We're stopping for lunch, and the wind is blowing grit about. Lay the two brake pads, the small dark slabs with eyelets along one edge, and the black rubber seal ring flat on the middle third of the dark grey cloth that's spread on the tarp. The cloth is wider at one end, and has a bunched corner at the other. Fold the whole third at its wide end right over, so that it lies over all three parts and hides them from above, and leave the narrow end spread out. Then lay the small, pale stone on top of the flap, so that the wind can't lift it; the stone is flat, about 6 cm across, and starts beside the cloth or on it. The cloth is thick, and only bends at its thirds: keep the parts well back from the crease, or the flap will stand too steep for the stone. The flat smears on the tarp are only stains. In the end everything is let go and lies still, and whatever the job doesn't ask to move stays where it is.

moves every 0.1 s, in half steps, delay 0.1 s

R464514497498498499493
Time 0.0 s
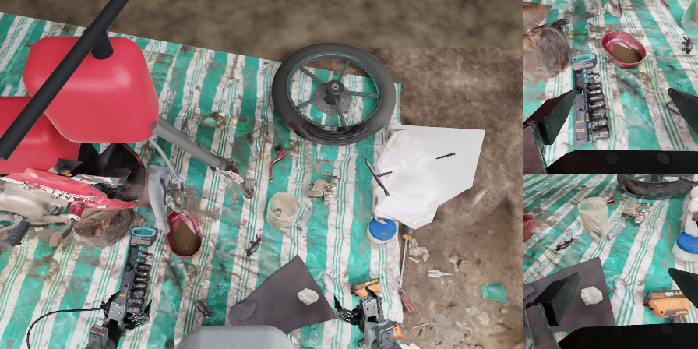C563 R574832317477557579596501528102e598743180 L411833315520560577596502473102e400747175

R428526497494494499493
R386536495491490499485
R371538498490488497488
R359540495487486499483
R359536498488486497489
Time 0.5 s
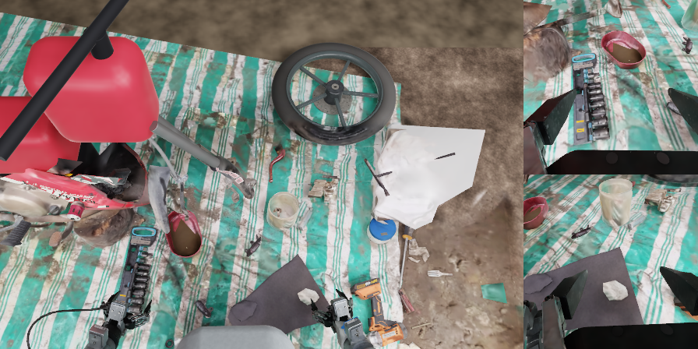C563 R552841315474564572594500534084e595751184 L411833315520560577596502473102e400747175

R361534499487484495484
R358534497486484496489
R361534499486484496484
R361540494485482494489
R363540495486482492487
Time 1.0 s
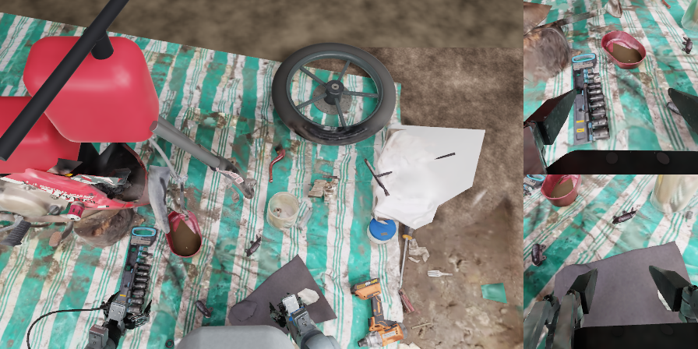C563 R518851313469575559588500547061e586768196 L411833315520560577596502473102e400747175

R361540494484482493492
R363544495485482491500e555552717
R367546498484480488500e567534786
R374562493483474478500e515524793
R371570491484470476500e446514759
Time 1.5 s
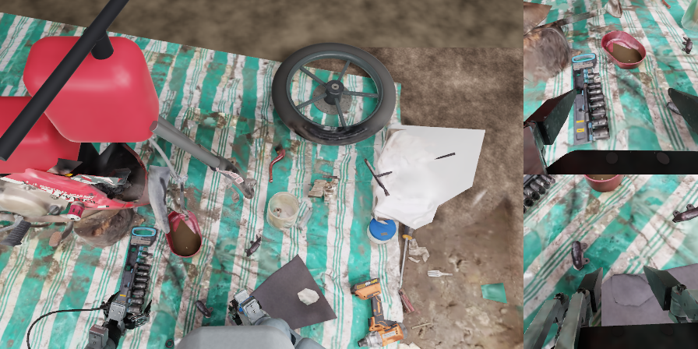C563 R483861312466584542582504558051e583782231 L411833315520560577596502473102e400747175

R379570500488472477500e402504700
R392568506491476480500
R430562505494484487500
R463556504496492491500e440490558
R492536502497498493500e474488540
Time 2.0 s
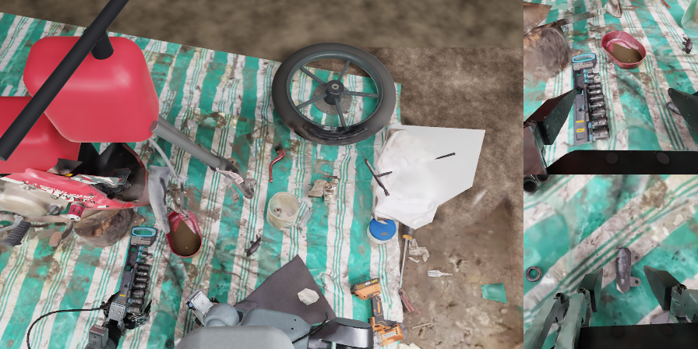C563 R455876310471592526569501572051e564784271 L411833315520560577596502473102e400747175

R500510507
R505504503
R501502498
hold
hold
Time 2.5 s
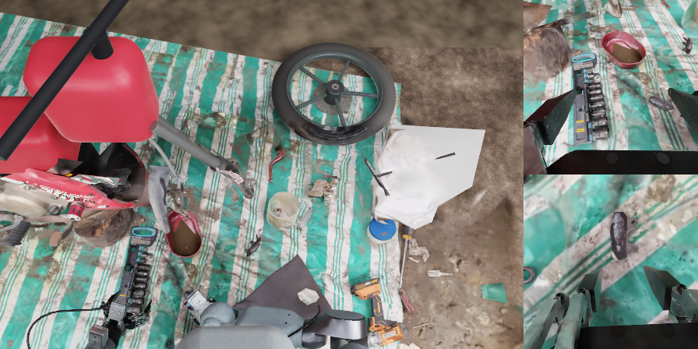C563 R455879310473593526569500572051e561783275 L411833315520560577596502473102e400747175

hold
R479502520508500507500
R456502539514500515500
R455502541513500513500
R462504536511502509500e474488531
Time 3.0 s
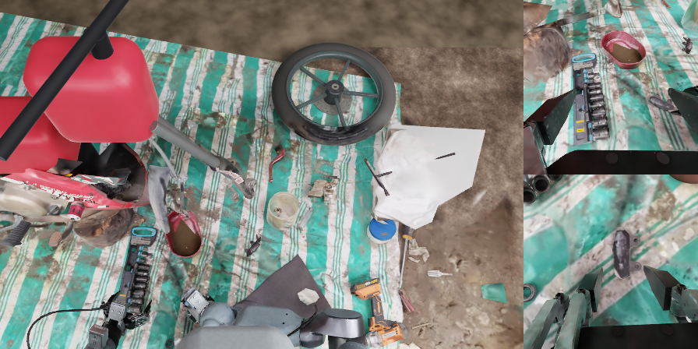C563 R449879315467589531569501572051e559782277 L411833315520560577596502473102e400747175

R479502520506502506500e484488528
R497502510
hold
hold
hold
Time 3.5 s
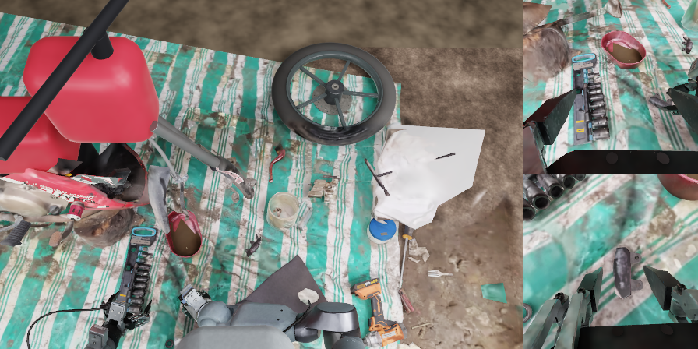C563 R445880319464587535570500572051e556781280 L411833315520560577596502473102e400747175

hold
R500512500
R500524500
R503532499
R504532498
R504524498
R503516499
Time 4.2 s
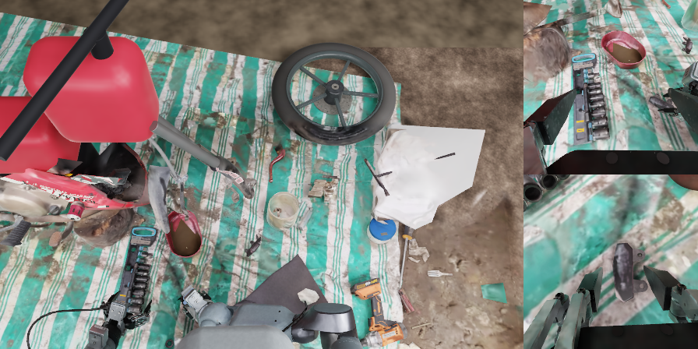C563 R446885319464586535570501572051e554781280 L411833315520560577596502473102e400747175

R498508499500500500460e495496509
R499502497500500500460e497496510
R501498503503500499461
R499498502501500498475
R498498499500498500475
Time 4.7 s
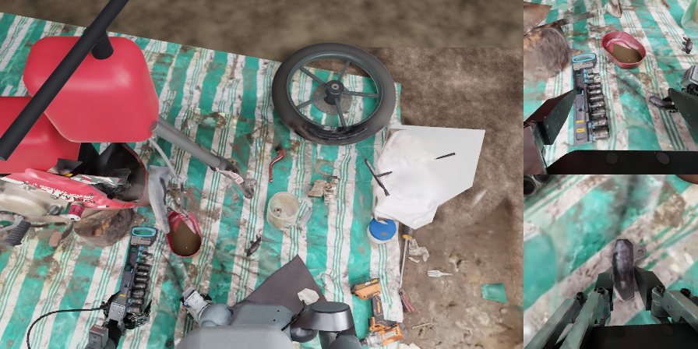C563 R446887319464587535570500571026e553781281 L411833315520560577596502473102e400747175

R497498498500500500475
hold
hold
hold
hold
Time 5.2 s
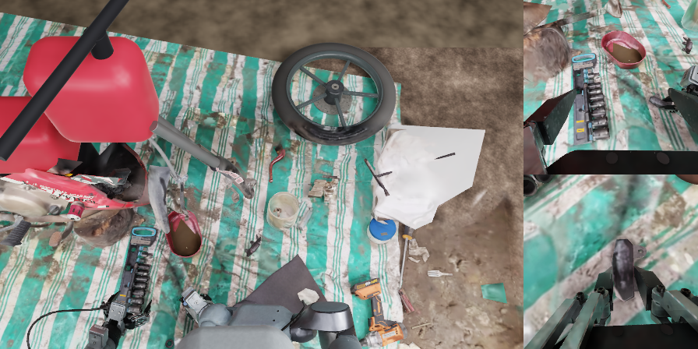C563 R446887318465587535570500571026e555781280 L411833315520560577596502473102e400747175

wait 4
R519474495 L512528479495500501485
R541448490 L523554458486500503485
R579440480501508503490 L538586427474500505467
R603440471501512503490 L547598414465502507475
R619458457499514502490 L554602409458502508472
R617464456498514503490 L552602412457500509484
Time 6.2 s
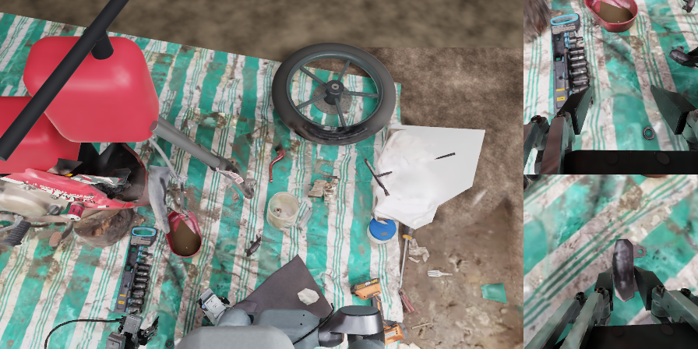C563 R465876314468587538575499567026e574778277 L418852299517576562596502472066e402748175

R624478455499514502490 L551600426463502508491
R627484459499516502490 L547608433463502508500
R628494457499516502490 L528590456475500506500
R629502458500516500490 L518566481487500502500
R626520456498516499490e575458433 L502536489495500501500e492514518
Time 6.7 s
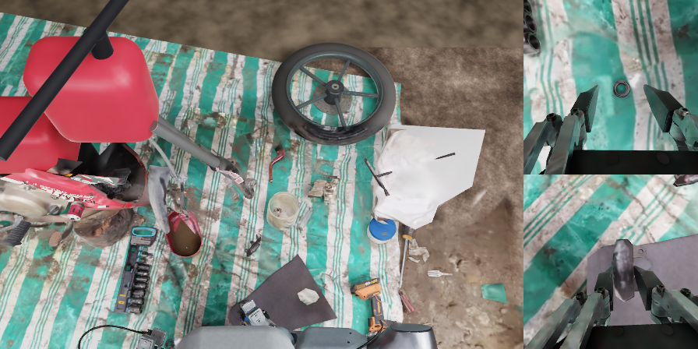C563 R498872305472586542584500555026e600769265 L428876283511592537596500471054e404757180

R619532457497514501490e561462432 L499512497e487502511
R587540470500512500490
R558542485501506498490
R523526493
R515512498
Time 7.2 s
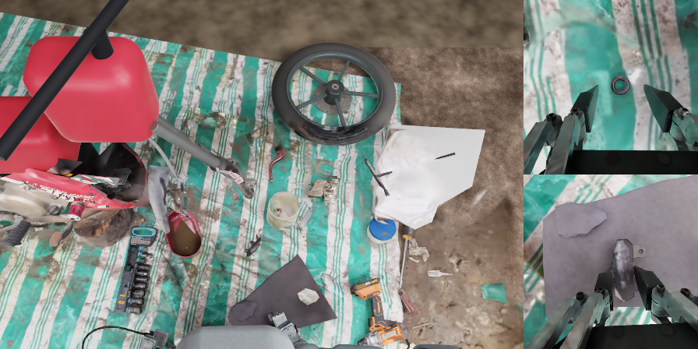C563 R519879298476586545588501547026e611762254 L428879282511593536596500471054e403758182

R504502500
hold
R504502500
R504502500
hold
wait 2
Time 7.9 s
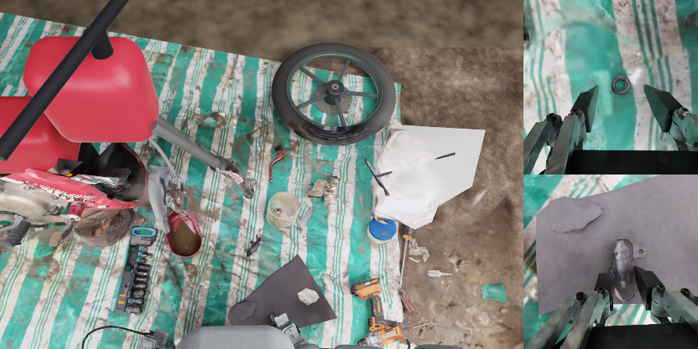C563 R520880297476586544588500547026e611762253 L428879283511593536596500471054e403758182

R503510499
R505518496500502500490
R503522495
R500520493
R499512497498500499514
R498506496498500499511
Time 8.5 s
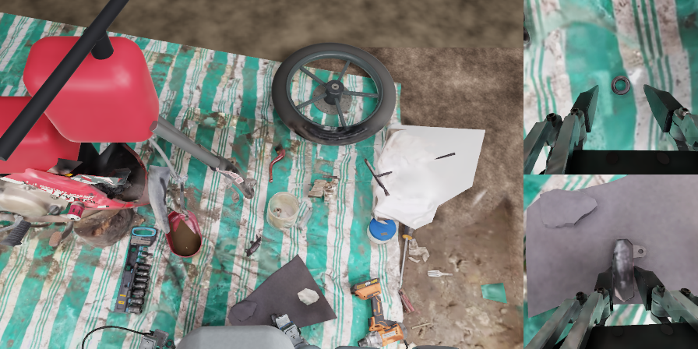C563 R521884297477586545589500546026e610763253 L428879283511593536596500471054e403758182

R497502498500500500509
hold
hold
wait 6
R512468503
R525438505
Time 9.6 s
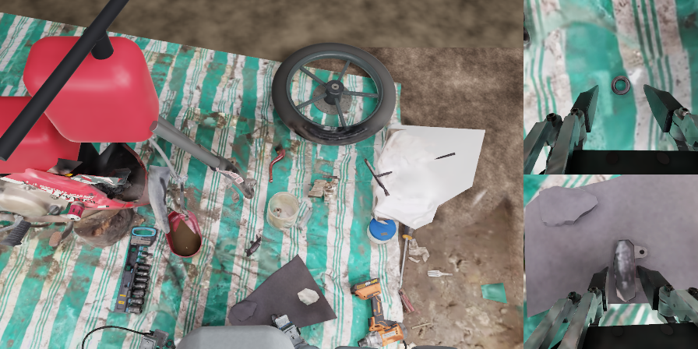C563 R522884297477587544589500546036e611762253 L428879283511593536596500471054e403758182

R559418519497504501500
R584410527497506501500
R607420536498508499500
R609432532496508500500e556398468 Le483496509
R620444534497508498495e546400465 L502514501e485504514
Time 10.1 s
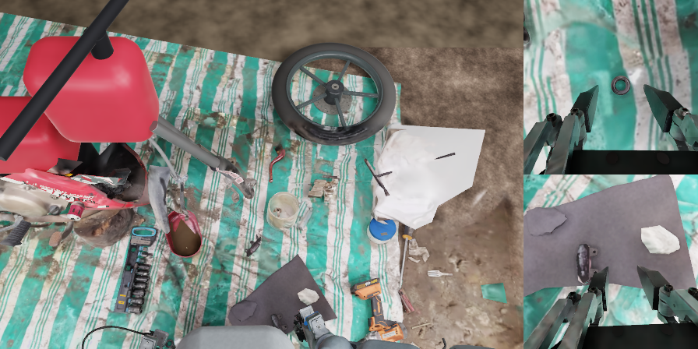C563 R542866301480588542591501542036e624742250 L428879283511593536596500471054e403758182

R624450534497508498495 L503528502
R623454531497506498495 L503534499
R626452538499506497500 L503532499
R626454535499506497500 L501524498
R626452535499506497500 L501514498
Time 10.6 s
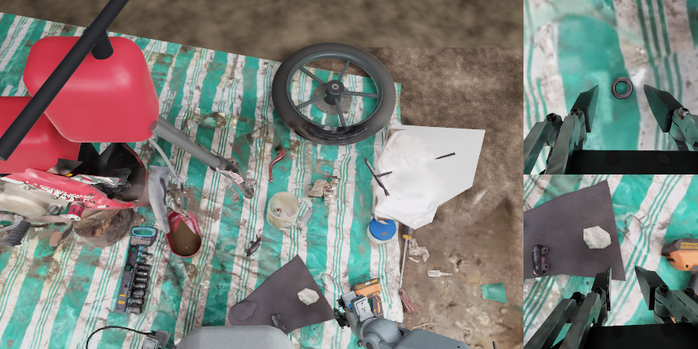C563 R573854307483590539593501537030e633718244 L429885283511593536596500470054e402761185

R597460529 L501506498498500499460e487500511
R573468522 L503502499498500499460e482498510
R533482510 L499500502500500500460
R515492509 L501502498500500500473
R498496503 L501502498500500500473
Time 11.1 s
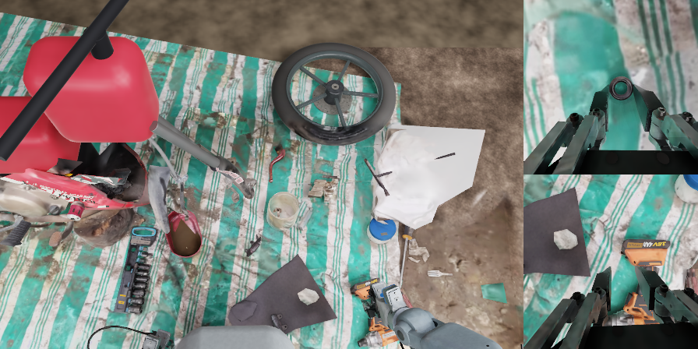C563 R591847312485591540594500535030e634705240 L429886283511593535595500470028e401761187

R498498503 L501500498500500500473
R498498503
R498498503
R498498503
hold
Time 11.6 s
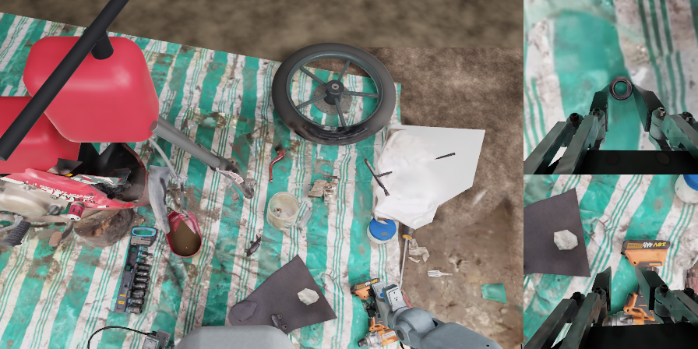C563 R591847312485591540594500535030e634705240 L429887283511593535595500470028e401761187

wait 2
L516476507
L534450518
L572440543501512498490
L602442559501520498490e493530540
L616450571503522499490
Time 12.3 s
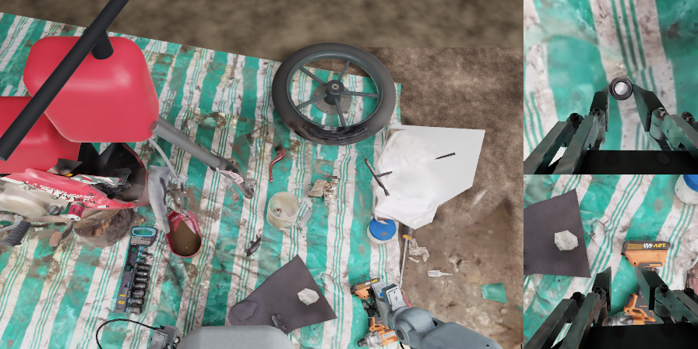C563 R591847312485590540594500535030e634705240 L438878287512594533594500465028e399762191

L620462571503524499490
L618474568504528500490
L618482568504530500490
L622492565500528500490e484524702
L613496572502528504490e512518700
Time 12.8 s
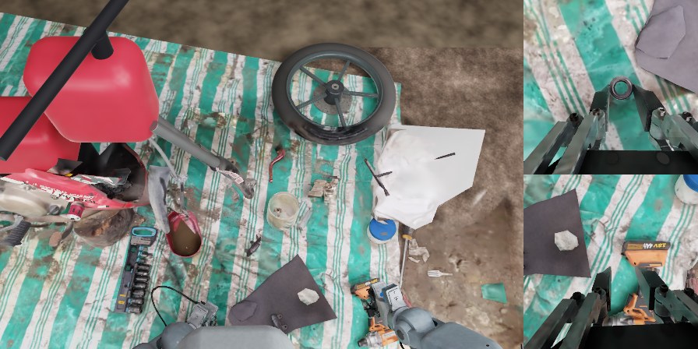C563 R591847312485590540594500535030e634705240 L469871303521593530585498447028e387770228

L611502575505530503490
L614510570502528501490
L605526567502526501490e571508640
L598534570503526502490
L563542547501518503490
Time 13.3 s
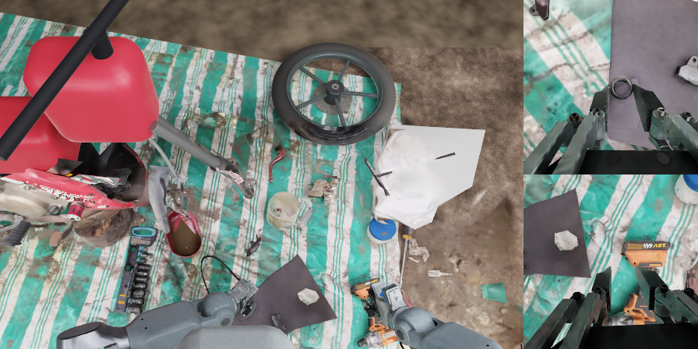C563 R591847312485590540594500535030e634705240 L500874319528593525569499428028e397774268

L533542531501508503490
L505530512e519492535
L501510505e505488526
L497500510
L499500506
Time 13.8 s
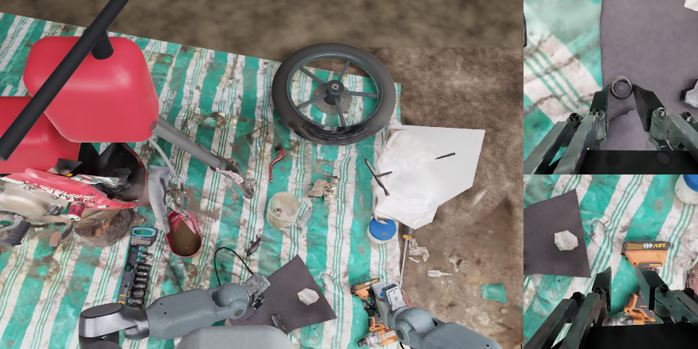C563 R591847312485590540594500535030e634705240 L507880323528593524565500424028e406774278

L500500504
L500500504
L500500504
hold
hold
hold
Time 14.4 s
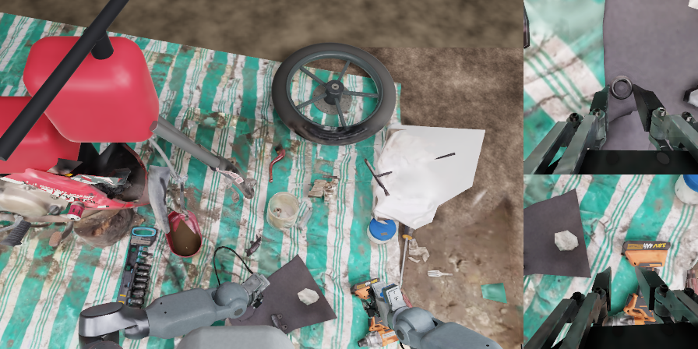C563 R591847312485590540594500535030e634705240 L506880324528593524565500424028e406774279

hold
L502508501
L502518501
L500522500500498500490
L497522501e508486530
L498514496499498502514e505480538
L492506505501502503508
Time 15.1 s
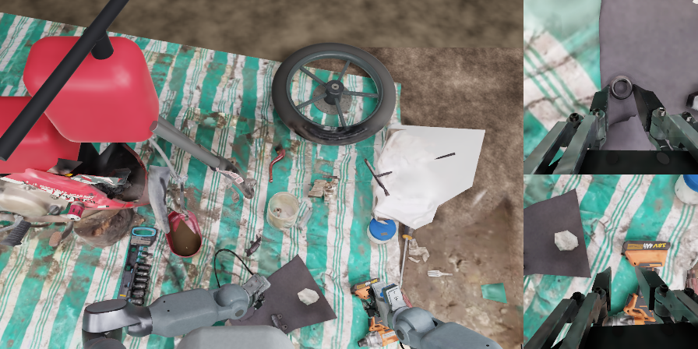C563 R591847312485590540594500535030e634705240 L507884324528593524566499425028e408773281

L499502502500502500506
L496502502
hold
hold
hold
L495476513
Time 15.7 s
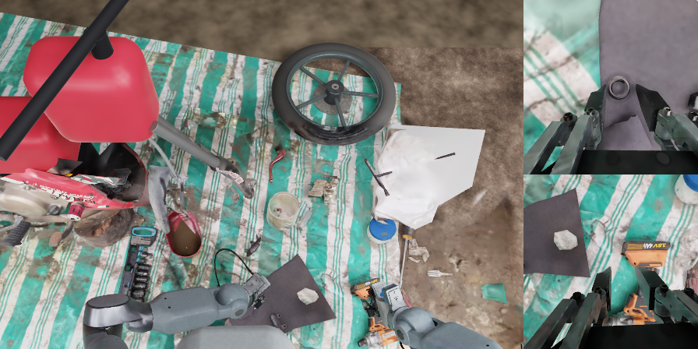C563 R591847312485590540594500535030e634705240 L507884324528593524566500425035e408771284

L495452525500498500500
L491440569503490499505
L493442598501484498505e501464549
L485464624503482499510e515462560
L481484633503482502508
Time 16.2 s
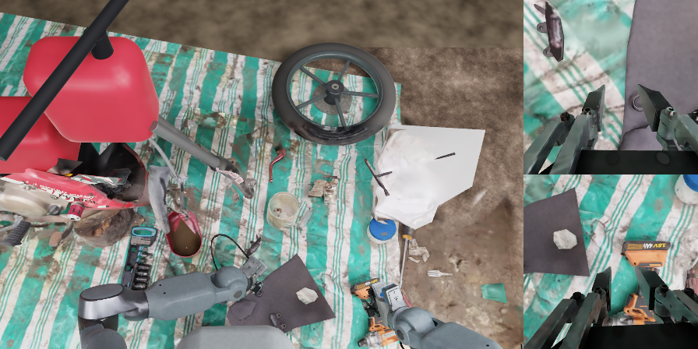C563 R591847312485590540594500535030e634705240 L504874339526593526572499430040e407767289

L480512616499482502507
L482522613500482500500
L482532578502486501500
L487534546502490501500e535486528
L496522514e519486523
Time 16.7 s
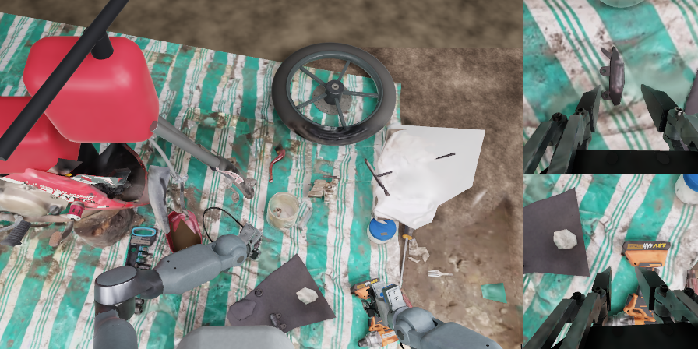C563 R591847312485590540594500535030e634705240 L500877364522593530581500441048e416764298

L496506507
hold
L504500498
L504500498
L504500498
L504500498
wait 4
L503514499
L504528498
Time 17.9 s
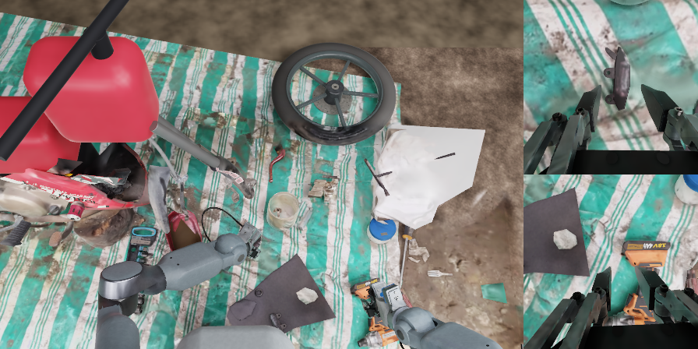C563 R591847312485590540594500535030e634705240 L500879366522593531581500442048e419762300

L499536497
L495536497e524502507
L495526501e517496510
L493514503
L494506506499500502460
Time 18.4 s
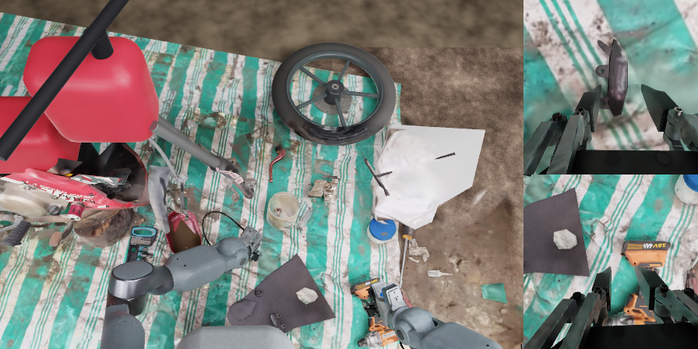C563 R591847312485590540594500535030e634705240 L501886365522593530581500441048e423763301

L497502501499500502460
L497500501500500500463
L496500502500500500476
L497500501500500500476
L496500502500500500476
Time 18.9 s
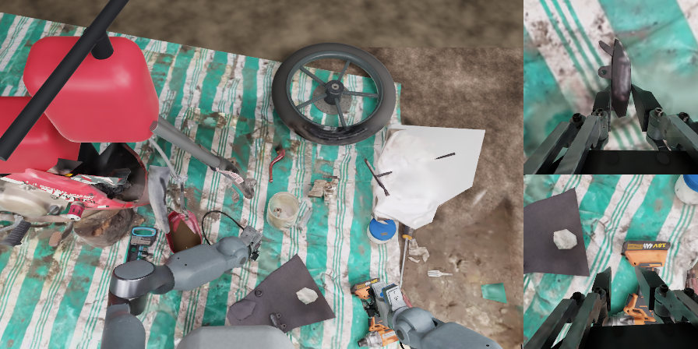C563 R591847312485590540594500535030e634705240 L501887365522593530581500441024e423763301

L496500502
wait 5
L507474481500494500490
L515446460500488500490
L545438413499470497490
L566444377499454497490
L581466348497448493490
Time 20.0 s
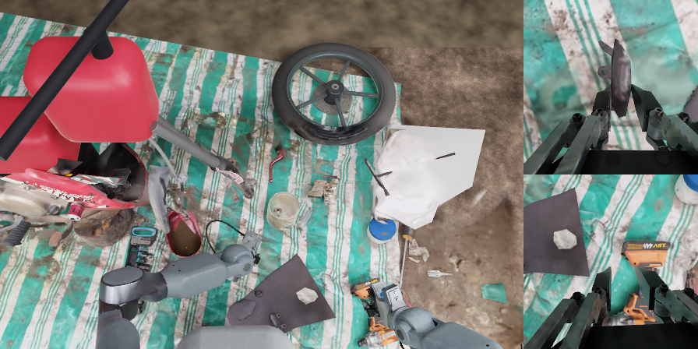C563 R591847312485590540594500535030e634705240 L501878356513593535591503458024e419766296

L576476352500446493490
L567498356499444495490
L562516360496442495490
L543530400497460498490
L522540439497478501490e549528445
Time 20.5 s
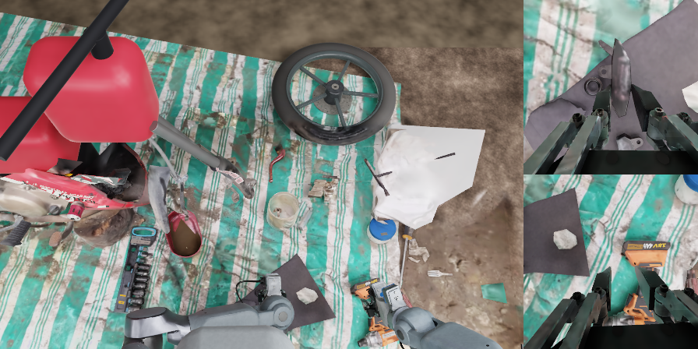C563 R591847312485590540594500535030e634705240 L517876323498593538600500507024e432783277

L499528478499488502490e523514469
L501512487
hold
hold
L503498499
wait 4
L500510500500496500490
L497520501500492500490
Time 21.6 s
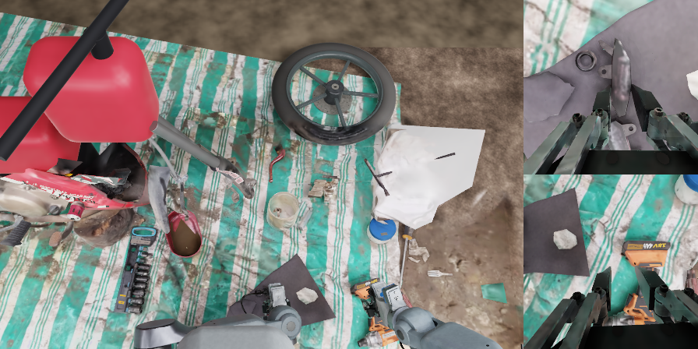C563 R591847312485590540594500535030e634705240 L518881318494593537599500515024e437786271

L494522499499494502490
L493520500
L497512501500498500514
L497508501500498500511
L498504499500500500509
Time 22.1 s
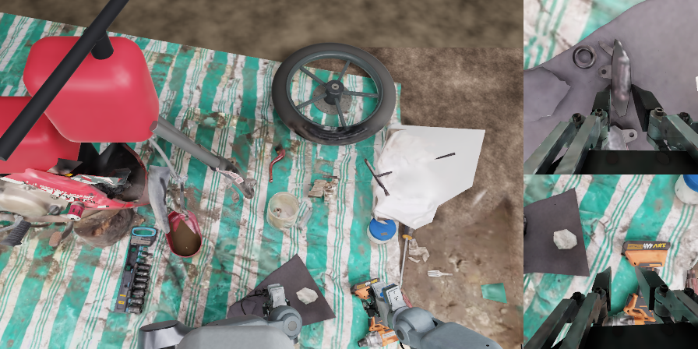C563 R591847312485590540594500535030e634705240 L517884318493593536598500519028e439786270

hold
hold
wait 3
L508478502502508501500
L520452502502514501500
L543446507504536500513
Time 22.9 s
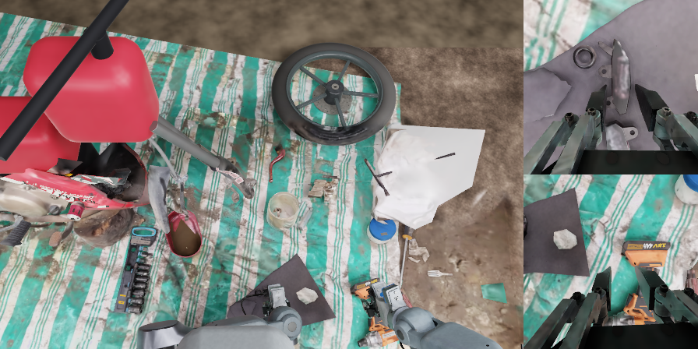C563 R591847312485590540594500535030e634705240 L518882317494593536599501515034e438786271

L558454509505556499513
L555472509508564498521
L554478511508564498515
L551488507507562500521e484480535
L554490511508562498514e487478537
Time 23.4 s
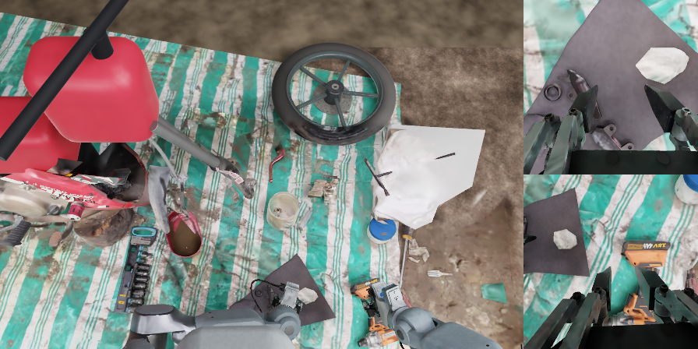C563 R591847312485590540594500535030e634705240 L532874319515591539593500464059e434781281

L548500505507562497518
L544504512507562497512
L537514515507560497508
L535518516507558497500
L521522512504540500500
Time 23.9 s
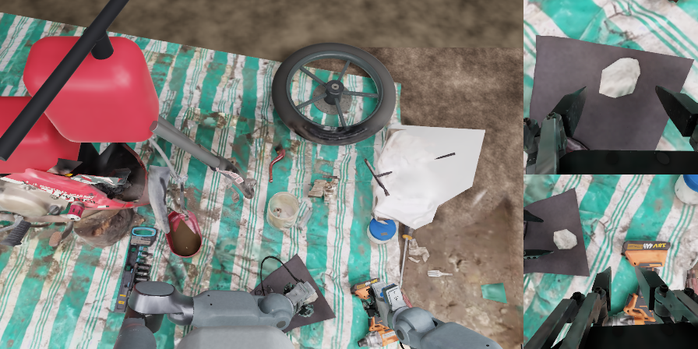C563 R591847312485590540594500535030e634705240 L547875319540587527559498419079e433773293

L511522513503522502500
L506514506502510501500
L500502507
L501498505
L502498504
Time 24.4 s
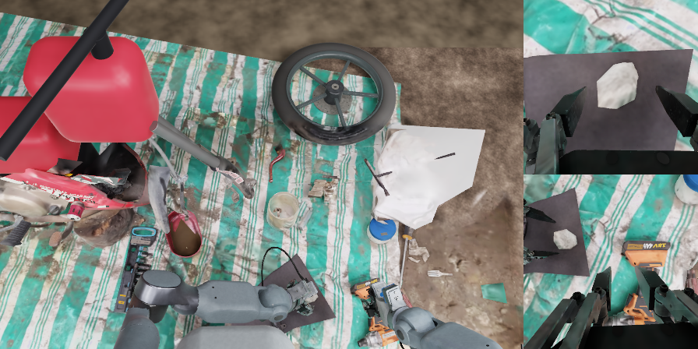C563 R591847312485590540594500535030e634705240 L549878320544587522546500411079e437768298

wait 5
L499514502500504500500
L498526503501508498500
L492532505502506501500
L492534505
L499524502
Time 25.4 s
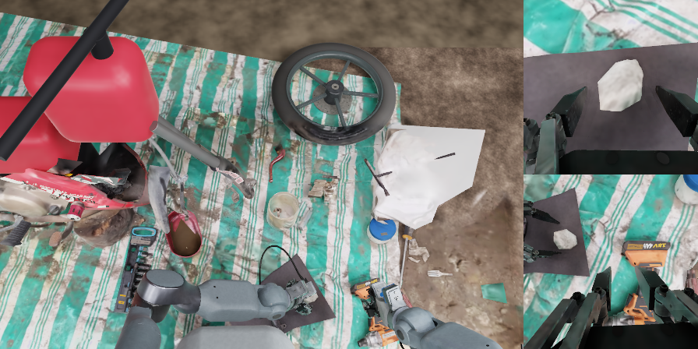C563 R591847312485590540594500535030e634705240 L549883321545587521542501409079e438768299

L497516498
L496508500500500500460e495510488
L499504497500502500460e494510490
L497504498497500501460
L496502500499498502460
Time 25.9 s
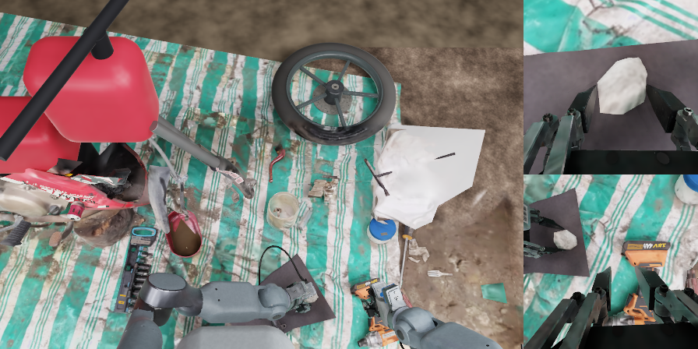C563 R591847312485590540594500535030e634705240 L549885321545587521541501409058e439770297

L496502500500498500460
L497502498500500500460
L497502498
L497502498
L497502498
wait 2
R479516511498498499500 L482478499
R458532524 L469452498500498500490
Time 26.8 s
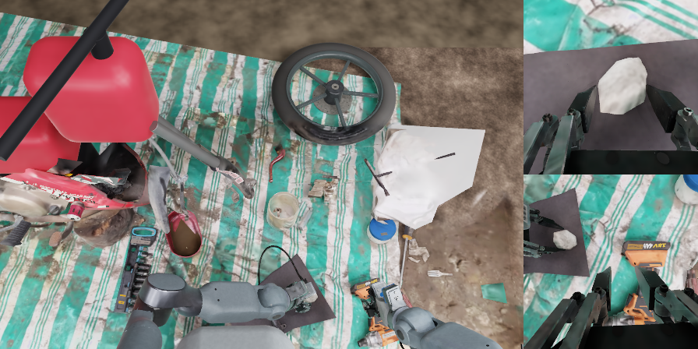C563 R591848312485591539594500535030e634707241 L548885321545587521541500409058e437770297

R427546545500492500500 L439436505501490498490
R414556554498488499500 L422428502500486496490
R404560559498488499500 L396446499501484498490
R410562561498488496500 L396454499502482497490
R422570554497490498500 L395466496500482496490
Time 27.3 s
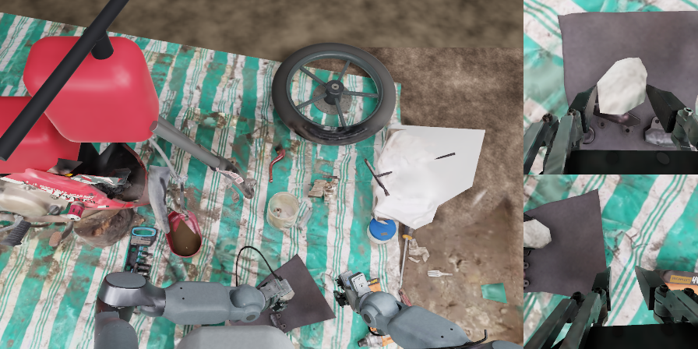C563 R569861323482592535590501543030e630729250 L524874322541588526551501414058e414764295

R432578548497490498500 L392472498500482496490
R466572526498494496500 L391474500502484497490
R487556513e473544514 L388476501501484498490
R507532504 L389478499501484498490e412464441
R504510500 L388480501501486498490e416462434
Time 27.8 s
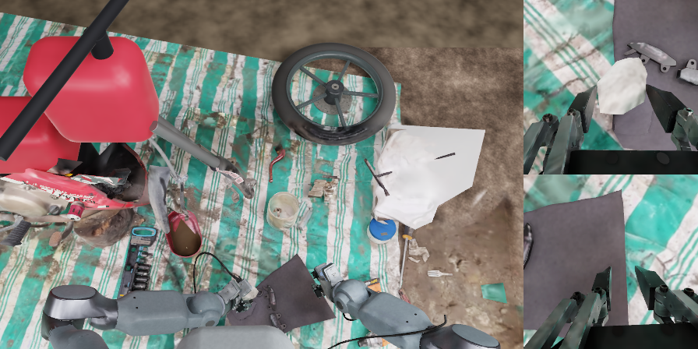C563 R556877331481593533587500549030e620747259 L492869321537587532564501423058e388755285

R505500503 L393478499499488497490
R503500502 L395474505502488497490
R503500502 L424476506502494497490
R503500502 L448482506
Re502492508 L484484507e485488482
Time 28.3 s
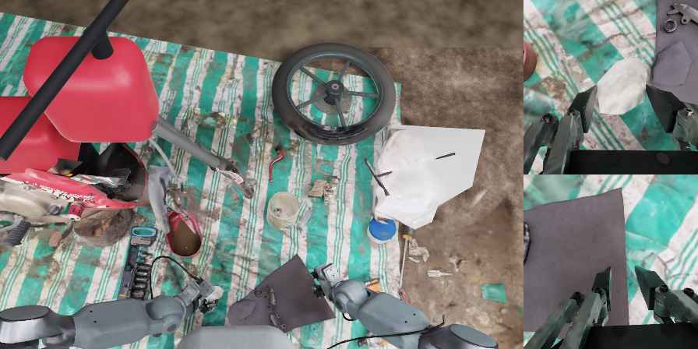C563 R556877331482593533588500548030e620748259 L465865321534588534570500429058e372744273

Re501492510 L498492508e495500488
R505500499 L510494503
R503502499 L509494505
L507494504
L506496506
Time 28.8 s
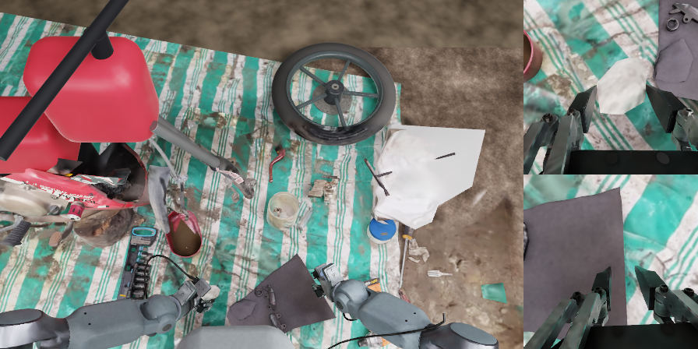C563 R557877331482593533588500548030e620747260 L463864321535587534570500429058e370743270

L504498505
L504498505
hold
hold
hold
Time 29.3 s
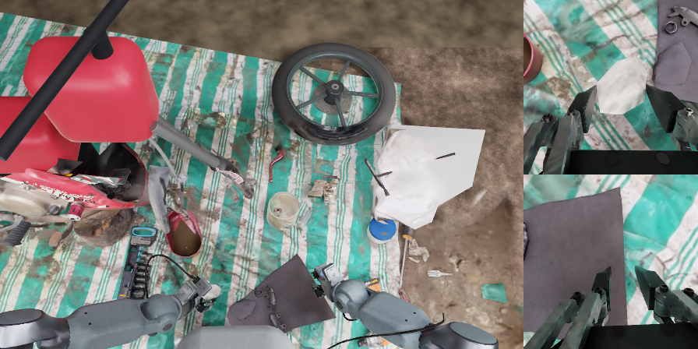C563 R557877331482593533588500548030e620747261 L464864321535587535570500429058e370743270

hold
R501512498
R502526497
R501534494
R504534493
R503524495
R505516496
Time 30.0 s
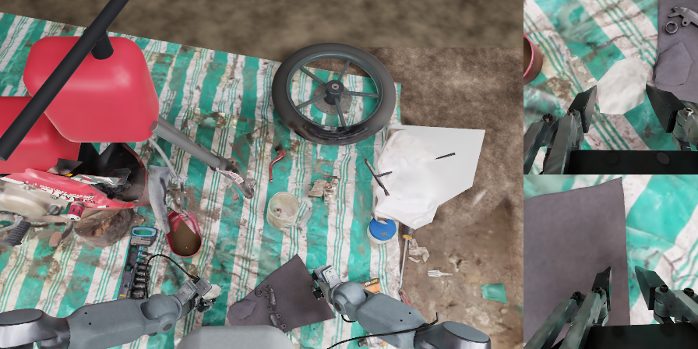C563 R557883331482593533588500548030e618750261 L464864321535587535570500429058e370743270

R502508497500500500470
R501504498500500500470
R501502498500500500482
R501500498500500500491
R501500498500500500491
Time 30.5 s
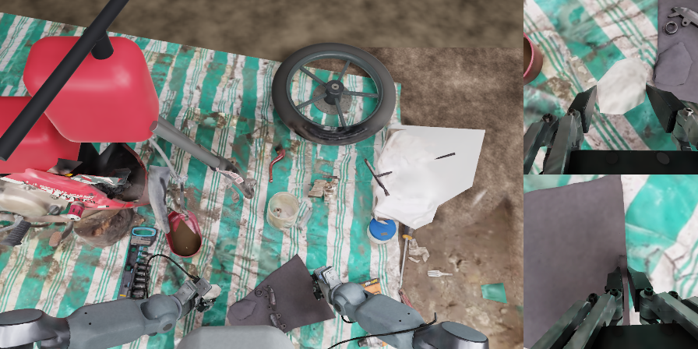C563 R557885331482593533588500548009e618750261 L464864321535587535570500429058e370743270

R501500498500500500491
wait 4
R498482499
R497462498
R484434493
R469414489
R447412480
R430420473
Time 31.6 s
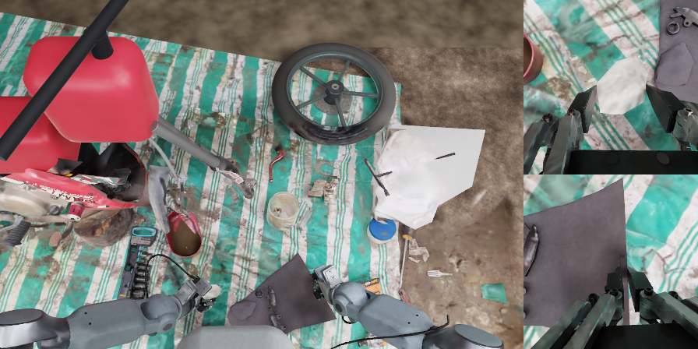C563 R555871328483593533588499547009e622745259 L464864321535587535570500429058e370743270

R416436462
R411450459
R405472453
R401488451
R405510448e463548522
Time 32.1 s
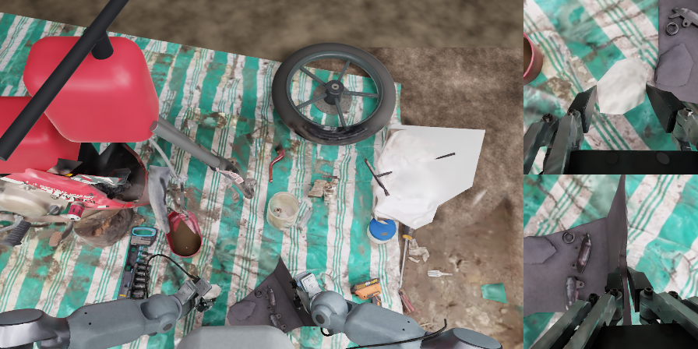C563 R535859319483593534588499547009e620748258 L464864321535587535570500429058e370743270

R407524449e457554526
R420544455
R430558461
R453562470
R469560477
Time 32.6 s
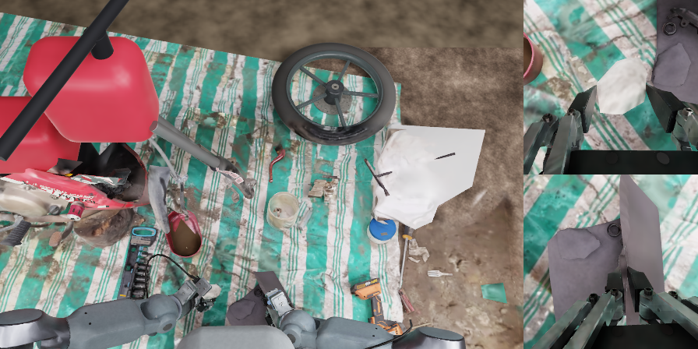C563 R514868308481592534588501548009e609761261 L464864321535587535570500429058e370743270

R484548488
R492536490
R498520496498500499518e492502514
R501510498498500499518e497496517
R501502503500500500514
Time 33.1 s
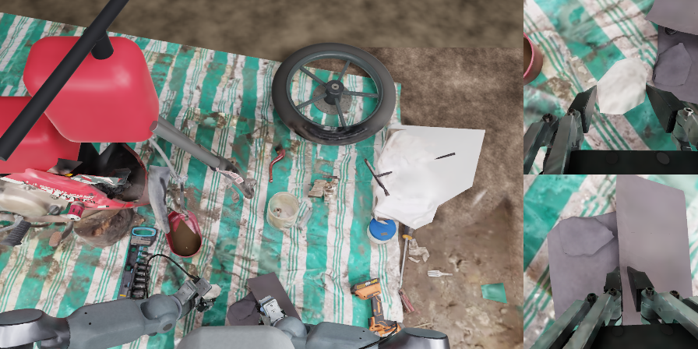C563 R511877305482593533588501548017e604766262 L464864321535587535570500429058e370743270

hold
hold
hold
hold
hold
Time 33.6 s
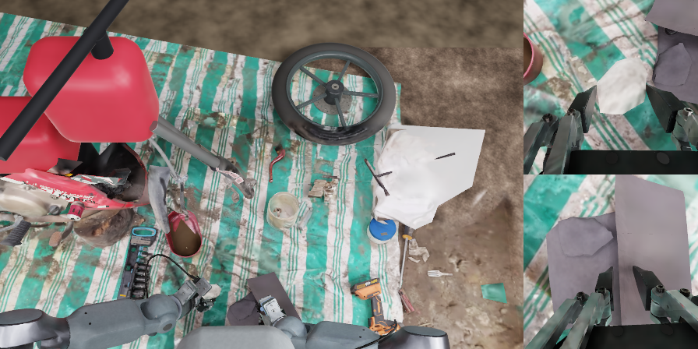C563 R511877306482593533588501548025e604766263 L464864321535587535570500429058e370743270

hold
hold
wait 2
R513472501
R528444500
R570432504503500499529
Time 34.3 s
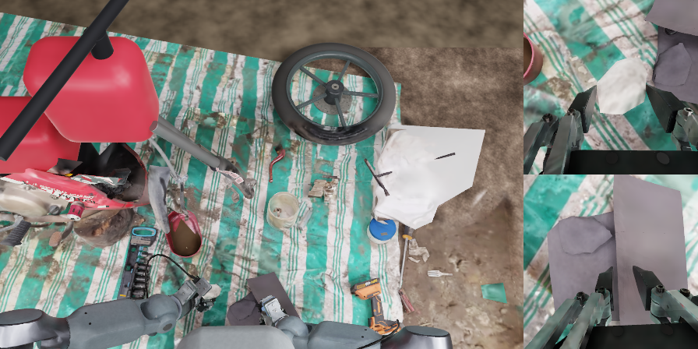C563 R513874305482593532588501548025e607763263 L464864321535587535570500429058e370743271

R601434502502498501529
R626454503501500498540 L528504496499498502490
R626466507503500499532 L557510490497498505490
R629476502500500500540 L598510479493502508490
R636482502501500498528 L615510478494502510490
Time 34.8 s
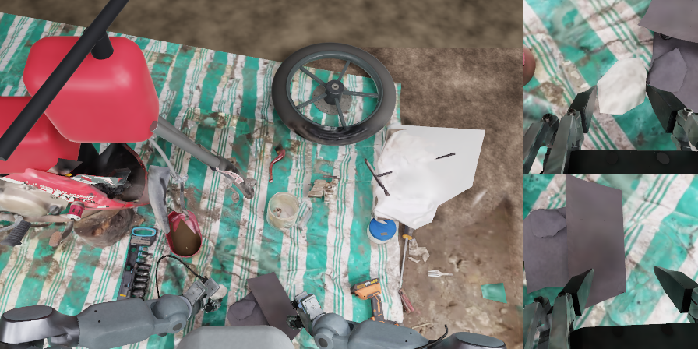C563 R541862306481593533588501548080e624741255 L472865321531589534571502430058e376749274

R633482502501500498515 L629508479494502510490
R633482500 L622512475492502514490
R603482503e518438462 L620514478491500515490
R572486503e510458471 L621518481491500515460
R534492502 L612528483491500515475
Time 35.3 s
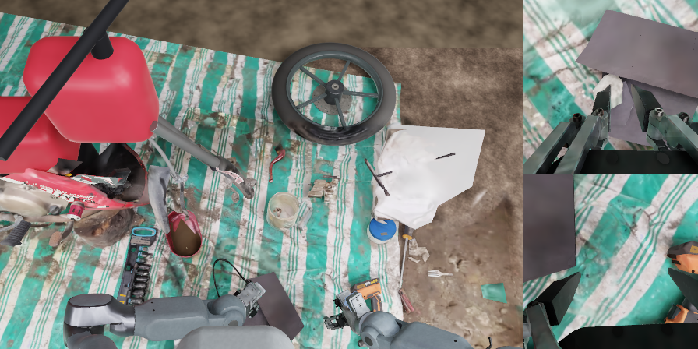C563 R570857306481593533588501548101e633720246 L504868315520594527570506429018e400767284

R500500500 L500500500500500500489
R500500500 L500500500500500500500
L498510499498498508500
R512500500 L548494486
L488506500
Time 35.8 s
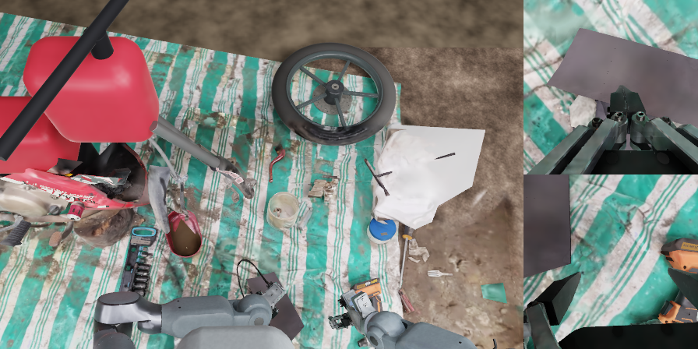C563 R572857306482593533588501548101e633718245 L515868314518595525570506429000e414773286

L492504498
L496504495
L497502498
hold
hold
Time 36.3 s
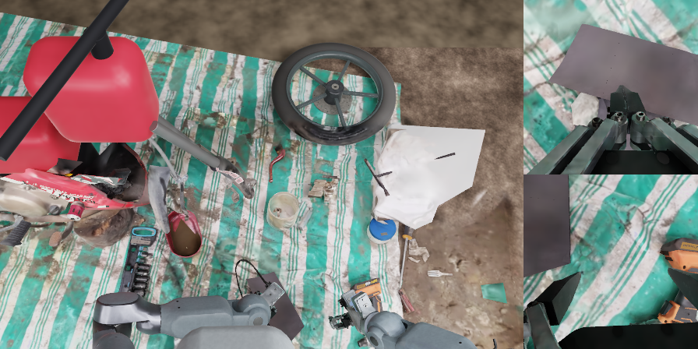C563 R573857306482593533588500548101e633718245 L513869314517595525570506429000e412772285

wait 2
L470508503496500491540
L442514507492498482540
L408518518489492475540
L411514512486492464540e388426489
L422524514490492471537e421442492
L442534512494494483525
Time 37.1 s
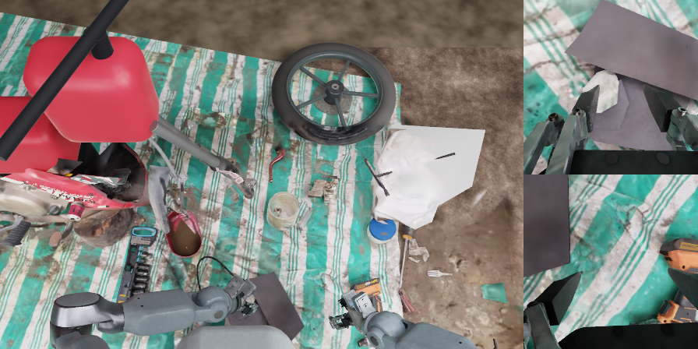C563 R573857306482593533588500548101e633718245 L497873316537591518572483433059e393762283

L480522502496498491511
L487512502
hold
L504498500
L504498500
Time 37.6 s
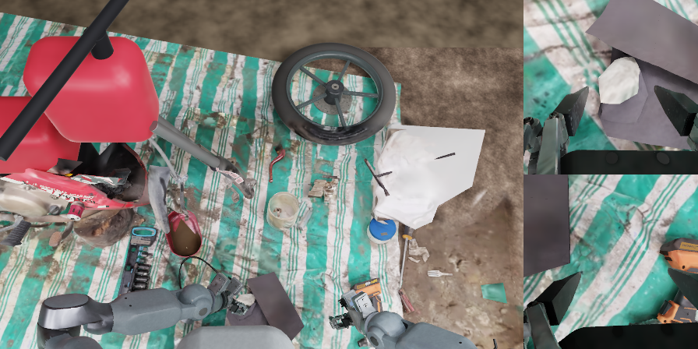C563 R573857306482593533588500548101e633718245 L491877317542589516572478435076e388759281

L504498500
L504498500
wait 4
L504512500504502498500
L509524501507502492500
L503534495
L496534495502500501500
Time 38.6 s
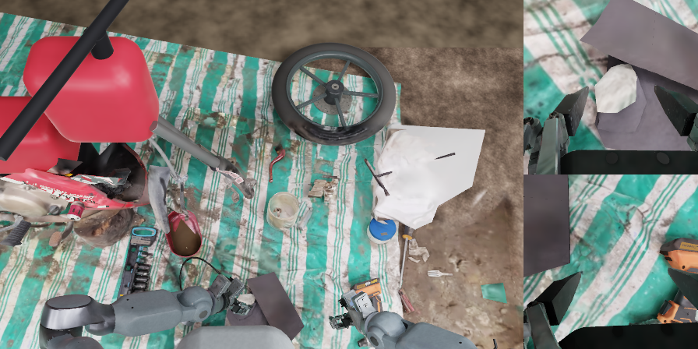C563 R573857306482593533588500548101e633718245 L494879317546587519571477433076e389760281

L498522499
L497516498
L497510498500500500460
L498504499500500500460
L495504497497500501460
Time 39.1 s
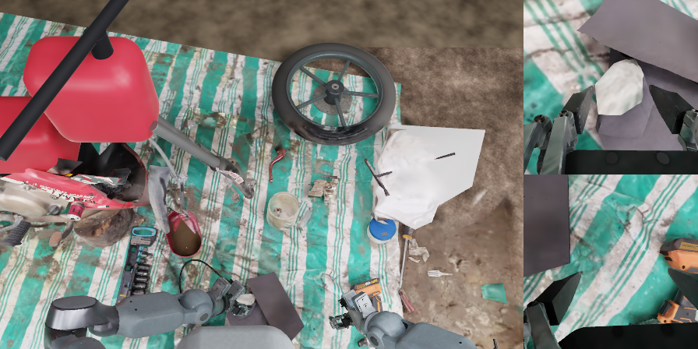C563 R573857306482593533588500548101e633718245 L494883317546587520570478432058e391762281

L495504497497500501460
L493506496499498502460
L493506496499498502460
L495504497499500502460
L493504496
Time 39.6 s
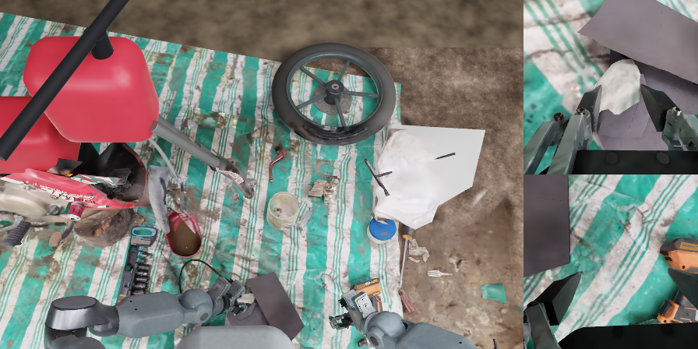C563 R573857306482593533588500548101e633718245 L494882317546586519570477433046e391762281

L493506496
L495504497
L495504497
L495504497
L495504497
L495504497
L495504497
L495504497
L495504497
L495504497
L495504497
L495504497
L495504497499500502530
L495504497499500502530
L495504497500500500527
L502496504501498498510
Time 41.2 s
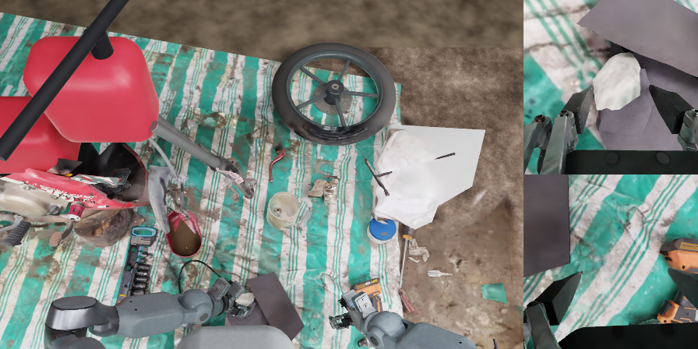C563 R573857306482593533588500548101e633718245 L493884316545587518570478433070e391762281

L502496504
L504496505
L505496503
L503498502
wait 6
L502504501498494492500
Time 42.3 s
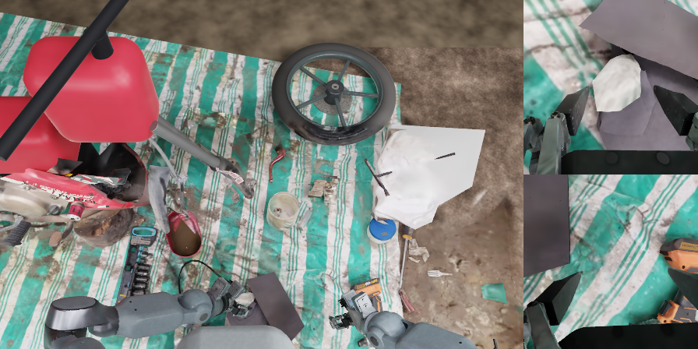C563 R573857306482593533588500548101e633718245 L493883317546587519571477433075e390762280

L501506503496488484500
L490512501495490488500
L487512502499492495500
L495506501499496497460
L494504499498500499460
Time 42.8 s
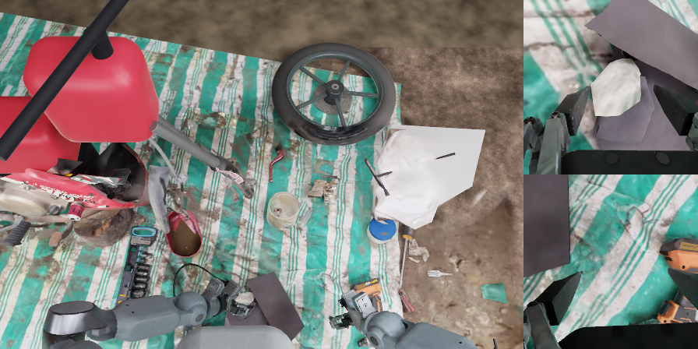C563 R573857306482593533588500548101e633718245 L494884318552582521573469439070e390763278

L494502499500500500460
L493502500500500500460
L496502500499500502460
L498502499500500500460
hold
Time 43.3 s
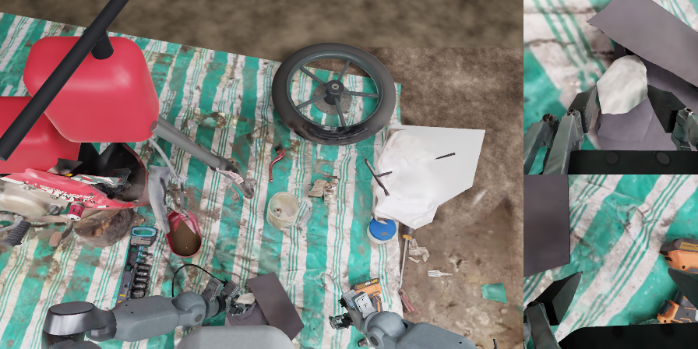C563 R573857306482593533588500548101e633718245 L493884318553582521573469439058e389763278

hold
hold
hold
L487488490
L474476482
L485452475500502504490
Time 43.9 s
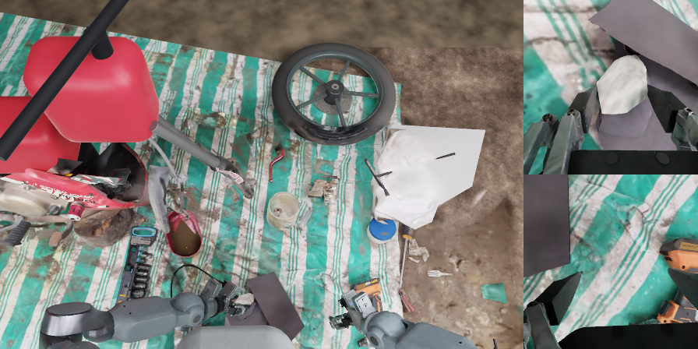C563 R573857306482593533588500548101e633718245 L491883316553582521573469439058e388762278

L507432469501502510490
L551428477503506518490
L574440481504510528490
L599450494506514529490e584548543
L597464497507514532490e609552548
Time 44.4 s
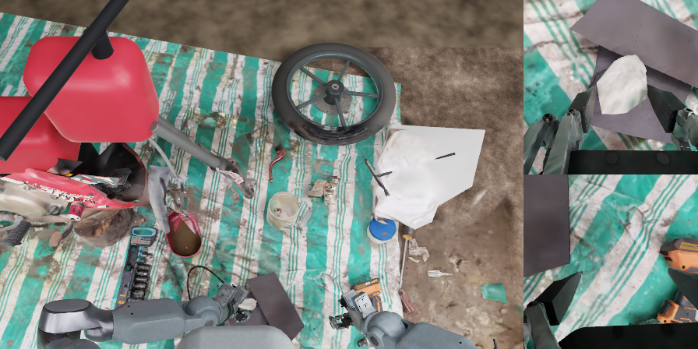C563 R573857306482593533588500548101e633718245 L496872310535591520575485435058e391761280

L593484504507510532490
L590496509505510531490
L573518513503506523490e624520546
L564534514502504515490e608504541
L528540519505502512490
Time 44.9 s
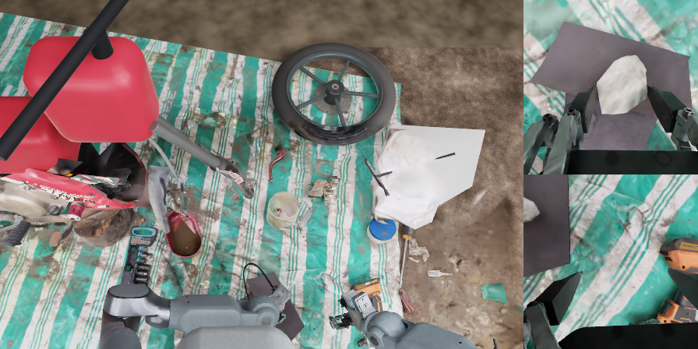C563 R573857306482593533588500548101e633718245 L519871310514597521570505429058e420771291

L513534513
L500520507e515488518
L502506501e508486518
L502496508
L501498503
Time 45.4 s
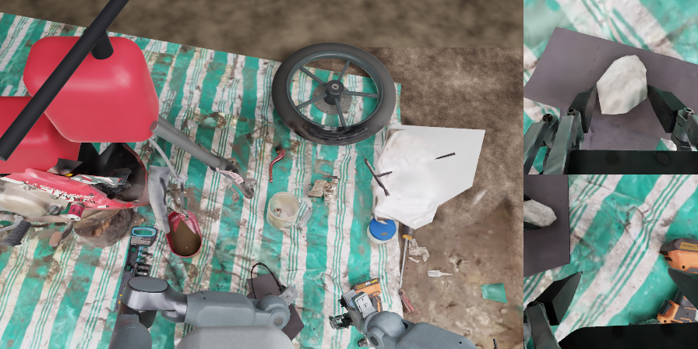C563 R573857306482593533588500548101e633718245 L522876312510597522569509428058e429771295

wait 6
L498510499
L493518496
L491524495
L493522496e509486520
L494514499500498500516e512480526
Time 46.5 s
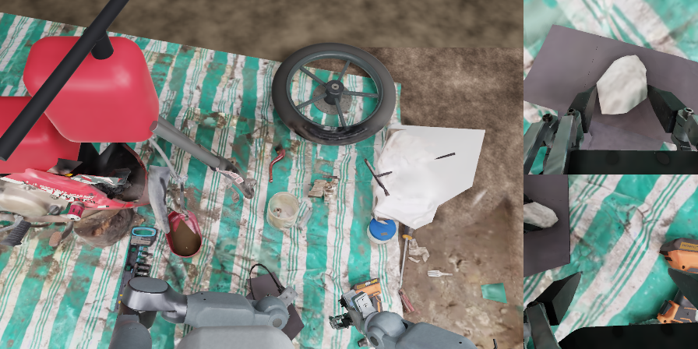C563 R573857306482593533588500548101e633718245 L521879311511597522569508429058e429771295

L497504505502500501516
L499504502500502500514
L501502498500502500505
hold
hold
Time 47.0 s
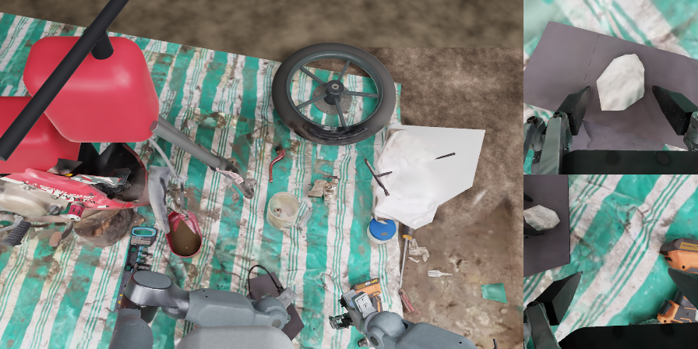C563 R573857306482593533588500548101e633718245 L521880311511597522569508428073e430768298

hold
hold
L496478500
L493454500
L475424504501500498518
L455406501499500497518
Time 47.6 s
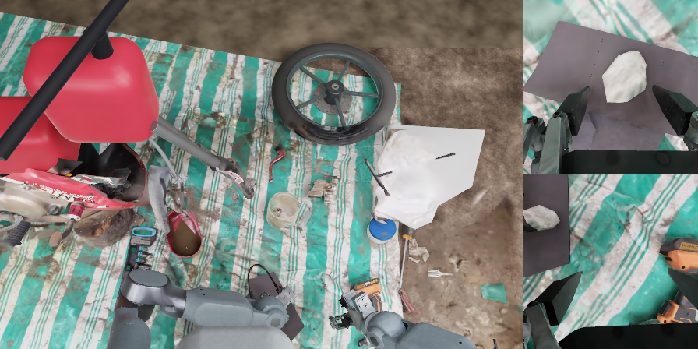C563 R573857306482593533588500548101e633718245 L519874311510597522569509429075e427766299

L440414499499500497523e426440531
L438424498501502498514e432432532
L449446500501502498508
L470460499
L491478495e491474515
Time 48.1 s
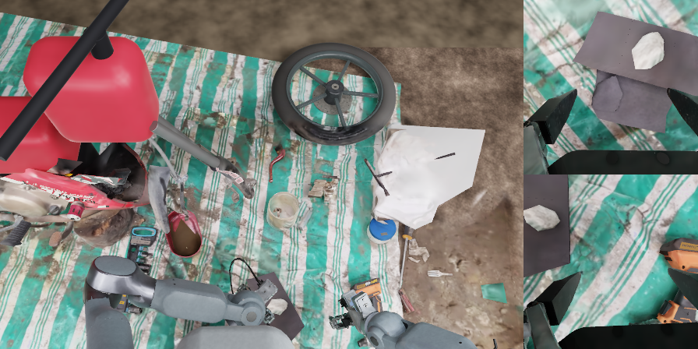C563 R573857306482593533588500548101e633718245 L504857312510597522570509429100e412754304

L500490500e504482516
hold
hold
hold
hold
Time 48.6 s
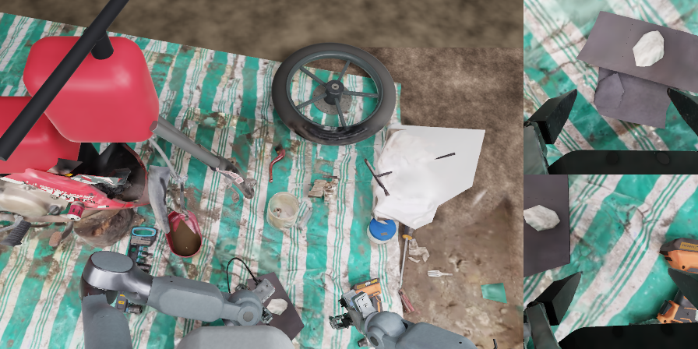C563 R573857306482593533588500548101e633718245 L503855312511597522570508429100e410751306

hold
hold
hold
hold
hold
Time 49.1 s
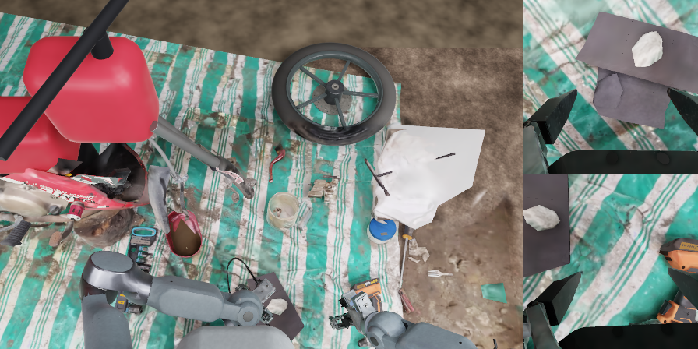C563 R573857306482593533588500548101e633718245 L503855312511597522570508429100e410751306

hold
hold
hold
hold
hold
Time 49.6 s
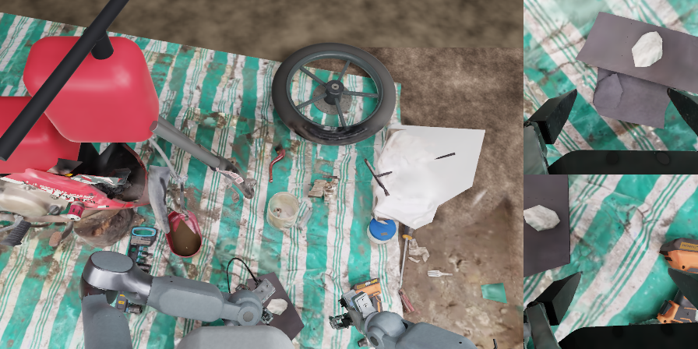C563 R573857306482593533588500548101e633718245 L503855311511597522570508429100e410751306

done
